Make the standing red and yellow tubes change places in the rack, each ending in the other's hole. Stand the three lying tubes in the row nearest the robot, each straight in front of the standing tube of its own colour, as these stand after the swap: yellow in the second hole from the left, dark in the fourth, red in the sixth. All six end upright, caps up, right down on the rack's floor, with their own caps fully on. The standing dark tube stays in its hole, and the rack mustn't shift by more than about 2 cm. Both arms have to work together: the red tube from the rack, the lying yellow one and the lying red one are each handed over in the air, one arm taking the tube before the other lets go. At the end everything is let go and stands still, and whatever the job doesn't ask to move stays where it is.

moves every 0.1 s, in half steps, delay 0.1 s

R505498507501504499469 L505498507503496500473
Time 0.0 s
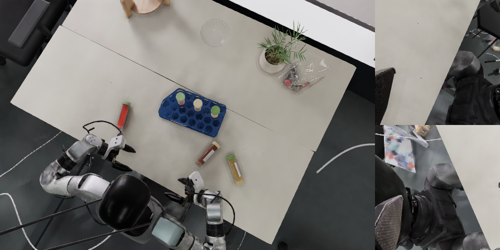C579 R481833255416545530554561558083e518809200 L446834279581549467498447415083e380807260

R511498515503508497469 L511496512506492500473
R523494534505518491481 L524492527511484499481
R533488548509524487500 L535484536514478496494
R542486561510532482500 L544480547518472497500
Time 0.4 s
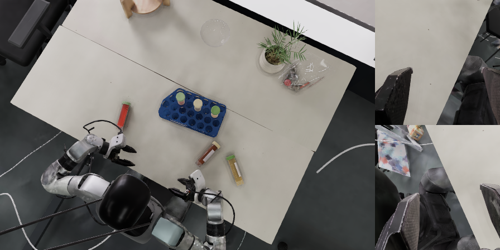C579 R483833259420547536559558555052e518810201 L449834283583551475504451413054e381808261

R549486568512536481500 L547480550520468499500
R536488550509526487500 L533484535514476499500
R538488550509528487500 L533486535514476499500
R543488557509532484500 L539484543517472499500
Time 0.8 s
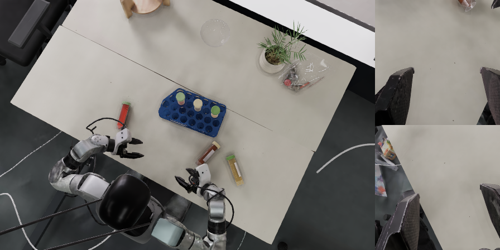C579 R490831269433552552574548547052e518812205 L455831291585552496519461410052e385814264

R535488547508526488500 L535484533514478496500
R538488547508526485500 L533490529511478499500
R544488555509530484500 L538490539516474500500e530518524
R535488547509526487500 L536488529514480499500e525514523
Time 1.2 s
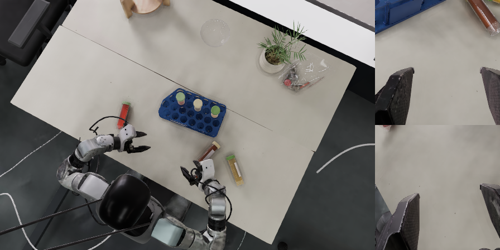C579 R496829278447554565585539536052e518815209 L461828300585551516534471411052e390818266

R540490549508528485500 L537490530514480499500
R544488555510532482500 L543484539518474497500
R535486547509524487500e504500525 L539484532515480498500
R541490547508528485500e504496525 L535490533516478500500
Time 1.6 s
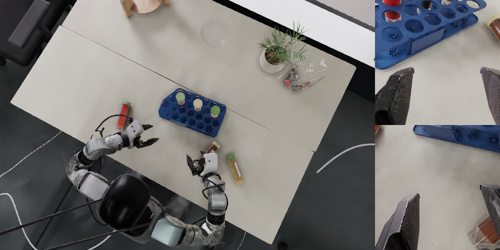C579 R502828287464554576593530523052e517817216 L468826307582547533547479414052e396822271

R544488555509530484500 L538488542518472500500
R528486549511522488500 L533488535516478500500
R537488549509526484500 L534490541517474502500
R547488558510532480500 L538488547520472502500
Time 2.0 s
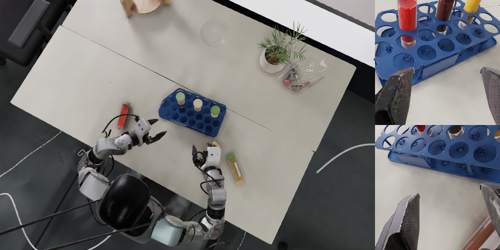C579 R508826295480553582597522509052e517818221 L474823313576543549559486420052e405825274

R536488550509526484500 L535488539517478499500e542506516
R538490547508526485500 L531488538517476502500
R537488546508524485500 L532486536518476500500
R537484549509524484500 L536482538520476499500
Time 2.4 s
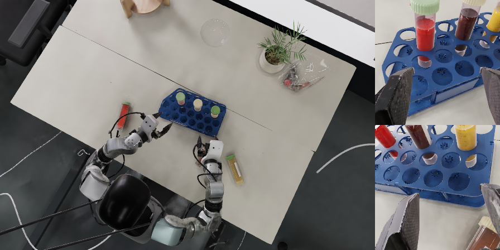C579 R514825304498550586599513494052e515819227 L479822320567538563570493429052e412826276

R526488531506516487500 L523488526513486501500
R520490526506514490500 L520488520511488499500
R517488526506512490500 L518486519511490499500
R517484529506512490500 L521484519513488498500
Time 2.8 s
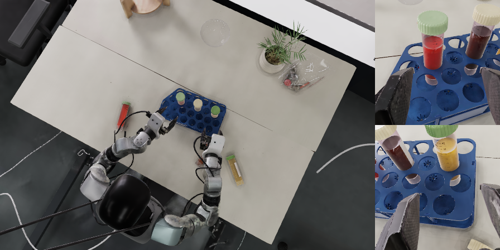C579 R519825309511548587598508484052e514819231 L482821325560535572577498437052e418827277

R516486525506510490500 L518484516511490499500
R511488521507508493500 L518484510510492498500
R508488518505506494500 L515484508510496498500
R507484517505506494500 L515484508510496498500
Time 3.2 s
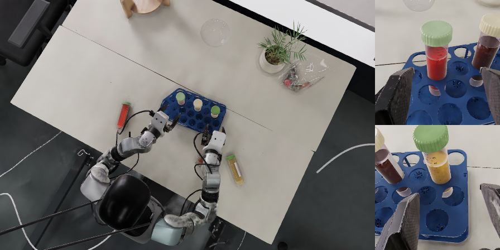C579 R521825312518546587597504478052e513819233 L484821328555532577581500442052e422827277

R508484518505506494500 L516482509510496498500
R507484519507506493500 L518480510510494498500
R505486515505504494500 L513482506507496498500
R501486511504500496500 L509484502507500498500
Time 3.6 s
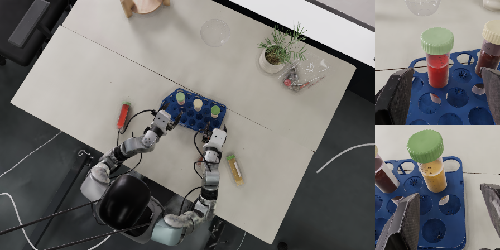C579 R523824314522544587596503474052e512819235 L486820329552530580583502445052e423827278

R499486507 L508486499
R499486507 L510484498505502497500
R499486507 L508486497
R499486507 L508486497
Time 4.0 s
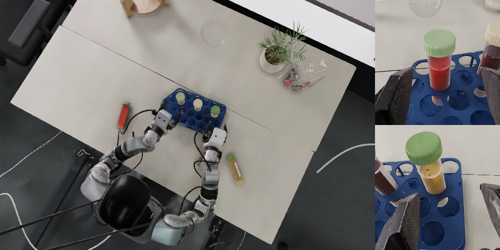C579 R523824315523544587596503473052e512819235 L486820330552529581584502445052e424827278

R498486506 L508486497
R498484506 L508486497
R498484506 L508486497
R498484506 L508486497
R498484506 L508486497
R498484506 L508486497
R499488504 L507488498
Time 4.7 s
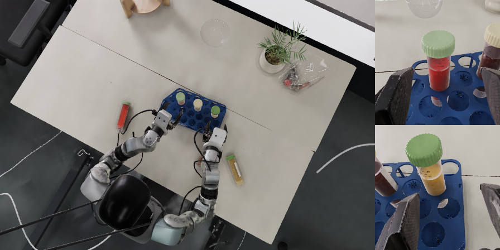C579 R523824315523544587596502474052e512819235 L486820330552529581584502445052e424827278

R497494503 L505488497
L505488497
L505488497
L505488497
L505488497
L505488497
L505490497
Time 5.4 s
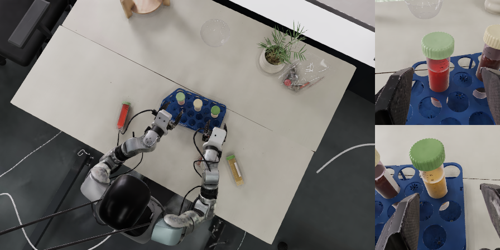C579 R523823315523543587597502474052e512819236 L486819330552528581584502445052e424826278

L504494498
L503498500
hold
hold
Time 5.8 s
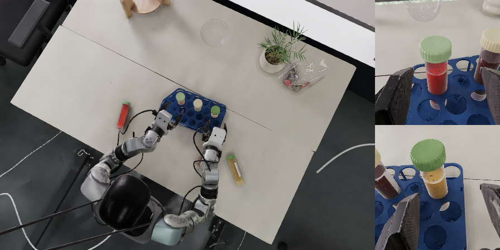C579 R523823315523543587597502474052e512819236 L487818330552527581583503445052e424826278

R500504506 L503500508
R496508510 L504500517
R494516522499502499500 L508504534497500497500
R492524530 L510508549
R496520523 L504508541
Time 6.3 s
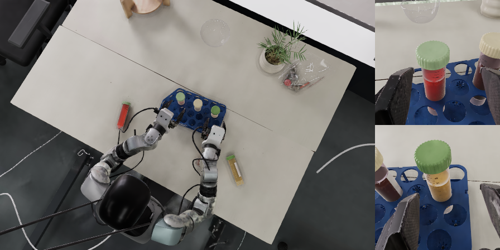C579 R521824318523542588597501474052e511819237 L489818332554527580582502443052e425825280

R501522523 L504510535
R502520525 L505508531
R500522530 L508506534
R501518520 L504504525
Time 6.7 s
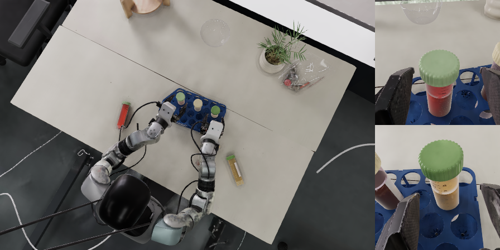C579 R521827323524543587596501474052e510819240 L491820338554528580583501444052e427824282

R504514514 L501502520
R505510512 L501500514
R505508515 L502500513
R504510514 L502500513
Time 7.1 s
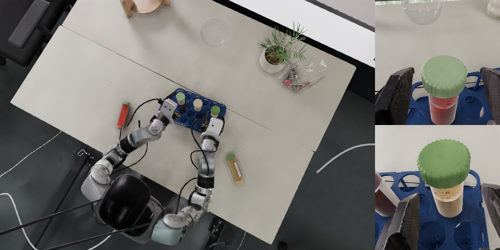C579 R522829325524543587596501473052e509818242 L491821340553528580583501444052e428823283

R502508513 L502498510
R503508511 L499498507
R503506511 L499496504
R503506508500502500460 L499496504499498499460
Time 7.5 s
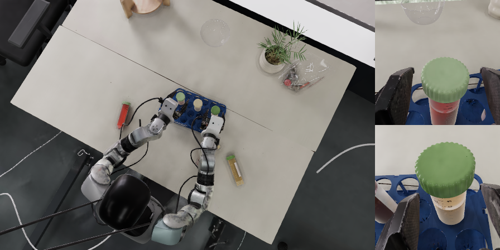C579 R522830328524543587596501473052e509817244 L492821341553528580583501444052e429823283

R502502504500502500460 L498496506499498499460
R500500503500500500461 L498498506499498499461
R500500500500500500474 L497498503499498499467
R500500500500500500474 L497498503499498499467
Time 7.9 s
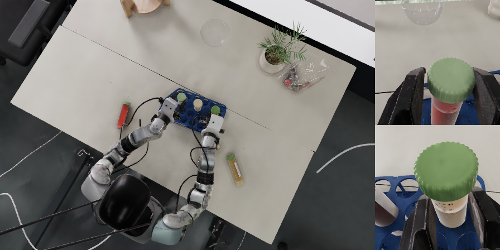C579 R522831328524543587596501473027e508817244 L492821341553528580583501444034e429822283

R500500500500500500474 L497498503499500499467
L497498503
L497498503
L497498503
L497498503
L497498503
L497498503
L499498501
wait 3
R500496500 L501494501
R500494500 L500492503
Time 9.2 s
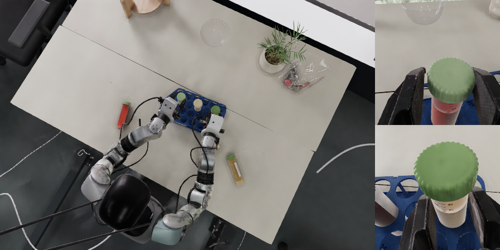C579 R522831328524543587596501473027e508817244 L492821341553529580583501444034e429822283

R500488500 L500486500
R501480501 L499480501
R501472501 L500472500
R503468500 L499468501
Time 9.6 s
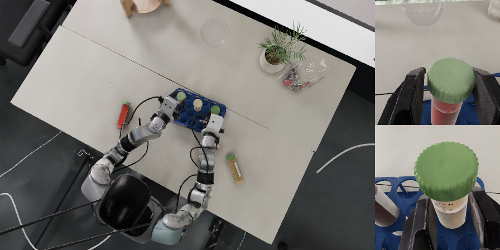C579 R522829328524544587596500473027e509816245 L492819341553529580583501444034e429822284

R501468499 L497468500
R501468499 L497468500
R500468500 L497466500
R503466500 L499464501
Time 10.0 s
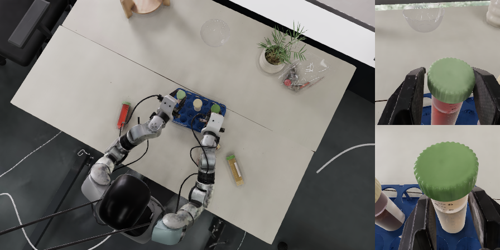C579 R522825328524543587596500473027e510815246 L492814341553529579583501444034e430820286

R501462499 L494460500
R501458499 L489458498500502500490
R491458489 L474464493500512500490
R482462478 L464470489500520500490
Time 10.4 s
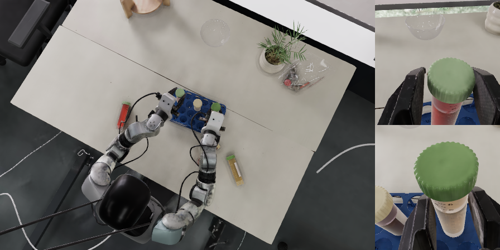C579 R522819328524543587596500473027e510813247 L490807341554528579582501443034e430818288

R463472470 L449480482501532499490
R446482465 L440490474500540497490
R429494474 L432494471500542497490
R423496485 L436490470501544496490
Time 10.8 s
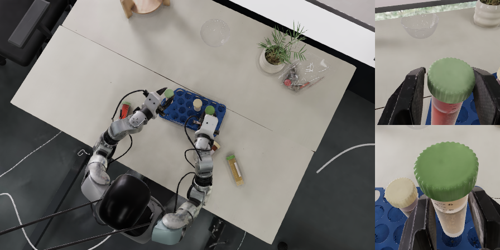C579 R514814324524543587596500473027e507815248 L480806339566530569571502430033e418816290

R444500493 L459486480500530494490
R448504510 L458484484501528493490
R442506523494500498490 L455486481501532493490
R441508528 L447490490503524497490
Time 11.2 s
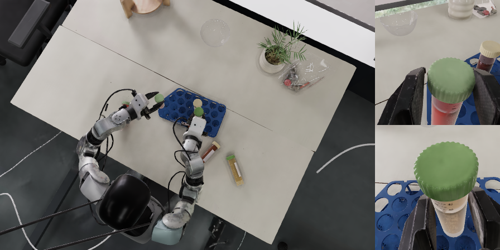C579 R504814324524543587596501473027e500817250 L472805334580530552554501416033e405814288

R450508536490496499490 L449486492502526494490
R460512542487496499490e488470532 L446488492501526496490
R459512546486494501490 L442492496503522497490
R470520540485494502490 L453488499504518496490
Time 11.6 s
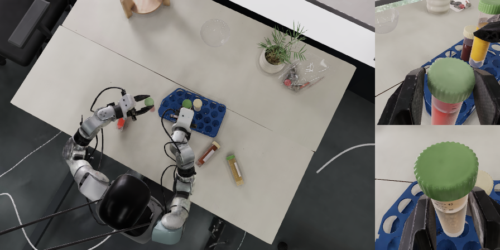C579 R495814330523546586597499475027e495813256 L464805331589529536538499408033e395810284

R475520534486494504490 L460490502504514496490
R482516529489494503490 L465492504504510498490
R487512523490496502490 L469494505503506500490
R488510519492496501490 L473496506503504500490
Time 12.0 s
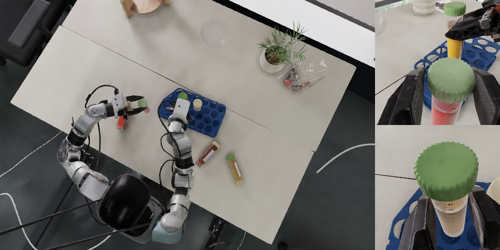C579 R491816336519553583598500478027e494808261 L459804329593527526528499404033e392808282

R490508515494496500490 L478496507503502500490
R491508513494496500490 L478498507503502500490
R491506513 L478498507501502501490
R492506515494496500490 L476498508501502501490
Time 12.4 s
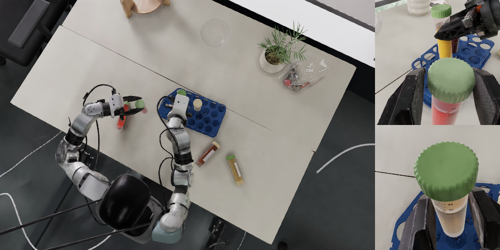C579 R490817339517556581598500480027e494805262 L457804328594527522523499403033e390808281

R491506513 L478498507
R495504509 L482498508
R497502503 L486498509
R496498502 L489496509
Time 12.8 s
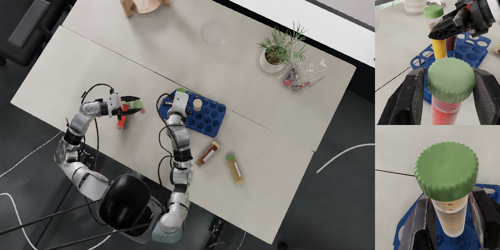C579 R489819340515558580598500481027e493803264 L455804328594527520521499402033e390807281

R496496502 L489498509
R496496502 L489498509
R496496502 L489498509
R496496502 L489498509
R499496501 L489498509
L491498508
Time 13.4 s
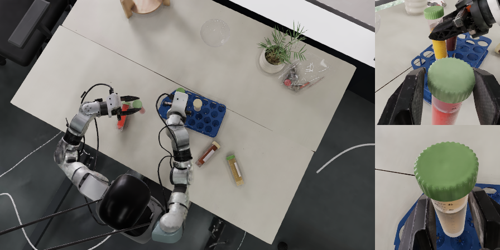C579 R489819341515558580598500481027e493803264 L455804328594527521522499402033e390807281

L495498506
hold
hold
hold
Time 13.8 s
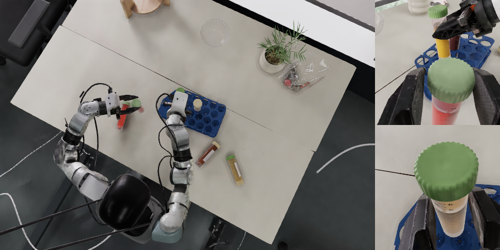C579 R489818341515558580598500482027e493802264 L454804329594527522523500403033e389807281

hold
R498502506
R496504510
R495506514
R496506510
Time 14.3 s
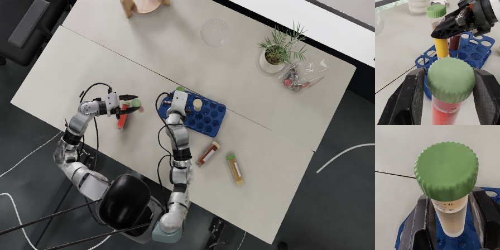C579 R489818342515558580598499482027e493802264 L454804329594527522523500403033e389807281

R499510507
R501512508
R501512508
R500514506
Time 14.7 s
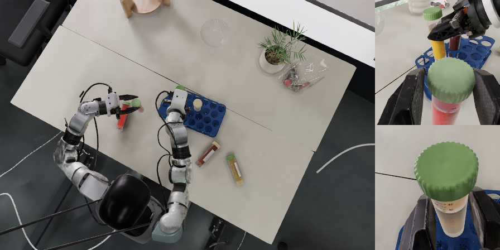C579 R489820343515558580598499482027e492800265 L454804329594527522523500403033e389807281

R499516504
R499516504
R500516503
R500514497504500501490
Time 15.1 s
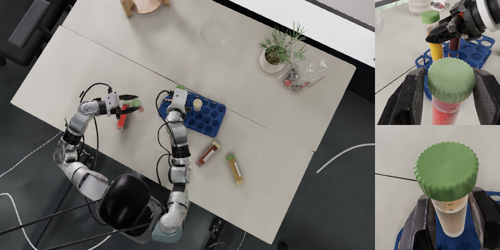C579 R489821344516557580598499482027e492801265 L454804329594527522523500403033e389807281

R498516493508500499490
R497510495508498499490
R497504497511498497490
R498508496511500497490
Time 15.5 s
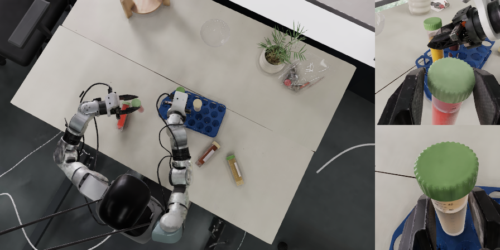C579 R489824343515555582598500482027e492805263 L454804329594527522523500403033e389807281

R498508496511500499490
R498506496511500499490
R497508497511500499490
R497508497510500498490
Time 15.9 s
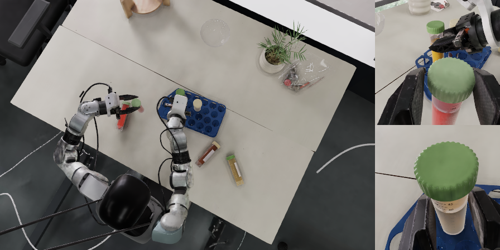C579 R489826343516550585598500482027e493809260 L454804329594527522523500403033e389807281

R499508499510500498490
R497510497511498499490
R497510497511500499490
R499510499507500498490
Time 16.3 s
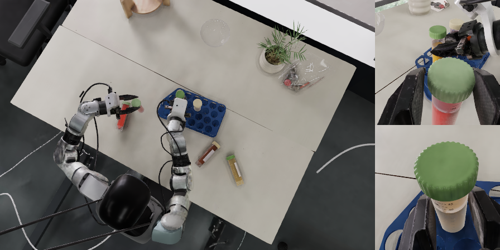C579 R489828342516545588598500482027e493812258 L454804329594527522523500403033e389807281

R500512500
R497512500
R499512499
R499510499
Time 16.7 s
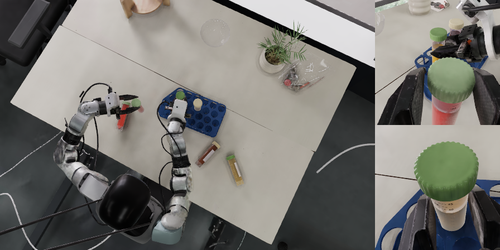C579 R489829342517542589598500482027e493813257 L454804329594527522523500403033e389807281

R499510499499500501526
R499510499499500501526
R499508499499500501522
R497508497499500501505
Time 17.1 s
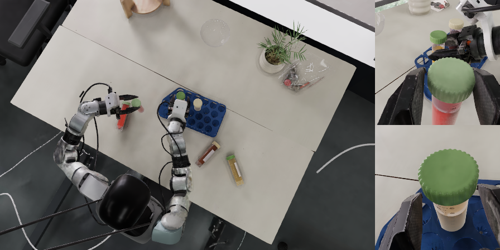C579 R489830342517542589598500482050e493813257 L454804329594527522523500403033e389807281

R497508497
R497506497
R498508496
R498508496
R497508497
R497506497
R497506497
R497506497
R497506497
R497506497
R497506497
R500504497
hold
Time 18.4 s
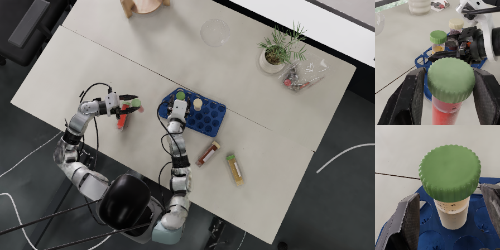C579 R489830342516542589598500482052e492814257 L454804329594527522523500403033e389807281

hold
hold
hold
R499498492
R497494482
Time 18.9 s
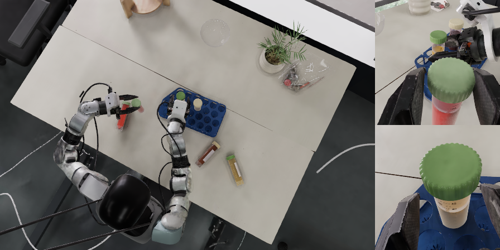C579 R488830342516543589598500482052e493814256 L454804329594527522523500403033e389807281

R494484465500498500500
R492474452501494499500
R490466443503486500500 L507500495500506500490
R491462438503480500500 L514500491500510500490
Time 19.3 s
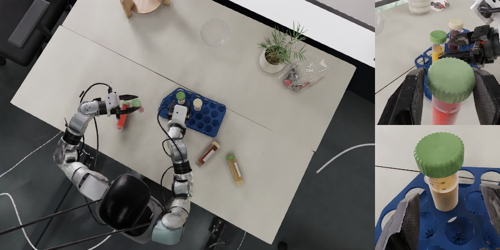C579 R489828335516543589598499483052e495817252 L454804329594527522523500403033e390807281

R493462438501470501500 L533504481500518500490
R495464442503464503500 L545506473500524503490
R502468443503460503500 L562506464500532503490
R501472445502458504500 L568510456499538504490
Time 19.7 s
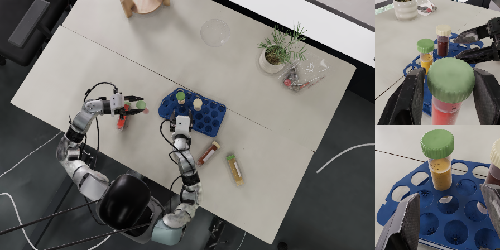C579 R490822325502541591600498499052e503819246 L460802326596526512512502401033e392806284

R499480465502472504500 L546514469497526503490
R499480465502472507500 L548516467496528504490
R503478460502468507500 L556512464499532504490
R517472448503464503500 L574508456499540504490
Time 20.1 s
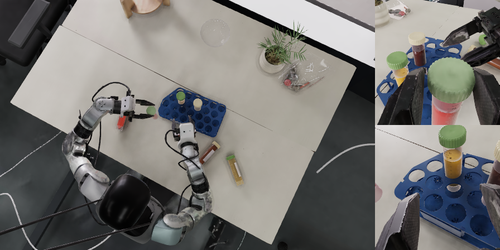C579 R490819317483541590598499519052e511817240 L470802320596527494493502400033e398806289

R510466447504460504500 L574514453498540506490
R508466451504464504500 L568516456498538506490
R509468460505470507500 L559514461499534507490
R508472467505476507500 L549512469500528506490
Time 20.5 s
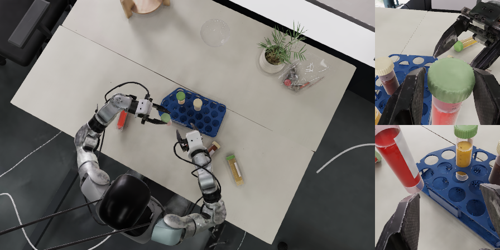C579 R492816308463541584591498541052e520812232 L482802313592528472470503405033e408805295

R509480481503486505500 L530512481499518504490
R512482487504490504500 L526510483500514503490
R512484487503490503500 L523504483500514503490
R518484486503492503500 L526500480500516500490
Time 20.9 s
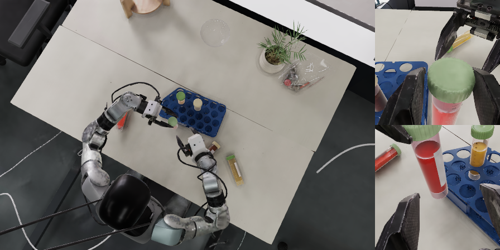C579 R491813303453539579586500552052e523809228 L488804310588530463460502408033e414804297

R516486491503494503500 L522502485500512500490
R515488492503496503500 L520502486500510500490
R517488496 L516500488501508501490
R518488495501500501500 L516498488501510501490
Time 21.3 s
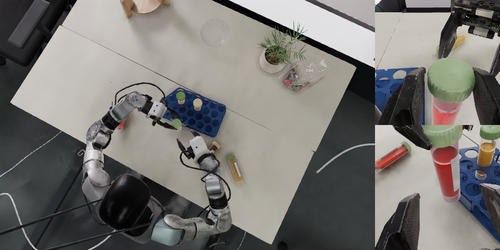C579 R492812300447539575582500558052e524808226 L491804308585530458455502411033e418804298

R518488495503500503500 L518500486501510501490
R518488495503498503500 L519500485500510500490
R517490499 L513500488500508500490
R517492502 L508498491
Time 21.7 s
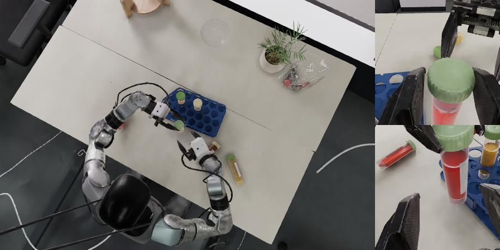C579 R492811299444538574580500560052e524807225 L493804306584531454452502413033e420803298

R516492503 L507498493
R516492503 L505498491
R516492503 L505498491
R516492503 L507496493
R516494503 L507496493
R516494503 L507498493
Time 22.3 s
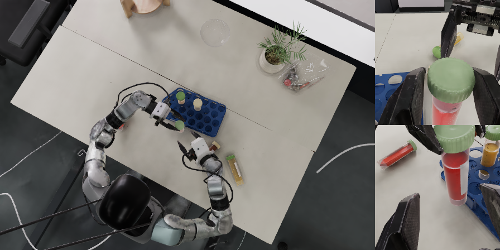C579 R492811299444538573579500561052e524807225 L493804306583531454451501413033e421803298

R512496505 L504498493
R510496504 L505498491
R510496504 L504498493
R509496502 L504498493
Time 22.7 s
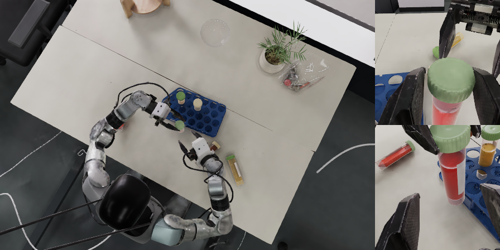C579 R493811299444538574580500560052e524807225 L493804306583531454451502413033e421803299

R509496502 L504498493
R509496502 L504498493
R509496502 L504498493
R509496502 L505498494
R509496502 L505498494
R506498502 L504498496
L503498497
L503498497
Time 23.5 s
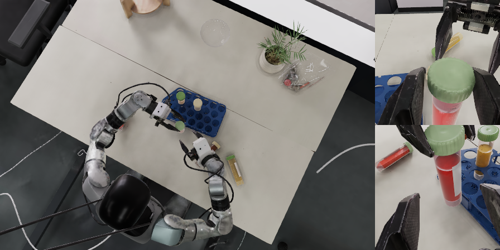C579 R494810299445537575581500559052e525807225 L493804306583531453450502413033e421803299

L504498496
L503498497
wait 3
R495502506
R491504513500500497500
R483510525
R480518528498498496500
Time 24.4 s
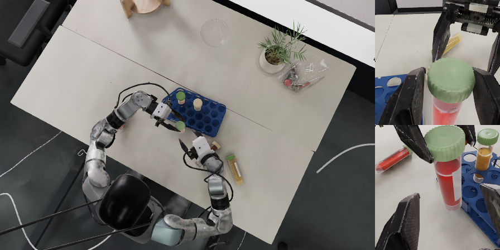C579 R493810301445537575581499559052e524807226 L494804306583531453450502414033e421803299

R483520525
R487518521
R487514518
R485512516
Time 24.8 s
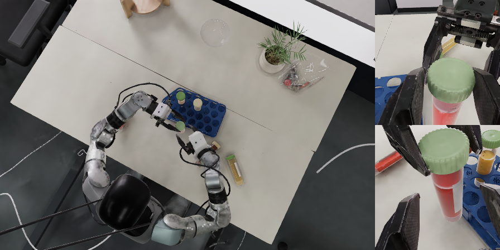C579 R491812305445538575580498560052e523808231 L494804306583531453450502414033e421803299

R487510515
R488510513
R491506508
R491506508
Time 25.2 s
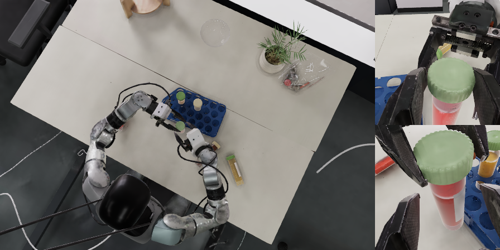C579 R489814307445538575580499560052e522809233 L494804306583531453450502414033e421803299

R489506509
R491506508
R493504505500498497460
R496502502500498497460
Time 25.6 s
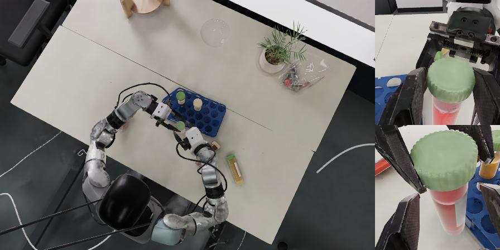C579 R488815309445538575580499560046e521809234 L494804306583531453450502414033e421803299

R494500500501498499461
R497500500500500500475
R497500500500500500475
R496500499500500500475
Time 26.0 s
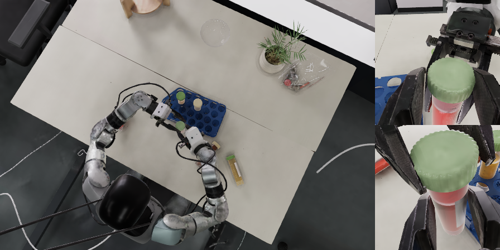C579 R488815309446539574580498560027e521809234 L494804306583531453450502414033e421803299

R496500499
R494500500
hold
hold
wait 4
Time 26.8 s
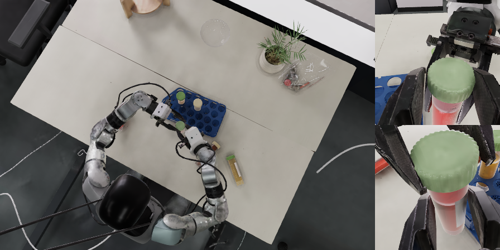C579 R488815309446539575580498559027e521809234 L494804306583531453450502414033e421803299

hold
L501500499500500500519
L501500499500500500519
L501500499500500500517
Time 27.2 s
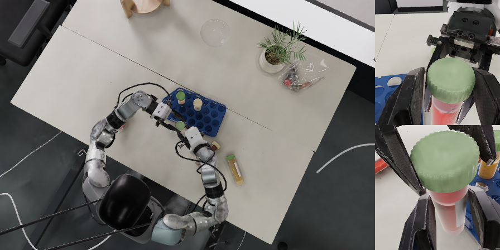C579 R488815309446539575581498559027e521809234 L494804306583531453450502414042e421803299

hold
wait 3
L490496505
L482494511
L463490521499496499500
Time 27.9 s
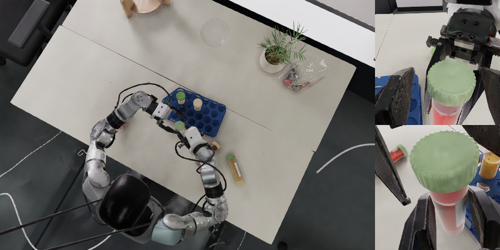C579 R487815309446539575580498559027e521809235 L493804306582532453450502414051e421803299

L452486527499492499500
R509500502 L442490529497482497500
R513500506499504499490 L445494523496478499500
R528500514494508500490 L451504516494468498500
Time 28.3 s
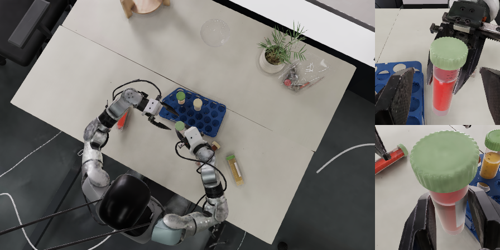C579 R488815309446539574580498560027e521809235 L485803310585532458455501411051e414802298

R539502519492514501490 L458506511496460499500
R552506525487518499490 L462510506496456499500
R560506529487520499490 L464508508496456499500
R564508530486522498490 L464510508494456500500
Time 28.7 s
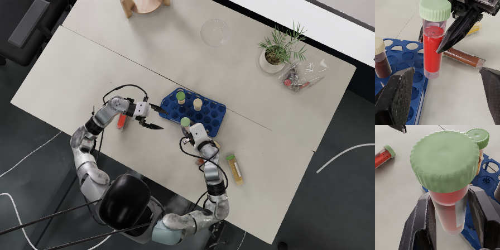C579 R494814313451542576584500554027e522807237 L477807312592532478478496403051e403806292

R564514527486522498490 L462510509494454500500
R560516526486522498490 L459512509493454502500
R558518528486522498490 L458512511493454502500e455504455
R555518525487524497490 L457514512493454505500e459502456
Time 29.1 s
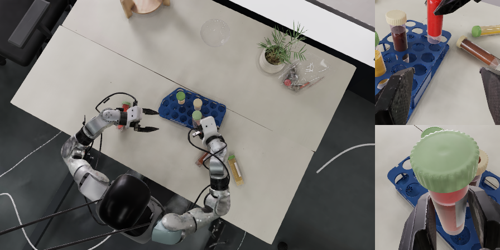C579 R504815318462548579590502543027e522803241 L471811313594534502505491401051e394809284

R554520524487524497490 L458516511493454505500
R551520524490524496490 L458518511492456506500
R552520525490524496490 L457520512491456508500
R547518523490522496490 L454522513489456509500
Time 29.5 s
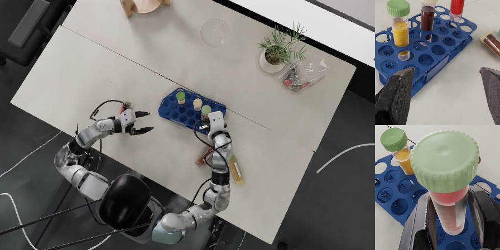C579 R513817323473553580595502530027e521800244 L463815315589538525532487406051e389811276

R542516519493518496490 L453526511489454509500
R529514512494514498490 L451528510488454511500
R522512509496510496490 L451530510487456512500
R510506506 L452530508487456512500
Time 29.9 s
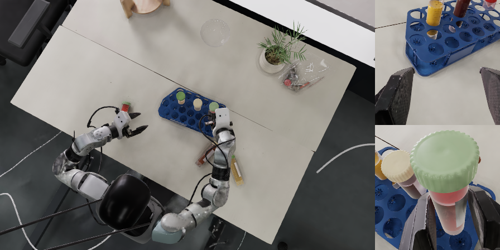C579 R519819326482557580598503520027e520799247 L456819317578544545556484419051e387813270

R504502504 L451532507485456514500
L449534506487456515500
L448536507485458516500
L448536507484458518500
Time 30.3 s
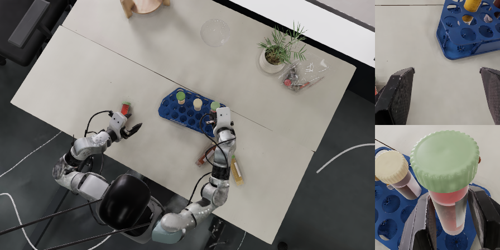C579 R520820326484557580598502519027e520798248 L448823319560553560576484437051e386814267

L448536507484458518500
L452536503484460518500
L458532503487466515500
L465528501488472513500
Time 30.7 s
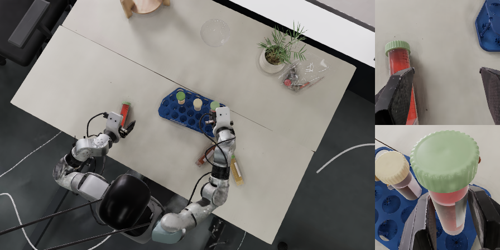C579 R520820327484557580598501519027e519798248 L440828321539562568590489458051e387815267

L477522499491482508500
L480520498491486508500
L479520500492486509500
L477520499492486509500
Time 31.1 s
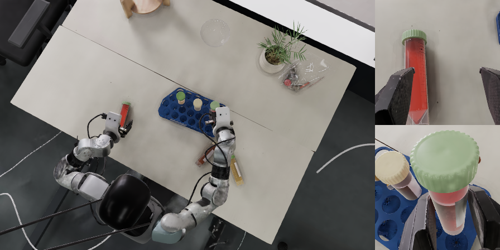C579 R520820327484558580598501519027e519798248 L436830322529565570594492468051e387815267

L477520499492486509500
L480518498493488507500
L482518500493488507500
L480518498493488507500
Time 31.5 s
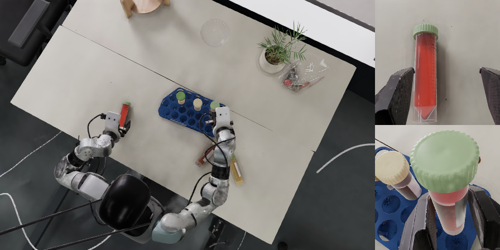C579 R520820327484558580598501519027e519798248 L434831322522567570597495475051e387815268

L483516498493490505500e493492499
L487516497495494503500e491490498
L490514496495496503500
L491512498
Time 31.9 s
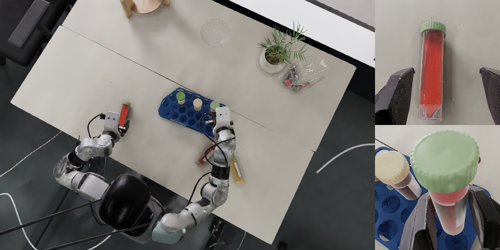C579 R520820327484558580598501519027e519798248 L433832322518569570598496479051e387815268

L491510498
L491510498
L491510498
L491510498
L491510498
L491510498
L491510498
L491510498
L491510498
L491508498
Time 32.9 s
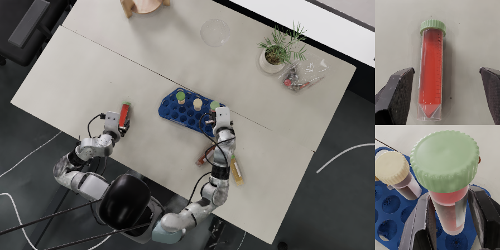C579 R520820327484558580598501519027e519798248 L433832322518569570598496479051e387814268

L494504498
L496502499
hold
hold
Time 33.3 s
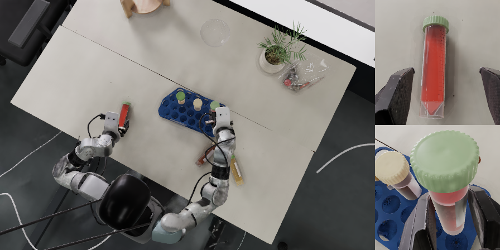C579 R520820327484558580598501519027e519798248 L432833322517570569598497479051e387814268

hold
R502502504 L497502500
R502504510 L497504500
R503506511 L499504501
R502506510 L497508503501502499500
R501508508 L493512505
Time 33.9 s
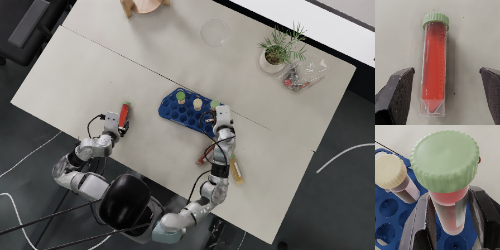C579 R520820328484558580598501518027e519798250 L432834321517571569598496479051e386814267

R499506507 L492514503
R500506506 L492510506
R500506503 L492512506503502503500
R500506503 L492514506
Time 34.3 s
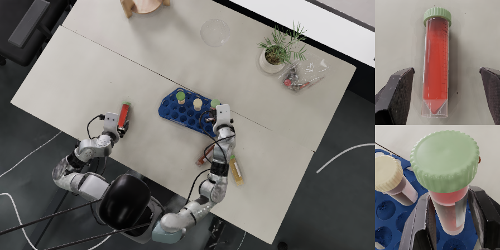C579 R520822329485558580598501518027e518798251 L431836322518571568597496478051e386815265

R499506501 L493512505
R499510501 L495512503
R497510503 L496516502
R499514504 L496518502
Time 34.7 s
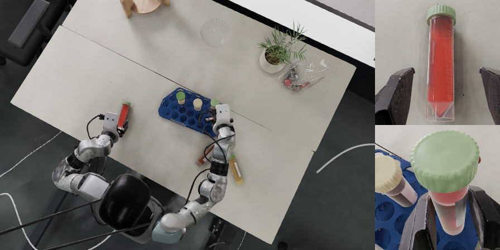C579 R520822330484557580598501518027e517798251 L430838322518570569597497478051e386815264

R500512503 L496514502
R500514497503498500490 L497512503
R501510496508498499490 L499514501
R500510494510498501490 L499514501
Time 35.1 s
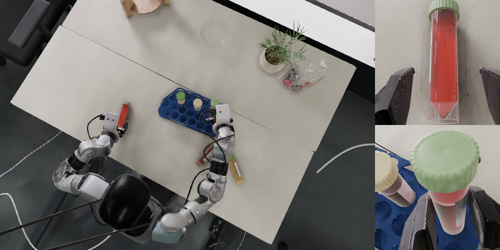C579 R520825330484557581598501519027e517799251 L430840323518570569597497477051e386816263

R501504496511500502490 L500516500
R503504497514500502490 L500516500
R501504499513500503490 L500516500
R501504499513500503490 L500514500
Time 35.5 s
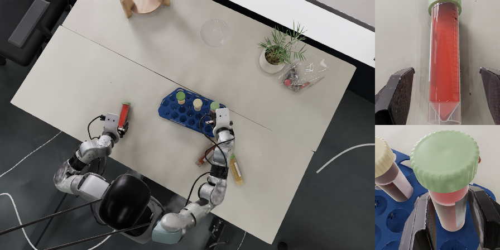C579 R521827329484553583598500519027e517803248 L430843323518570569597497477051e387817262

R500504497513500503490 L500516500
R500504497513498503490 L500516500
R499504499513498503490 L500514500
R499506499513498503490 L500512500
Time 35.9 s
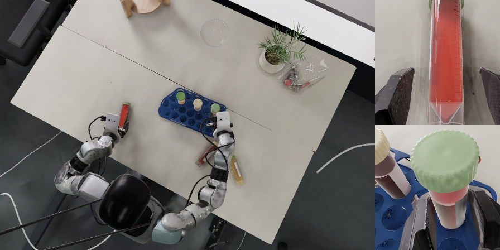C579 R521829328483548586598500519027e517806246 L430845323518570569597497478051e387818261

R500510497510500504490 L501510499
R501510499507500501490 L501510499
R501510501 L501508499
R500510500 L500506500
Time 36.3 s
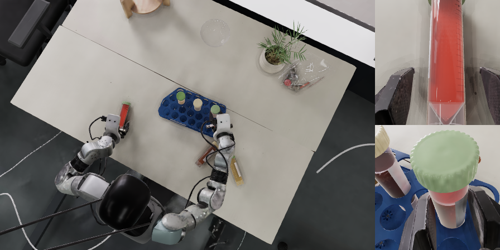C579 R521831328482543589598500519027e517808244 L430847323518570569597497478051e388818260

R499510499
R499508499
R499506499500500503526 L501500499500502500460
R499506499500500503526 L501500499500502500460
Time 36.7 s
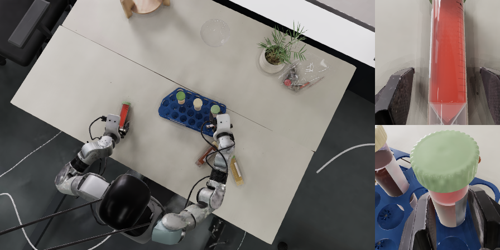C579 R521832328483542589598500519028e516808245 L430847323518570569597497478045e388818260

R499504499500500503522 L501500499500502500461
R500504497499500501505 L500500497500502500474
L500500500500502500474
L500500500500502500474
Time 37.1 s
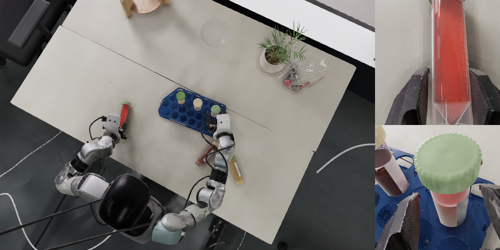C579 R521832328483542589598500519052e516808245 L430848323519570569597497477027e388818260

hold
hold
hold
hold
hold
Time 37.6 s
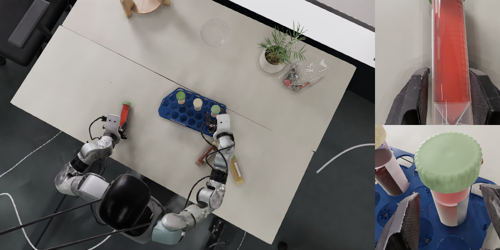C579 R521832328482542589598501519052e516808245 L430848323519570569597496477027e387818260

R501498493 L499490499
R502494489 L499480499
R504486477 L506462500503502497490
R505480470 L515450498505504491490
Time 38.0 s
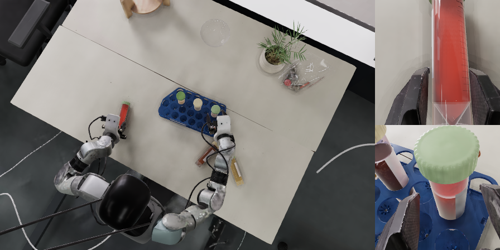C579 R521832326482543588598500519052e517809243 L429846323518571568597498476027e387818261

R503474460502498504500 L531444498510510482490
R495468458500496506500 L541444496514514478490
R485464460499492510500 L555452495520520472490
R475460465497490513500 L563460495521522468490
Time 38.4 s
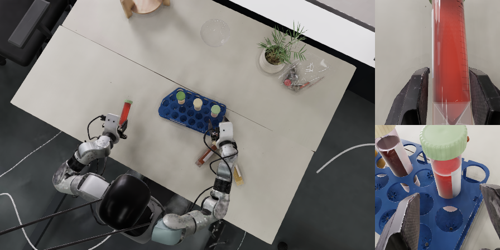C579 R522829319481544588598501520052e520809236 L434838322529565571595491470027e386817261

R467462471494488516500 L565464496524524467490
R462464474491486519500 L566466495524526467490
R456464477490484520500 L566466492525526466490
R456460480490484520500 L566464492525524466490
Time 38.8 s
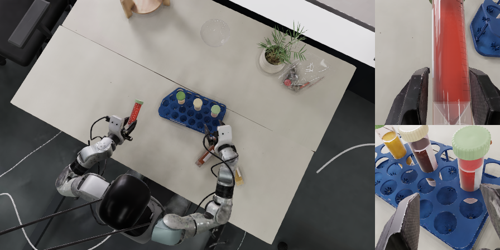C579 R517822314471546584596510527052e523807233 L445833321550549572586478455027e388819258

R454462483488484519500 L565468493524524467490
R454464486487484521500 L566466492524526467490
R451464489487484521500 L566466492525526466490
R453464490487484521500 L567466490525526466490
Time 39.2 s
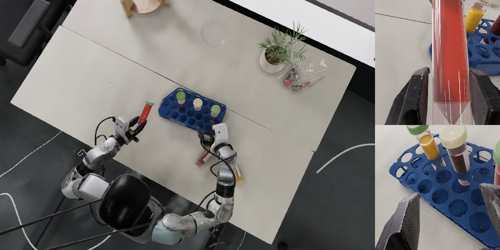C579 R509816311458547577591522536052e524803235 L456828320568528568574469440027e392823256

R451466494487484521500 L567466490525526466490
R449466497487484521500 L567466488522526466490
R448468499484486521500 L566466486522526466490
R445470502484484521500 L567466485523526465490
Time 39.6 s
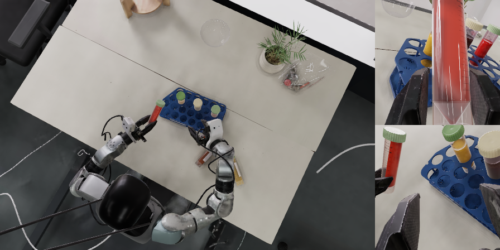C579 R501809311446547570584533543052e524799240 L467823319580505559557465426027e399827258

R452476503484488518500 L561468485524524467490
R465482504487490515500 L553474486520522472490
R473488503489492512500 L545476486516518476490
R483494501493496507500 L531482490510512485490
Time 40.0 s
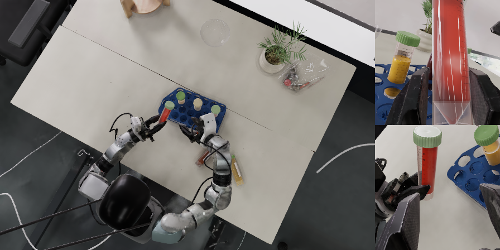C579 R493804312437547562578543546052e522796246 L476818318586484548541466415027e406830260

R486496501495498506500 L526482489509510487490
R490496502 L525482490509510487490
R490492502499498504500 L528480490508512485490
R493492502e503488500 L525482490508510488490
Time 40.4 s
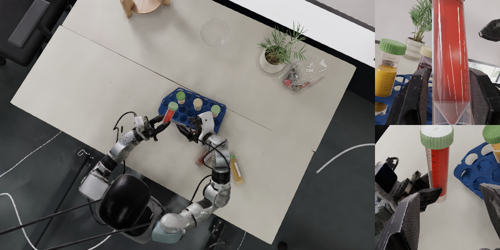C579 R491804312435548559576546546052e521795247 L479817318587476543534468412027e410831262

R493492502499498504500e503486500 L522482490508510488490
R493494502 L522482490508508488490
R495496503 L523482489508508488490
R497498503 L521482489506508490490
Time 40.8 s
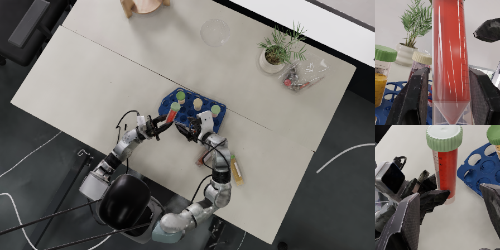C579 R491803312434547559575547546052e522793247 L482816317588471538530469410027e413831264

R499498504 L515484489504506493490
R497496503 L511486491502504494490
R499496501 L509486490502504494490
R499496501 L508486491502504494490
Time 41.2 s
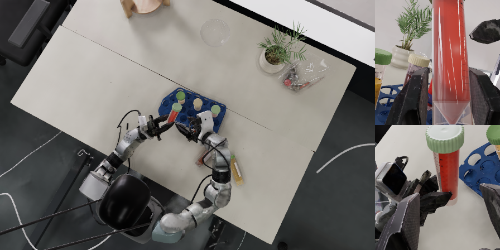C579 R491803312434548559575547546052e522793247 L483816317588469537528470409027e414831264

R499496501 L508486491502504494490
R499496501 L509486492502504494490
R499496501 L509486492502502494490
R499496501 L509486492501502496490
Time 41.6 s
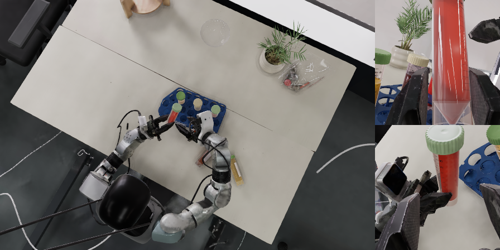C579 R491803312434548559575547546052e522793247 L483816317588469536527470409027e414831264

R499496501 L509484492502502494490
L509484492501504496490
L508484491502504494490
L508484491502504494490
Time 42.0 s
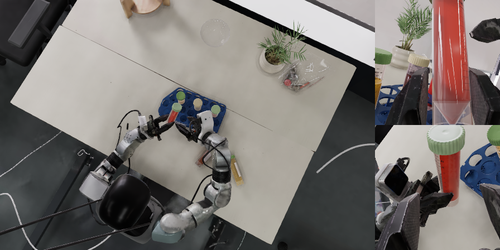C579 R491803312434547559575548546052e522793247 L483816317588469537528470409027e414831264

L509484490502504494490
L508484491502502494490
L509484492502502494490
L509484492502502494490
L508484491502502494490
L508484491502504494490
L509484492502504494490
L509484492502504494490
L509486492501502496490
L508486491
L508486491501502496490
L509484490502504494490
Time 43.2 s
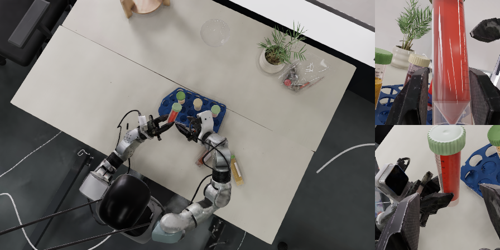C579 R490803312434547559575548546052e522793247 L483816317588469537528470409027e414831264

L511484491502504494490
L509486492502504494490
R495504506 L508486491502504494490
R489508512497500500500 L508484491502504494490
R481514521496500499500 L508484491502504494490
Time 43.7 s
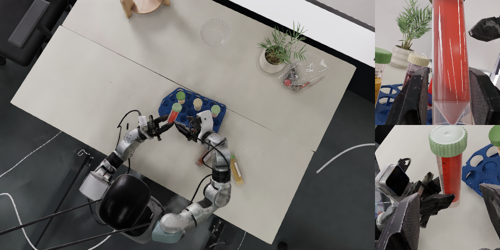C579 R490803312433546558574548547052e521793248 L483816317588469537528470409027e414831264

R480520525494500498500 L509484492502502494490
R483522522494500498500 L509484492502502494490
R488520519 L509484492502502494490
R490518515 L509484492501504496490
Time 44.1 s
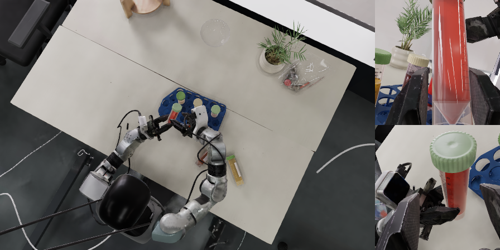C579 R485805316432547556573550546052e518793252 L483816317588469536527470409027e414831264

R491516513 L509484492501504496490
R492514512 L507488493
R494512510 L505488494
R496510507 L505488494
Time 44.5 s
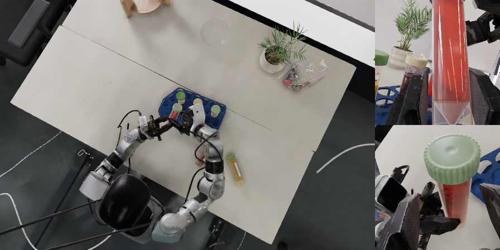C579 R483807318432548556573550546052e517794253 L484815317588469536527470408027e414831265

R496510507 L505488494
R495510509 L505490494
R496510507 L505490494
R499506504498502496460 L504492496
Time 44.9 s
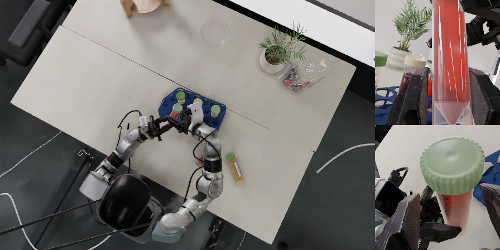C579 R482808319432548556573550546052e516794254 L484815316588469536527470408027e414831265

R501504501498500496460 L503490497
R500504500497500497461 L503492497
R497502497497498500474 L503492497
R497502497499498499474 L503494497
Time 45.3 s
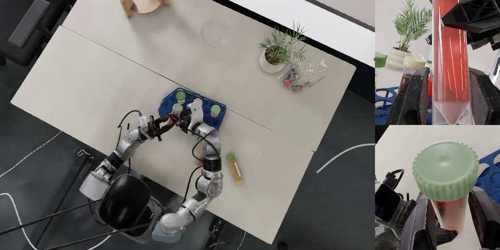C579 R482808320434549557575549545027e515794255 L484815316588468536526470408027e414831265

R497502497500498500474 L503492497
R497502497 L503492497
R497502497 L503492497
R497502497 L503492497
R498502496 L503492497
R498502496 L503494497
R498502496 L503494497
R497504497 L503494497
R497504497 L501494499
R497504497 L501494499
R497504497 L501496499
R497504497 L503496497
R497502497 L503496497
R497504497 L501496499
R497504497 L501496499
R497502497 L501496499
R497504497 L501494499
R497504497 L503496497
R497504497 L503496497
R497504497 L501496499
R497504497 L501496499
R497504497 L501496499
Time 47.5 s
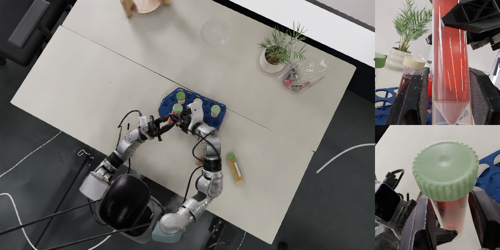C579 R482808320434549557575549545027e515794255 L484815316588468535526471408027e414831265

R497502497 L501496499
L501496499500500497526
L501496499500500497526
L501498499501500499521
R504498504 L499504501
R504498504 L499506501
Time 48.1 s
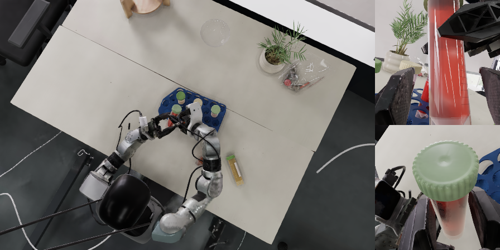C579 R481809320433549556574550545027e515794255 L484813316588466534525471408051e415831265

R504498504 L500508503
R503498503 L499508501
R503498503 L493510502
R503496503 L489514498
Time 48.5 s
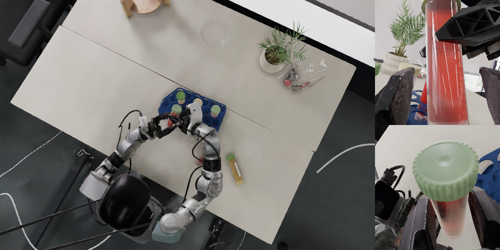C579 R481809320433549556574550545027e515794255 L484813316587465534524471407051e415831265

R503496503 L476518494
R503496503 L465520491
R513500501501502496490 L454520489
R521502500504504493490 L450518487
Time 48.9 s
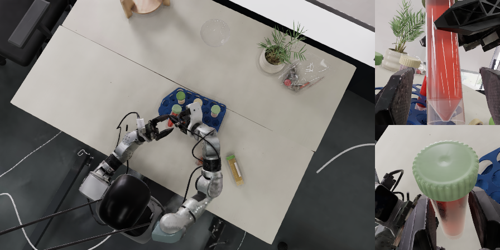C579 R482809320433549556574550545027e515795254 L481815314588466534524470408051e412831262

R544508496510508482490 L445510486
R558512495514510475490 L444504485
R573518493517512469490 L450498487
R579518492519512466490 L455494490
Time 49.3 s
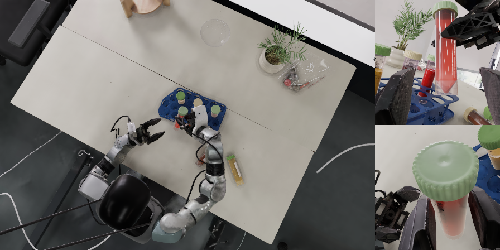C579 R489811318441553561580540544027e518795251 L473817311588466534524470408051e406830258

R561512495515508474490 L470496495
R558510495515508474490 L477500499
R556510497514508475490 L482504500
R563512495515510474490 L483506501
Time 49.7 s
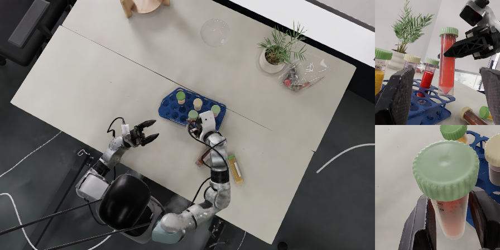C579 R499815316452556568587524542027e522796245 L468815309587465534524471407051e403829256

R541504499512506484490 L486506504
R534502501510506485490 L489508503
R534502501509506487490 L492510503499496504500
R538502499508508485490 L492510503498496506500
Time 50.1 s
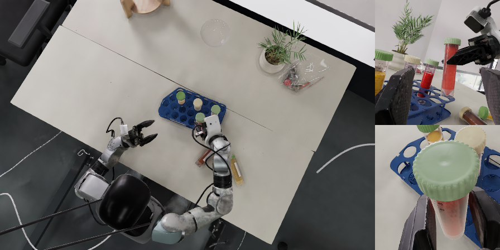C579 R506817315460556572591513540027e524798241 L467814309587465533524471407051e402829255

R533500499508506488490 L493510505499496504500
R527500500508506488490 L493510505496496504500
R524500500506504490490 L493512505496496504500
R523498501505504491490 L493512505496496504500
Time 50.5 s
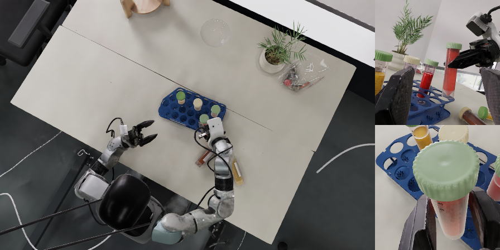C579 R509818315464556574592507539027e525798239 L467814308587464533524471407051e402829255

R524500500505504491490 L493512505
R527502500505506491490 L493512505
R524500500504506493490 L493512505
R517496502504504496490 L493512505499496504500
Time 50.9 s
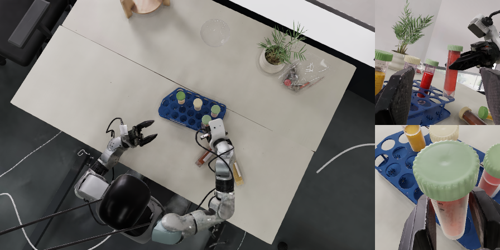C579 R512819314467556576593503538027e525798237 L467814308587465534524471407051e402829255

R511496502 L493512505
R511496502 L495510506
R511496502 L496510504
R510496501 L496508504
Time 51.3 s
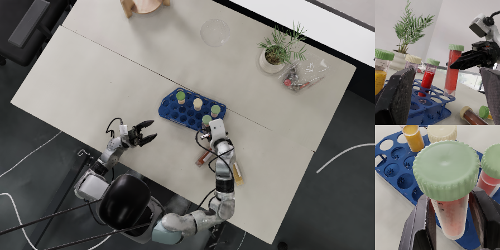C579 R512819314468556576593502538027e525798237 L467815309587465534524471408051e401829255

R510496501 L495508503
R510496501 L495508503
R511496502 L496508502
R511496502 L497508503
R510496501 L496508502
R510496501 L496508502
R509496502 L497508503
R509496502 L497508503
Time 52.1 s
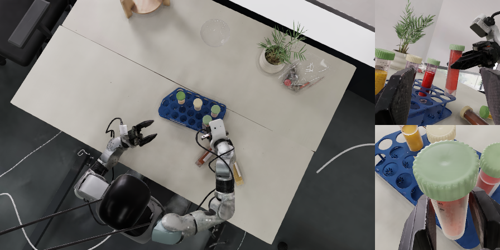C579 R513819314468556576593501538027e525798237 L467815309587465534525471408051e401829255

R509496502 L497508503
R509496502 L496508502
R509496502 L497508503
R507496501 L497506503
R506496502 L497506503
R504496501 L497506503
R504498501 L497506503
R504496501 L497506503
R503496500 L497506503
L497506503
L497506500
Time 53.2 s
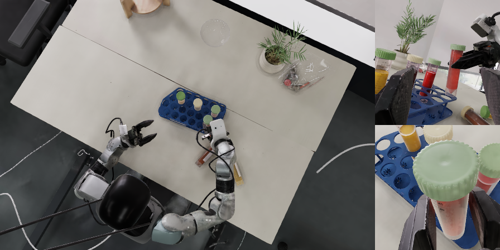C579 R513819314469556577593501537027e525798237 L467815309587465535525471408051e401829255

L497504500
hold
hold
hold
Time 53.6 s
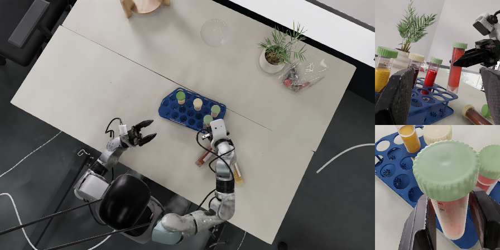C579 R513818314469556577593500537027e525798237 L466815309587466535526470408051e401829255

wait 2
R500506503
R499512504
R498514506
R498516506
R499516504
R498518506
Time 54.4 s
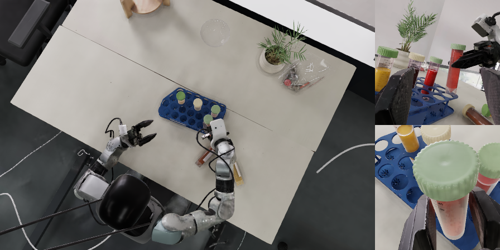C579 R513820315470555577593501536027e525799237 L466815309587466535526470408051e401829255

R498518506
R496514504
R499514499503500500490
R500516497506500502490
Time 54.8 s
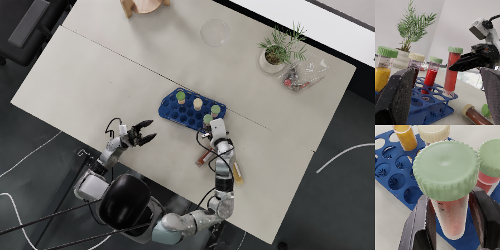C579 R513822316470555578593500536027e524800237 L466815309587466535526471408051e401829255

R501514496507500504490
R501506499510498504490
R500506497513498503490
R501506499510498504490
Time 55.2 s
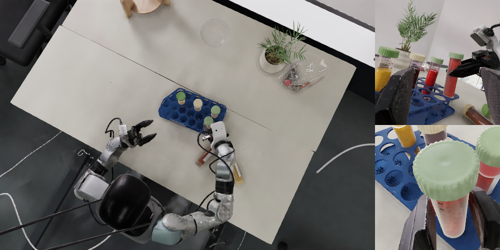C579 R514825315469552580593501536027e524803235 L466815309587466535526471408051e401829255

R500506500511498502490
R500506500511498502490
R499508499510500504490
R500508500510500504490
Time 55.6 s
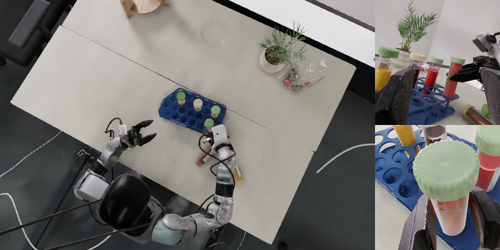C579 R514827314468547582593501536027e524806232 L466815309587466535526471408051e401829255

R500508500512500505490
R500510500510498504490
R499510501507498501490
R497510503
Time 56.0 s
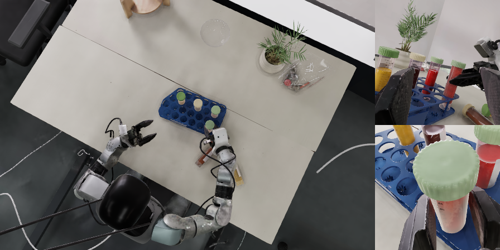C579 R515829313467542585593501536027e523808231 L466815309587466535526471408051e401829255

R496510502
R496510502
R494508500
R494508500499498501526
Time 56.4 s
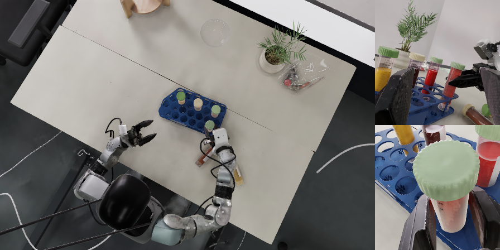C579 R515830314467541585593501536027e522809231 L466815309587466535526471408051e401829255

R494506500499498501526
R494506500499498501522
R494504500500498500505
R493504499
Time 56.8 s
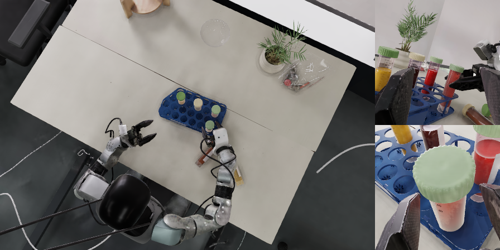C579 R515830314467540585593501536051e522809231 L466815309587466535526471408051e401829255

R493504499
R493504499
R493504499
R493504499
R493506499
R493506499
R493504499
R493506499
R493506499
R493506499
R493506499
R493506499
R493506499
R493506499
R494504500
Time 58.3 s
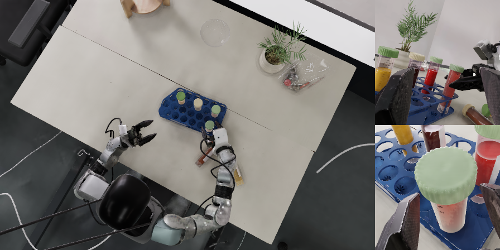C579 R515830314467540585593500536052e522809231 L466815309587466535526471408051e401829255

R496502499
hold
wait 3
R505498491
R509494481
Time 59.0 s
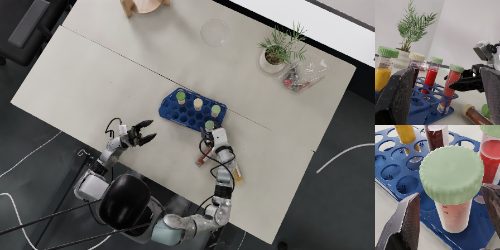C579 R514830314466540585593500537052e522809230 L466815309587466535526471408051e401829255

R514486467500504500500
R515474459501506501500
R510474458503514500500
R506476460504522498500
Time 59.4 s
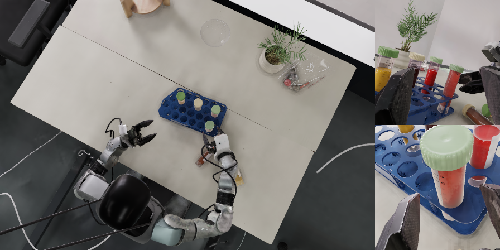C579 R517830307469543585594500534052e523809224 L466815309587466535526471408051e401829255

R495486469504532498500
R492490479504538496500
R488496484504542496500
R486502482504544496500
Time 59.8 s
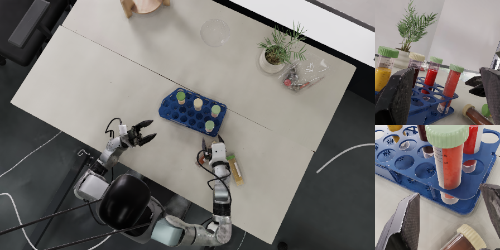C579 R516829302487543590599497515052e523810216 L466815309587466535526471408051e401829255

R487502478503544497500
R487502475501544499500
R488504471500544500500
R488506468500544503500
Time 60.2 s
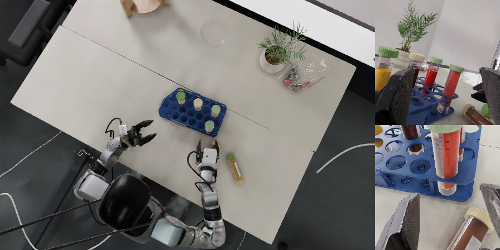C579 R514830298512541590599495489052e518816213 L466815309587466535526471408051e401829255

R488506465499544504500
R487506464498544506500
R483506458496544510500
R480508456495542512500
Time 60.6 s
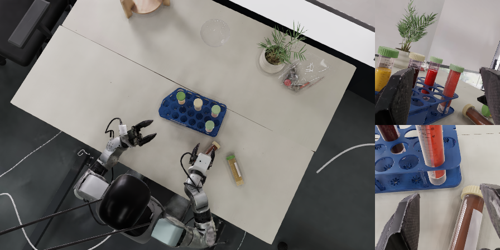C579 R513831293536542584592498462052e510823213 L466815309587466535526471408051e401829255

R479508457494536513500
R479506463494530510500
R481506467494524510500
R483506480496512507500
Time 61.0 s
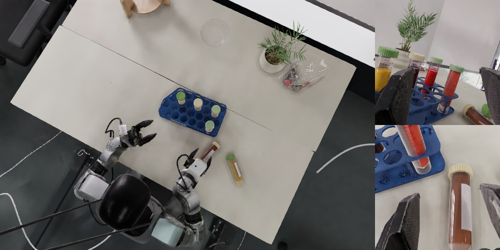C579 R511830287551546573581503441052e502828214 L466815309587466535526471408051e401829255

R483506483496508507500
R483506483495508506500
R482506481495510509500
R483508483495510509500
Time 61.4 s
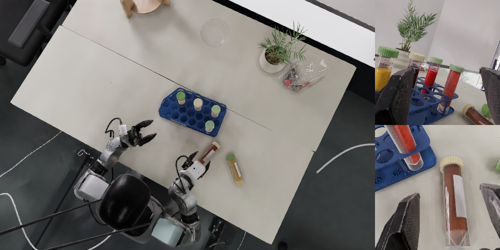C579 R510830284556548567575505434052e499829215 L466815309587466535526471408051e401829255

R484508488496506507500
R484506488496504507500
R482506487496504507500e466510502
R482506490498502506500e469508502
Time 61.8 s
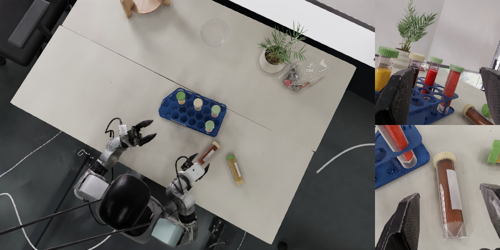C579 R510830282558551563571506430052e496830215 L466815309587466535526471408051e401829255

R490506494
R496504496
R493506499
R490506499
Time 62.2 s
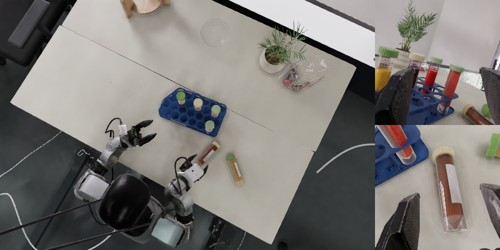C579 R509830281559552562570507429052e493831216 L466815309587466535526471408051e401829255

R490506499
R490506499
R490506499
R490506499
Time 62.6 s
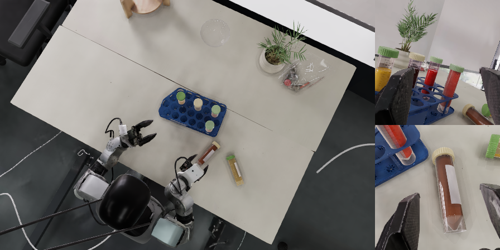C579 R509830281559552562570507428052e493831215 L466815309587466535526471408051e401829255

R490506499
R490506499
R490506499
R490504499
R492502501
R494502500
hold
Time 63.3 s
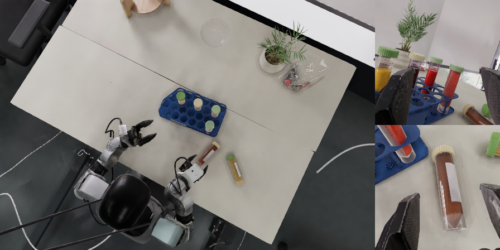C579 R509831281558552562570506429052e493831215 L466815309587466535526471408051e401829255

hold
hold
hold
R500506503
R502514504
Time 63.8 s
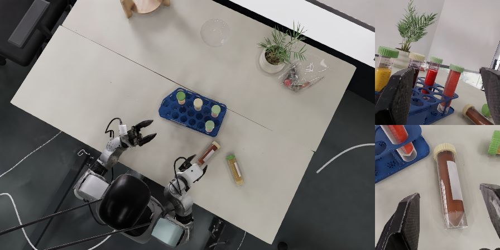C579 R508831281558553562570507429052e493831215 L466815309587466535526471408051e401829255

R509528508
R512538511
R513542512
R511538512
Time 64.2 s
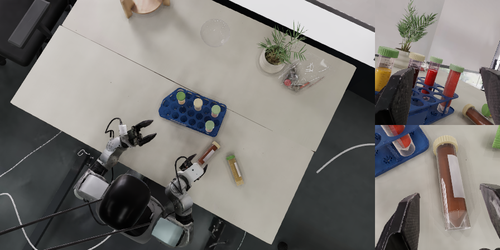C579 R509836282557553563571507430052e493831213 L466815309587466535526471408051e401829255

R509532511
R507522507
R507518504
R506516502
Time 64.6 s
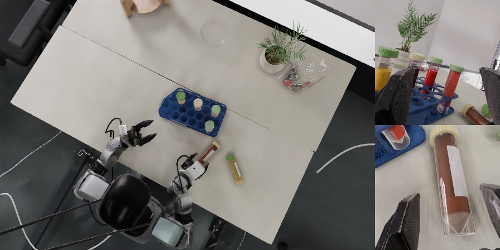C579 R510842284557553562571507429052e493831211 L466815309587466535526471408051e401829255

R506516502
R506516502
R506512502
R506510502
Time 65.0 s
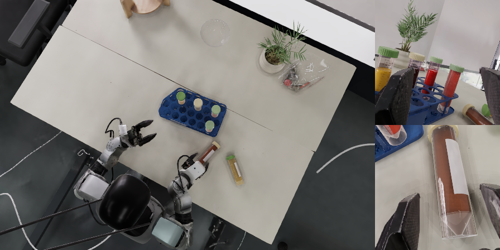C579 R510844284557553562571507429052e493831210 L466815309587466535526471408051e401829255

R506510502
R504508501499500499460
R503504500499500499460
R503500500500500500461
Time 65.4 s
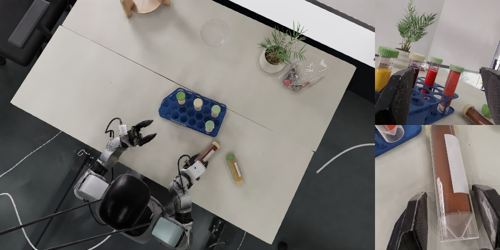C579 R511846284557554562570507429033e492831210 L466815309587466535526471408051e401829255

R501500501500500500474
R501500501500500500474
R503500500501500499474
hold
hold
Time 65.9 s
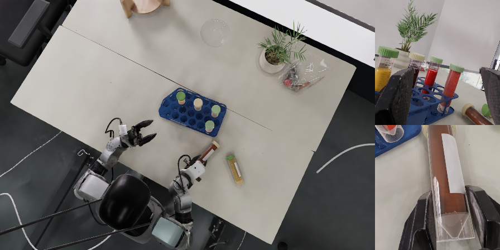C579 R511846284557553562570507429027e493831210 L466815309587466535526471408051e401829255

hold
hold
R501490499 L503498500497502503500
R501480499 L506496500496504504500
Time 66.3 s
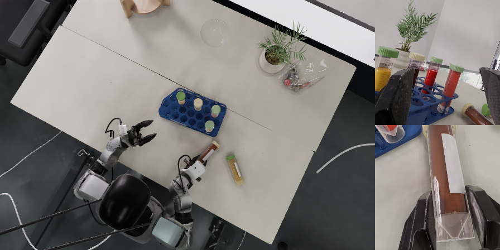C579 R511846285557553563571507430027e493831210 L466816309587466535526471408051e401828255

R497462500503498500490 L510492501494510510500
R493448505510494501490 L514490502491514513500
R486444506518486500490 L519484503488518516500
R481446507524480500490 L520482504487518518500
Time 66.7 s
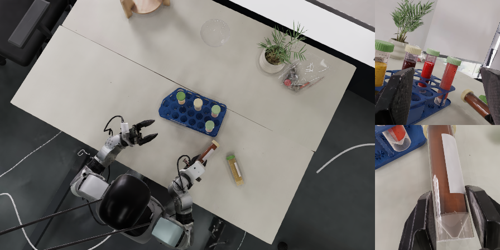C579 R510841284556551565572508431027e493830210 L468815309592475530522470407051e398827259

R474454509531474501490 L520482504484520521500
R470460513538472502490 L520482504484520521500
R468462517541470499490 L520482504484520521500
R470458522544468499490 L520482504484518521500
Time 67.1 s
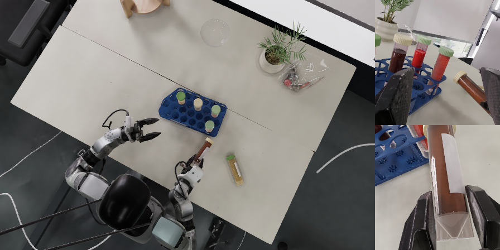C579 R506835285545540580582518445027e495828204 L472813310597490520515466407051e395822267

R472458523542468497490 L520482504483518522500
R473460524541468499490 L519482503483520522500
R475458526541470499490 L517482505483520522500
R476460527540470498490 L516484509483518522500
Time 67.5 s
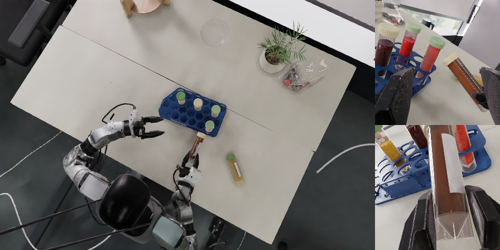C579 R500829288527520594590529468027e497826199 L476810309600505507508461408051e395816278

R478460528540470498490 L516488509482518524500
R479460530540468498490 L516490506482518524500
R481458534540468498490 L516490506482518524500
R482458535538468499490 L516488506482518524500
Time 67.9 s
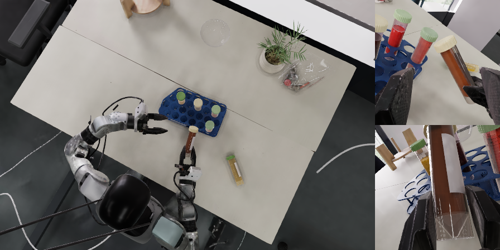C579 R496824293508498600594532493027e498826202 L480808310598519494503455411051e398809287

R487460536535472499490 L515488508482516524500
R491466532531476501490 L510490506484514521500
R496470526526480501490 L507490507485512516500
R500474521521484500490 L505490507489510512500
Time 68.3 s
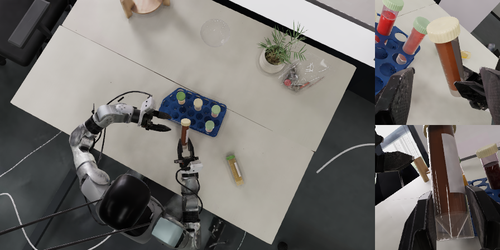C579 R492818299490479597594530516027e499828209 L483806310593531482501448414051e404802295

R503476518517488502490 L505488507491508508500
R504478517514492502490 L505490507495506506500
R505480512513494501490 L505490507496504504500
R505480512513494501490 L505488507496502504500
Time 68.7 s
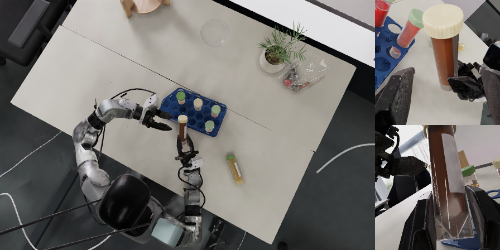C579 R491816302482471594592528527027e500829214 L484806310590536475499444417051e408798297

R505480512513494501490 L505486507497502503500
R505480512511494502490 L506484508497502503500
R508482509509496502490 L505484507
R509484505509500502490 L503486505
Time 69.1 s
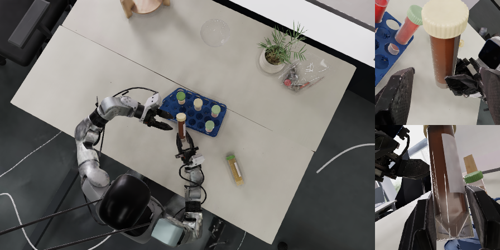C579 R490815303477467591591527533027e500829217 L485806310588539472499442418051e410797299

R509486502506502502490 L502486507
R509486502 L502486507
R507486501 L502486507
R509486502 L503484505
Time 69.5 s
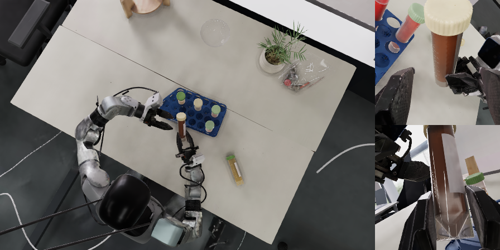C579 R490815304477466591590527533027e500829218 L485806310587540472500442419051e410796299

R507486501 L503484505
R507486501 L503484505
R507486501 L503484505
R507486501 L503484505
R507486501 L503486505
R507490501 L502488504
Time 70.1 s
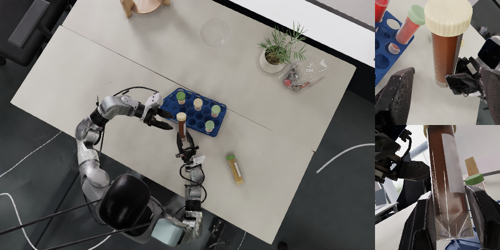C579 R490814304477465591590527533027e500829218 L485806311588539472500442419051e411796299

R504492501 L500494503
R501496501 L499496501
L500494503
L500494503
L500496503
hold
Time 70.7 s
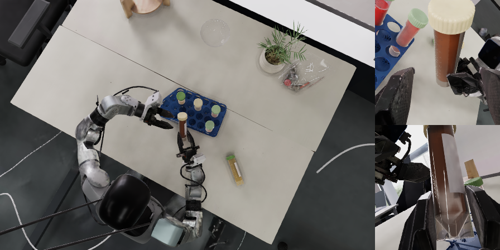C579 R491813304478464591591527533027e500829218 L485805311588539472500442418051e411796299

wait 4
L507498498
L514500496500502500500
L528504493
L534510492500502503500
L528516493
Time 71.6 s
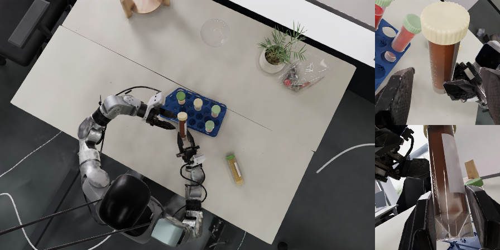C579 R491813304478464591591527533027e500829218 L488804310588537471498442419051e413796300

L522514496
L520512496
L520510496
L517510496
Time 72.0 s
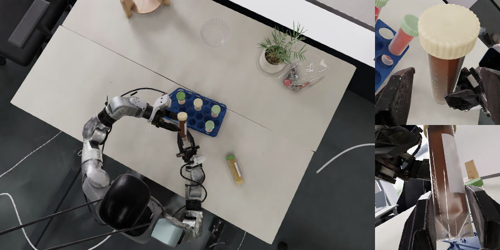C579 R491813304478464591591527533027e500829218 L492806309588538471498442419051e417797300

L517508496
L515510495
L515508495
L511508497
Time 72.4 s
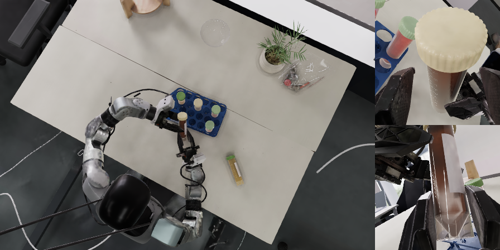C579 R491813304478464591591527533027e500829218 L495807308588538471498442419051e418798300

L507506498500500503460
L503504500500500503460
L501504499500500503462
L501502496499502501473
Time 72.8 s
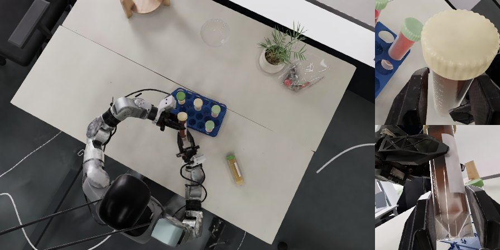C579 R491813304478464590591527533027e500829218 L496807309588539472500442418027e419798300

L502502494499502501474
L501502496499502501474
L500502494
L501502493
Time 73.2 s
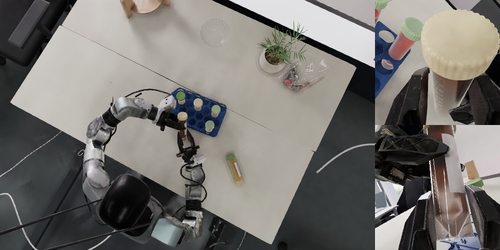C579 R491813304478464591590527533027e500829218 L496808309587540472500442418027e419798300

L501502493
L501502493
L501502493
L501502493
L501500493
L500500494
L500500494
L500500494
L500500494
L500500494
L500500494
L501500496
L501500496
L501500496
L501500496
L500502497
L501500496
L501500496
L500500497
L500500497
L501500496
L501500496
L500500497
R500500500500500500526 L500500497
R500500500500500500526 L501500496
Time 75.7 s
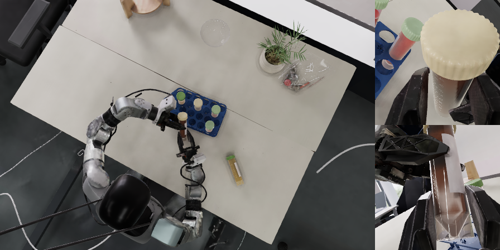C579 R491813304478464591590527533028e500829218 L496808308587540472500442418027e420798300

R500500500500500500522 L500500497
R500500500500500500505 L500496506
L500496506
L502496507
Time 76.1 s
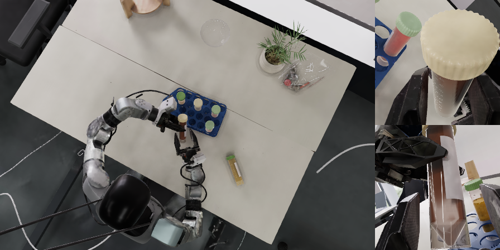C579 R491813304478464591590527533052e500829218 L496808307586540469499441419027e420798300

L502496507
R504504490 L501496508
R507508480 L501496508
R517516459497500497500 L501496508
R527516446497500497500 L501496508
R539518438490500494500 L502498510506496500490
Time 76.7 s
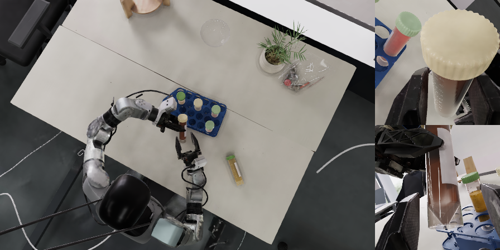C579 R493816300477467591591526533052e501828214 L496808307586540469499441419027e420798300

R547514441487500491500 L503500511508494499490
R541508454487500491500 L503502511507494501490
R547508462482500490500 L506506511513494503490
R557510460477500487500 L508512515517492507490
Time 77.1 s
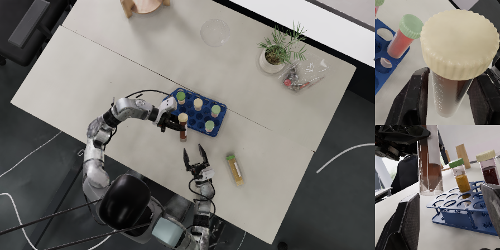C579 R500819290475476594592523531052e506823204 L496808308587541472500443418027e420798300

R556512464477500487500 L509510514519492506490
R557508465478500489500 L512512516523490507490
R564512461475500486500 L514516520527488508490
R559510464477502487500 L512516519525490508490
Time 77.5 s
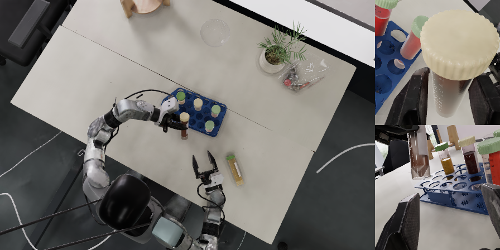C579 R508822284472493596594520529052e511816198 L498810310586547480506452413027e421798300

R564510464475504486500 L513514522525488508490
R570512460474504485500 L514514523526488510490
R564512464476502484500 L512512519525488508490
R567510463476502484500 L512514519527488508490
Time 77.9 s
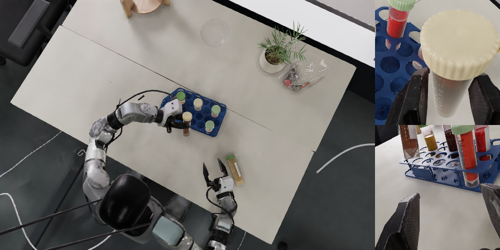C579 R518825277471511595595515527052e516807194 L500813312584554491514464408027e422799300

R571512459472502483500 L513514522529488510490
R569510462475504483500 L511514521525490508490
R567510463476504484500 L511514523526488510490
R567510463476504484500 L513512522526488507490
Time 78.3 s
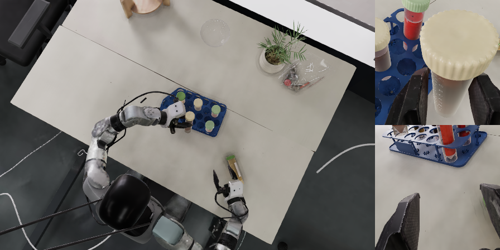C579 R527828271471528592596511527052e519800193 L502816315581559503520477405027e424799300

R569510462475504483500 L512510519526488507490
R548506473485504487500 L507504517519492506490
R541504478488504489500 L505502515516494503490
R539502481490504491500 L505502515516494503490
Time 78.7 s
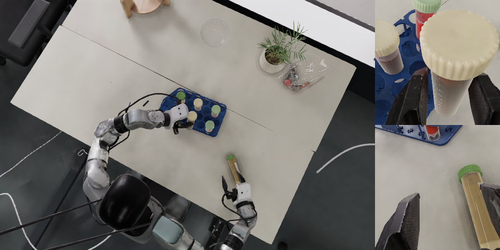C579 R534830266474541587596507526052e521796194 L503818316578561513525488404027e426800300

R541502481488504489500 L508504515516492503490
R537500482490504491500 L508502512513494503490
R533500484491502492500 L505500512511494502490
R526500486493502493500 L502498513511496502490
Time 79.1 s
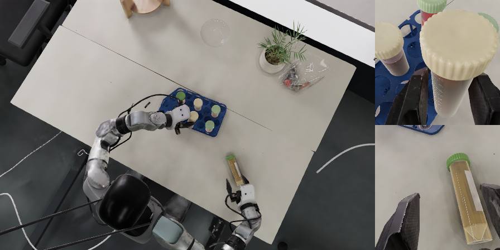C579 R538831264475547585597505525052e521794194 L504819317576562518528494404027e427800299

R525500487494504492500 L502500513511496502490
R525500487493504493500 L503500511510496501490
R528500487494504492500 L506498511510496501490
R526498489493504493500 L505496510510496501490
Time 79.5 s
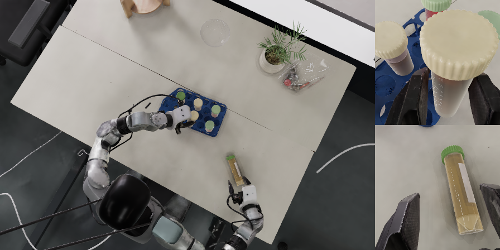C579 R541832262476551583597504525052e522794195 L504820318575563521529497404027e428800299

R519498490494502495500 L503496508508496499490
R517496493 L502496510506496500490
R515496495 L502494507506498500490
R514496496 L502496507
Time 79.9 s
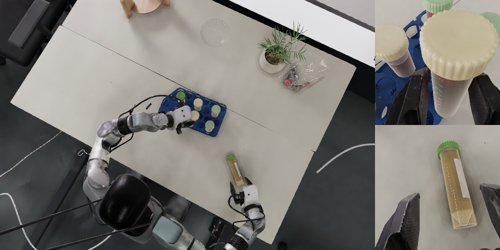C579 R542832262476553581597503526052e522793195 L505820318574563522530499405027e428800299

R512496495 L501496508
R512496495 L501496508
R514494496 L501496508
R513494498 L501496508
R513494498 L501496508
R514494496 L502496507
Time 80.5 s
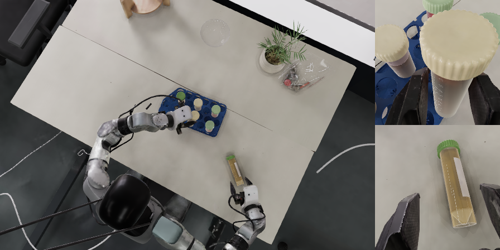C579 R542832261476553581596503526052e522793195 L505820319574563523530500405027e428800299

R512494495 L502496504
R514494496
R513494498
R513494498
R514494496
R513494498
R514494496
R514494496
R514494496
R513494498
R513494498
R510494498
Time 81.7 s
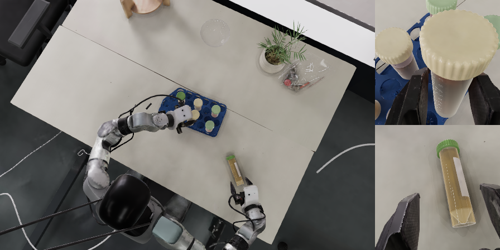C579 R542832261476553581597503526052e522793195 L505819319574562525531501405027e429800299

R510494498
R510494498
R510494498
R510494498
R508496499 L501506501
R510498501 L501510501
R510498501 L504516501501502499490
R508500499 L501514499
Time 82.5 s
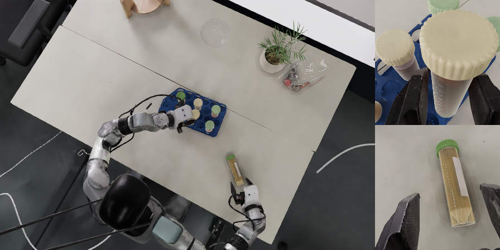C579 R542832261477553581597503526052e522793196 L505820320574562525531502405027e429800299

R508506499 L501514499
R507508504501500499500 L501512499
R507510504 L500514500
R507512501 L500514500
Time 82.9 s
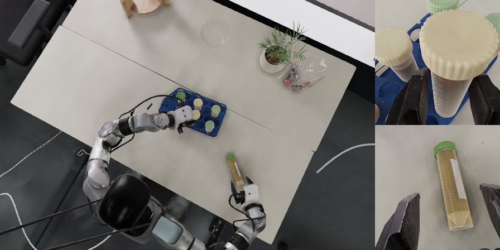C579 R543833262477553582597502526052e523794196 L506821320575561525530502405027e429801299

R507512501499500499500 L500514500
R507514504 L503514500
R506512502499498499500 L501512499
R504512501 L499514499501500499490
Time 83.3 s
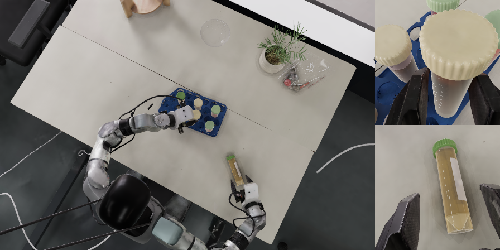C579 R543835264476553581596502527052e523797198 L506823320575561525530502405027e429802299

R506512502 L496514496501500496490
R506514502500500497500 L494514495502500494490
R507510501 L496506496502502494490
R506510500 L494506498504502493490
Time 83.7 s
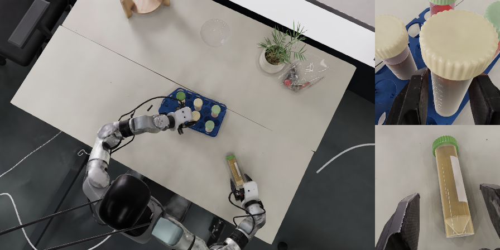C579 R542837265475553581596502529052e523799200 L506825320576559526531502405027e427804298

R506512502500500500500 L494510498502502491490
R504512504 L496512496502500491490
R507514501 L496512496504500490490
R506514500 L496512496505502488490
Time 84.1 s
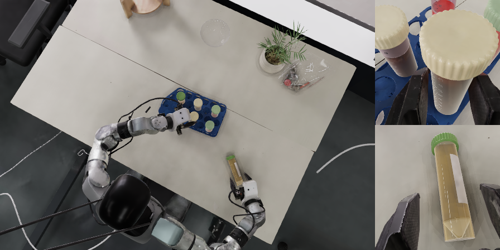C579 R542839266474553581596503529052e523801201 L505827320579555527531502405027e425807297

R506512500 L496510496504502490490
R506510500 L498508496504502490490
R506510500 L498510496504502490490
R504510501 L496512496505502491490
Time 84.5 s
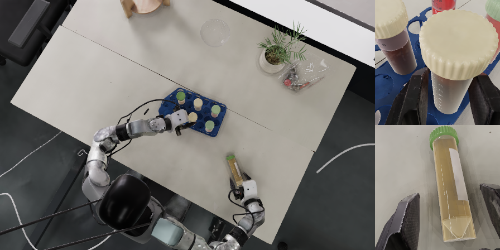C579 R542842266474553581596503529052e523802202 L504829320582550528531501405027e422810295

R503512500 L498512496502502494490
R504514501 L498512496
R504512501 L500510497
R504510501 L500512497
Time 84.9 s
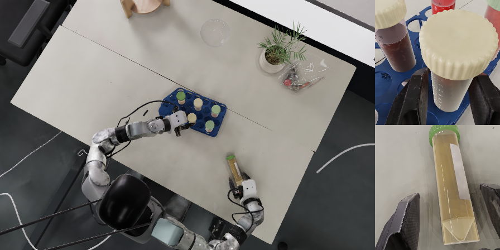C579 R542844267474553581596503529052e523804203 L504830319584547528531502405027e421811294

R506510500 L500512497
R504510501 L498508496
R506508500 L498506496
R504504498500500497460 L498504496500500500526
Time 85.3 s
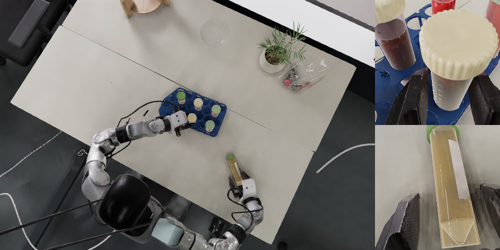C579 R542846267474553581596503529052e522805204 L504831320584547528531502405027e421812294

R505500497500500497460 L498504496500500500526
R504498498500500497461 L500504494499502501521
R504498498500502500474 L498506493
R504498498500502500474 L498506493
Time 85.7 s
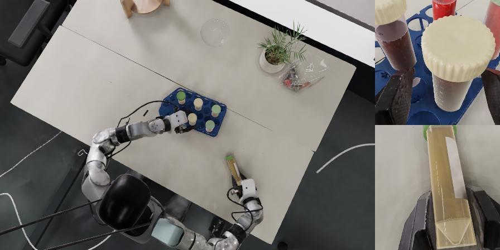C579 R542846267474553580595502530027e522805204 L504831320584546529531502405051e421812294

R504498498500502500474 L498506493
R504498498 L498506493
R504498498 L498506493
R504498498 L500506494
R504498498 L498506493
R504498498 L500506494
R504498498 L498504496
R504498498 L498504496
R504498498 L498504496
L498504496
L498504496
L498504496
L498504496
L498504496
L498504496
L498504496
hold
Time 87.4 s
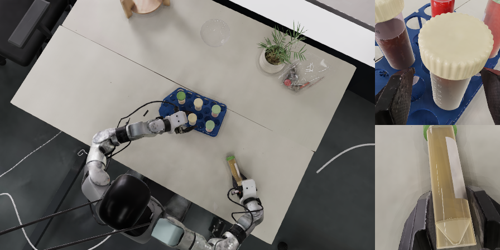C579 R542846267474554580596502529027e522805204 L504831319584547528531502405051e421812294

hold
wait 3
R500490500 L496498499
R500480500 L489494498
R492464506503498503490 L477486493
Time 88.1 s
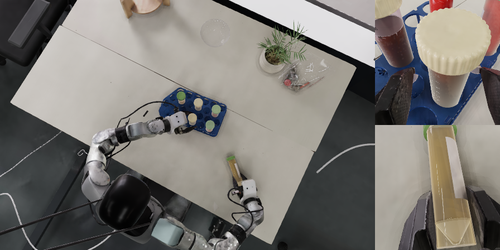C579 R543845266474554580596502529027e523805204 L503832319584547528530503405051e420812294

R484454512507496504490 L470480489
R467446525515494510490 L464468487498498496500
R455442535521494516490 L464462484494500495500
R442448545527492521490 L472458483490500494500
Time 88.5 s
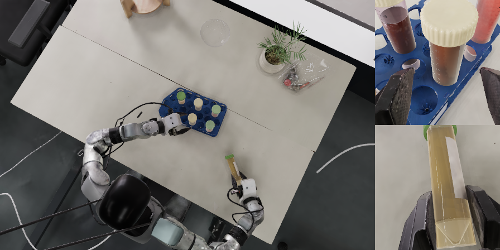C579 R540838268471549582595504531027e523802202 L498830317583548527530502405051e415811293

R436454548531490522490 L481458486485502492500
R451470537525492517490 L490468491487500494500
R450472536525492517490 L493470493484500494500
R446468540528492517490 L495466490480500493500
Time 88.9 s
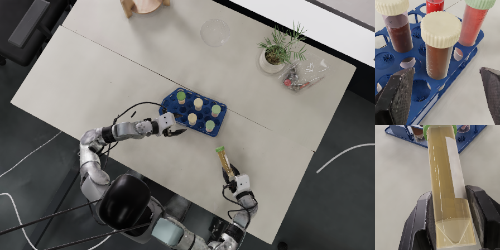C579 R531832275463533587593509536027e522804202 L494824314585547523529495404051e411809294

R451472537524492516490 L497470495483500493500
R448470537524492516490 L495466493484502491500
R441470539525490520490 L493464493481502491500
R447474533522490517490 L494468495484502491500
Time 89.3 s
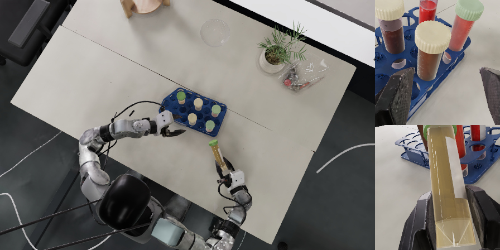C579 R523827281457517589590512541027e520809204 L493820313587547518528484405051e410808294

R447474536524490516490 L494464489482504490500
R441472539527490518490 L491464489481504488500
R447476533522490517490 L491468492484502491500
R445474532524490516490 L490468491484504488500
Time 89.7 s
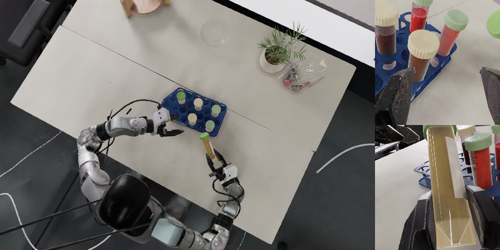C579 R515822287453498588587516547027e518814208 L492815311589544511525474407051e409807294

R438470536525490517490 L485468490482504487500
R444474533524490516490 L487472491485504490500
R447478530521490513490 L487470488487504488500
R447480530521490513490 L485472490487504488500
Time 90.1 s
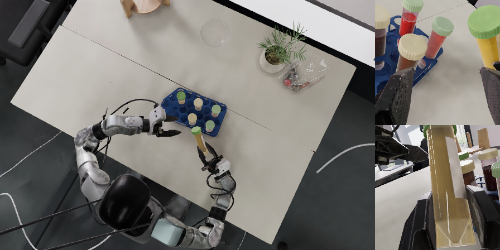C579 R507818293451482585584517552027e514820213 L490811309592540506521465409051e407806294

R442480532522488514490 L484472491487504488500
R460488521515492508490 L490478496491504489500
R465490515512492505490 L491482498492502491500e500510494
R464488513510492506490 L491484498493502493500e501514493
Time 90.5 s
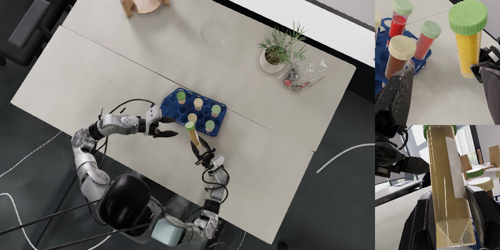C579 R502815297450469581581517556027e511823219 L488807307594535501516458410051e405806293

R461486516512490508490 L491484498493502493500
R464488513509492505490 L491486498494502495500
R468492512509492502490 L493490496493500493500
R471492509507494501490 L494490498494500495500
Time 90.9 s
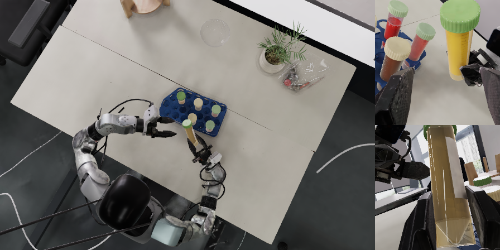C579 R499813299450463578579518559027e509825222 L487806307595532498514456411051e405807292

R471492509509492502490 L496490499496500496500
R471490509507492504490 L494488500496500496500
R469490510507492504490 L494490500494502495500
R472492507506492502490 L494490500496502496500e505512497
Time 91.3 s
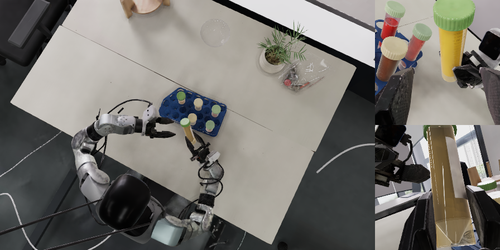C579 R497812301450459577578518560027e507825224 L486804306595531497512454412051e404808292

R475494504506494500490 L496494502e508512497
R477496501504494498490 L496498507
R479496500504494498490 L496502510
R480496501501494499490 L498502509
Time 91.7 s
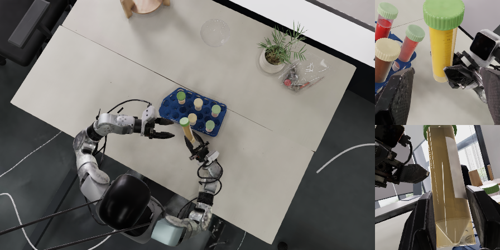C579 R496812301451457576578517560027e507826225 L486803305596529494509453412051e405809292

R480496501501494499490 L498502509
R480496501501494499490 L499502507
R477494501503492500490 L499502507
R477496501503492500490 L499502507
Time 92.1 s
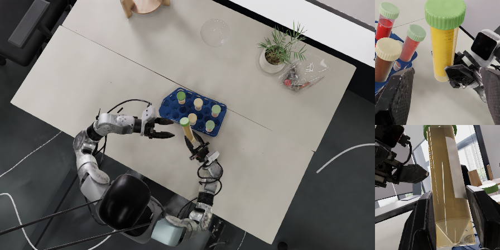C579 R497812301451458576578517560027e507826225 L486803305595529495510453413051e405809292

R479496500503492500490 L499502507
R480496501501494499490 L499502507
R480494501501494499490 L499502507
R480494501501494499490 L499502507
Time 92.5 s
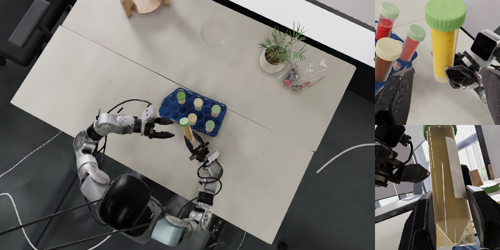C579 R496812301450458576578517560027e507826225 L486803305596529495510452413051e405809292

R477496501503494500490 L499500504
R479496500503494500490
R479496500503494500490
R480496501501494499490
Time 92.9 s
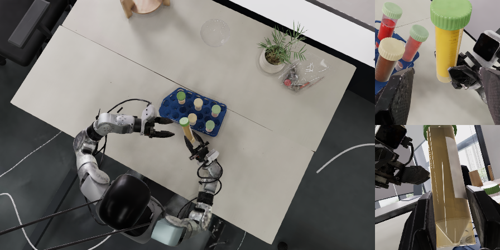C579 R496812301451457576578517560027e507826225 L485804306596529496511452413051e405809292

R480496501501494499490
R480496501501494499490
R479496500501494499490
R479496500501492499490
R484496500
R486498501
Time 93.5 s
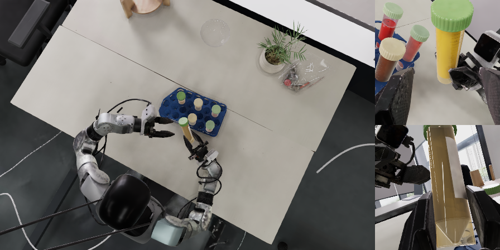C579 R495812301450458575577517561027e507826225 L485804306596529496511452413051e405809292

R487498502
R487498502
R489498501
R487498499
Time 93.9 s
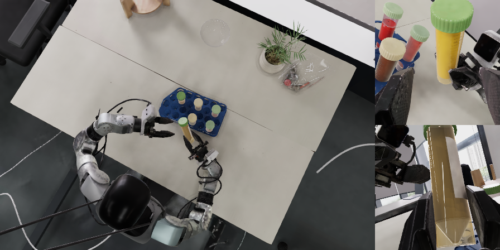C579 R495812301449458575577517561027e507826225 L485804306596529496511452413051e405809292

R487498499 L508500499
R486498501 L517502499
R486498501 L532506497499500501500
R489498501 L540512498
R489498501 L535512499499500504500
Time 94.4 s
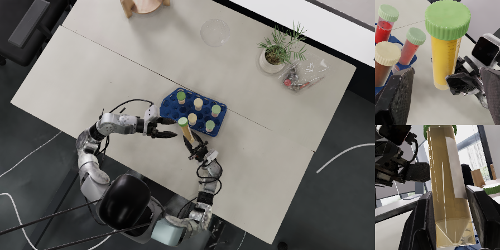C579 R495812301449458575577517562027e507826225 L489803305596529495510451413051e408810292

R489498501 L528512501
R489498501 L524512500
R489498501 L523510499e528510501
R489498501 L521508500e527510500
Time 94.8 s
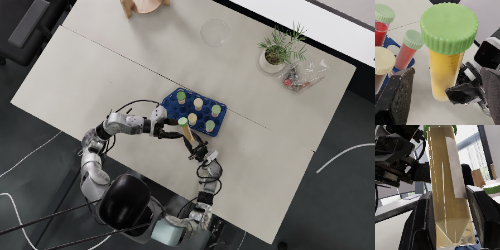C579 R495812301449458575577517562027e507826225 L494805305595530495511451414051e412810293

R489498501 L518506500
R489498501 L512502505
R489498501 L511504502
R489498501 L514506499
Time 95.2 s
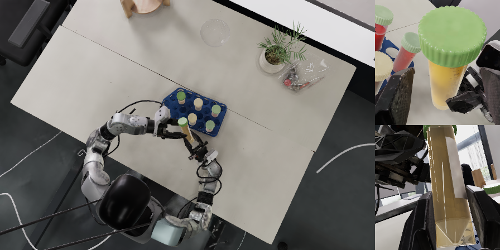C579 R495812301449458575577517562027e507826225 L496806305595530495511451414051e416812293

R489498501 L513506498
R490496502 L510502498501502501460
R492496501 L506500500501502501460
R492496501 L504500498501502501462
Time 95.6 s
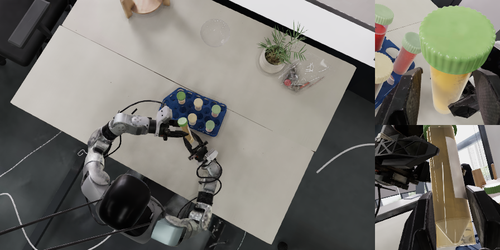C579 R495812301449458575577517562027e507826225 L498806305595531496512451414033e417812293

R492498501 L504500496501502501474
R492498501 L504498496501502501474
R492498501 L504500496501502501474
R492498501 L504500496
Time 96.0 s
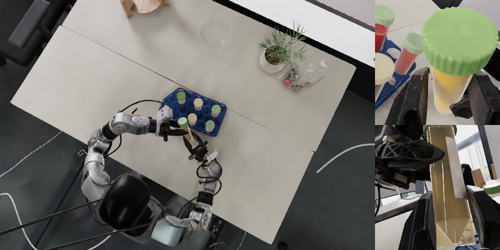C579 R495812301449458575577517562027e507826225 L498807305595531496512451414027e417812294

R490498499 L504498496
R490496499 L504498496
R492496501 L502498494
R492496501 L502498494
R492498501 L502500494
R492498501 L502500494
R492498501 L502500494
R492498501 L502500494
R491496498 L502498494
R493498499 L502498494
R493496499 L502500494
R493498499 L502500494
R493498499 L502500494
R493498499501498501526 L502500494
R493498499501498501526 L502500494
R494498500500498500522 L502498494
R503498500 L501496499
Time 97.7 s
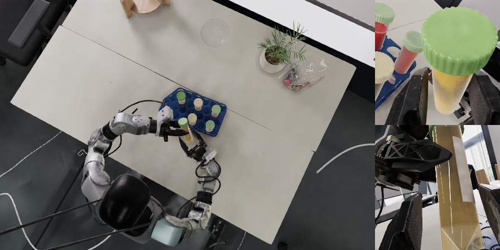C579 R493812301448457574575517563050e506826226 L498807305595532496512451413027e417811294

R506500500 L501496499
R503502500
R506502500
R508506497
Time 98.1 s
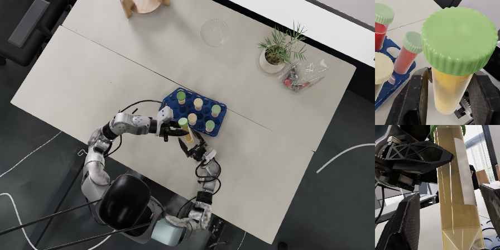C579 R493811301447457573575516564052e506826226 L498807305595532496512452413027e417811294

R512508492
R519514482
R528518474
R536518465 L499502504501500501490
R540516461 L495504509504498504490
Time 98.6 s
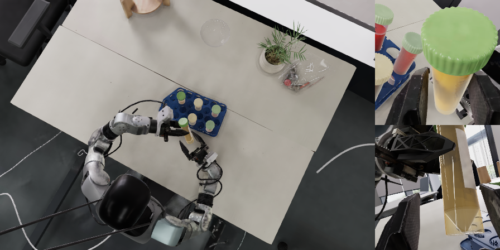C579 R495814298446458573575516565052e507826223 L498807305595532495512452413027e417811294

R543510458 L489514522512494511490
R544502456501506501500 L484522536518490519490
R542494459 L479530548524488524490
R536488462 L476536554526486528490
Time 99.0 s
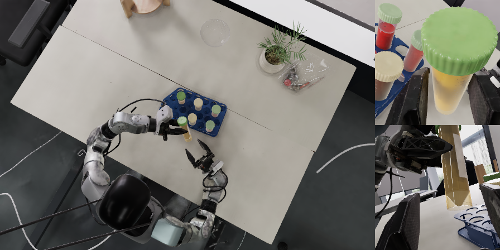C579 R500816291446458573575516564052e508825218 L497808307593537499516458411027e416809295

R530488473 L472540558529484531490
R523490480 L472538558529484531490
R516494491 L472536558527484530490
R514498494 L475532552524484527490
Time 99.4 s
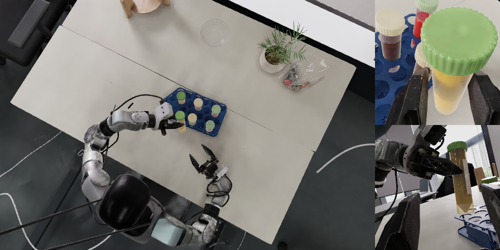C579 R503814287447457573575515564052e509824215 L493813315585551512527476407027e415806297

R511500497 L479526545520486523490
R511500497 L484516534514490515490
R510500498 L483514531512492511490
R510500498 L485512529512492511490
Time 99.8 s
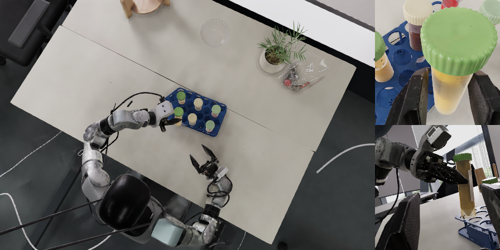C579 R504814286447457573575515564052e509824215 L491817320579558520533488406027e415803298

R511502499 L488510529510492509490
R513502498 L489508528510492509490
R513502498 L486508528510492509490
R513502498 L486508528510492509490
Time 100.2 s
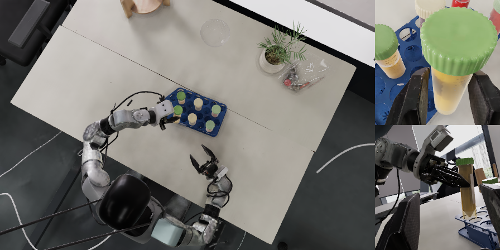C579 R504814286447457573575515564052e509824215 L489819323576561524535494406027e415803298

R511502499 L486508528510490509490
R511502499 L487506523507492507490
R511500499 L490504520507494504490
R511500499 L493500517504494501490
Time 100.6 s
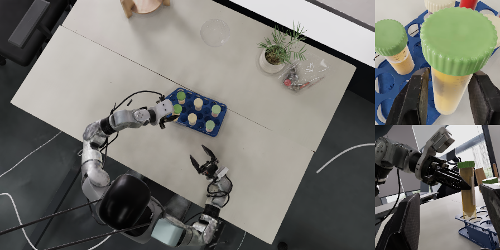C579 R504814286446457573575515564052e509824215 L488820324573563528537499407027e415802298

R511500499 L494498516504494501490
R510500498 L494498513
R510500498 L495498512
R510500498 L495498512
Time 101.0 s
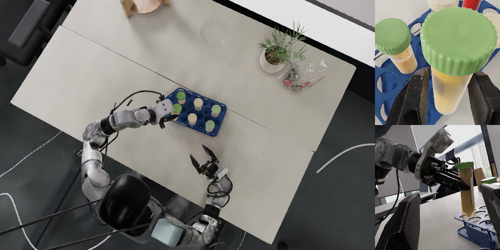C579 R504814286447457573575515564052e509824214 L488820325572563529537500407027e415802298

R510502498 L495498512
R507502498 L496496510
R507502498 L496496510
R507502498 L496496510
R507502498 L496496510
R507502498 L496496510
R507502498 L496496510
R507502498 L496496510
R506500500 L496496510
R506500500 L496496510
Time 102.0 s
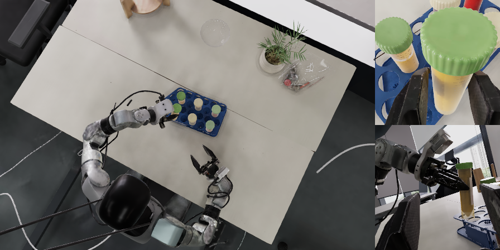C579 R504814286448457574576516563052e509824214 L488820325572563529538500407027e415802298

L498496509
L498496509
L498496509
L498496509
L498496509
L498496509
L496498507
L498498506
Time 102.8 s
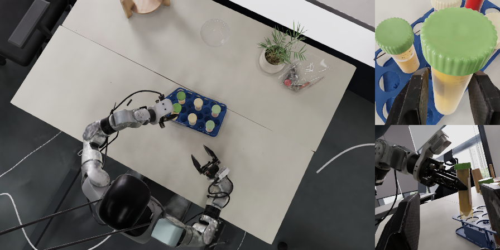C579 R505814286448457574576516563052e509824214 L488820326572563530538500408027e415802298

L499498504
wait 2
L502504504
L504510504503500500490
L504510504
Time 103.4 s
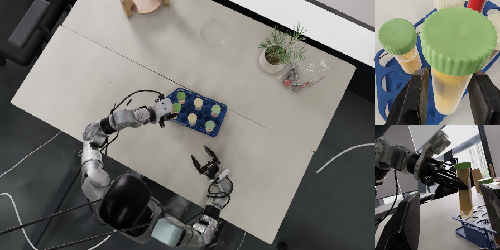C579 R505814286448457574576516563052e509824214 L488820326571563531539501408027e415802298

L504514501
L503516500
L504520498
L504520498
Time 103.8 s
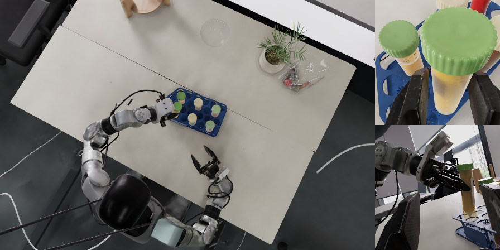C579 R505814286448457574576516563052e509824214 L489821327572562532539502408027e416803298

L504516498
L499516499501502499490
L496518496502502494490
L493516496504502493490
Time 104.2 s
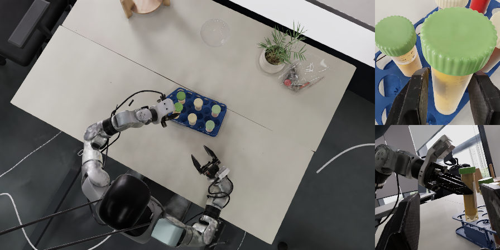C579 R505814286448457574576516563052e509824214 L489824327572561531539501408027e415804297

L496512496505502491490
L496510496505500491490
L496510496505500491490
L497510495505502491490
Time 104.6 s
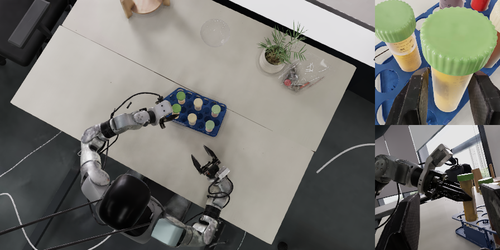C579 R505814286448457574576516563052e509824214 L488826327575557533539501408027e412807295

L497510497506502490490
L498508496505502491490
L498510496507502493490
L498512496507502493490
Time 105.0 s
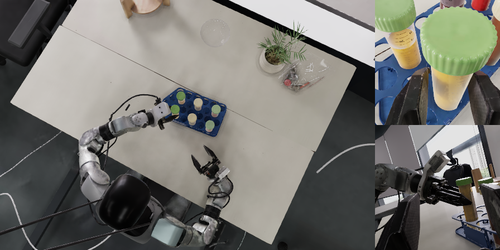C579 R505814286448457574576516563052e509824214 L487828327578552534540501408027e410810293

L498514496505502491490
L500514497505502494490
L501514496
L501514496
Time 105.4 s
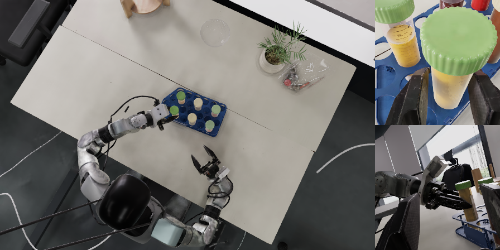C579 R505814286448457574576516563052e509824214 L487830327580548535539502408027e408812291

L501512496
L501512496
L500510494499502501526
L500508494497502500526
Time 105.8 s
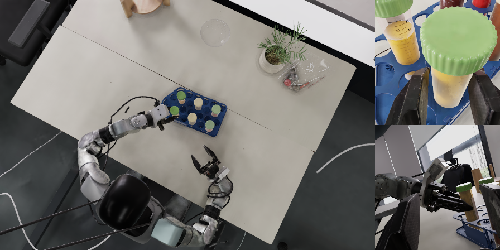C579 R505814286448457574576516563052e509824214 L487831327580548536540502408028e408812291

L500506494497502500521
L500506494
L500506494
L500506494
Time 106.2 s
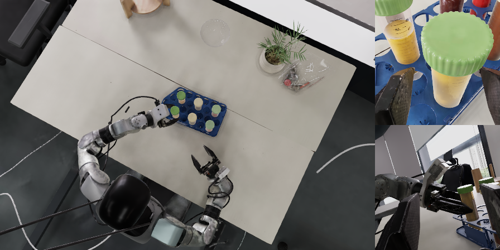C579 R505814286448457574576516563052e509824214 L487831327580548535539502408051e408812291

L500506494
L500504494
L500506494
L500504494
L500504494
L500504494
L500504494
L500506494
L500504494
L501502496
L501502496
hold
hold
L500502497
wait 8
L493496496
L487492494
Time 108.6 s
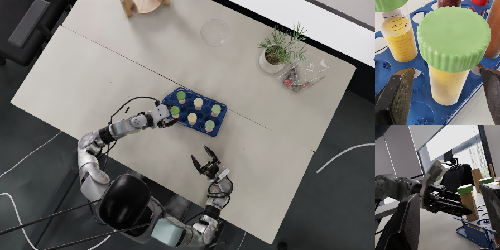C579 R505814286448457574576516563052e509824214 L487832326580548535539502408051e408812290

L471482488
L459472483
L450462477
L456458477
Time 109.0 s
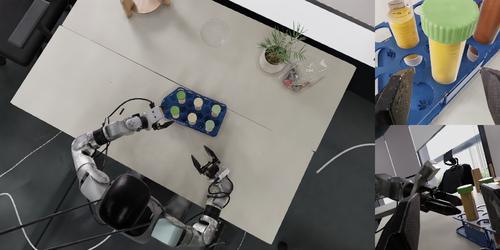C579 R505814286448457574576516563052e509824214 L481830323580549534538502408051e402811289

L462460480
L478472489
L475472486
L466470481
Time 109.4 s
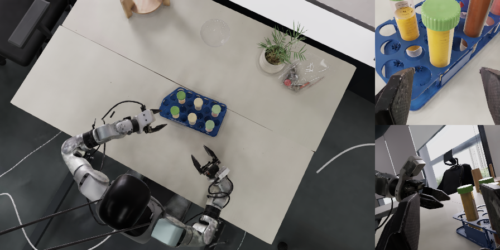C579 R505814286448457574576516563052e509824214 L475825320581548534538501407051e395807286

L465470482
L477470487
L490480496
L495490503
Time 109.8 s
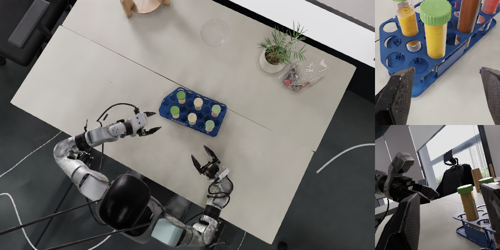C579 R505814286448457574576516563052e509824214 L470821316581549534538501407051e390804284

L498496506
L498498506
L498498506
L498498506
L498498506
L498498506
L498498506
L498498506
L498498506
L498498506
L498498506
L498500506
L498500506
L498500506
L498500506
L498500506
L497500503
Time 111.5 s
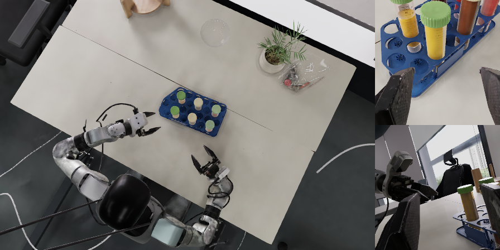C579 R505814286448457574576516563052e509824214 L469820316581548534538501408051e390804283

hold
hold
hold
hold
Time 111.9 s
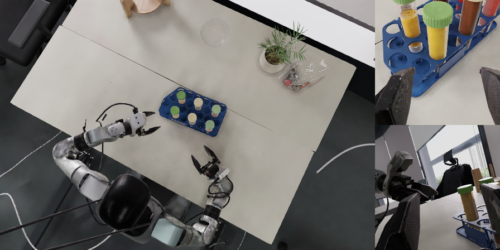C579 R505814286448457574576516563052e509824214 L469820317581548535539501408051e390804283

hold
hold
hold
hold
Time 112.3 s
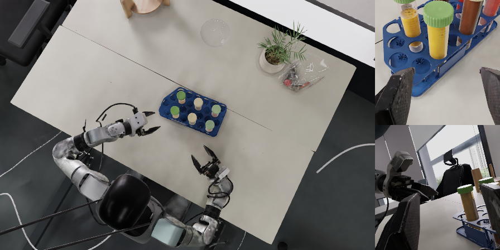C579 R505814286448457574576516563052e509824214 L469820317581548535539501408051e390804283

hold
hold
hold
hold
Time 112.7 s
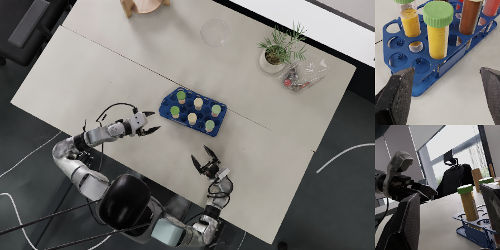C579 R505814286448457574576516563052e509824214 L469820317581548535539501408051e390804283

hold
hold
hold
hold
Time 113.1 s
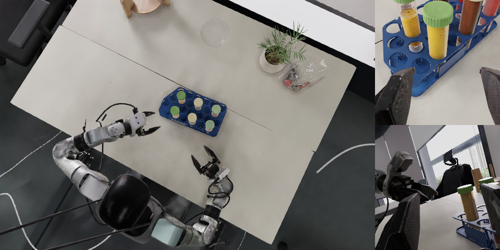C579 R505814286448457574576516563052e509824214 L469820317581548535539501408051e390804283

done
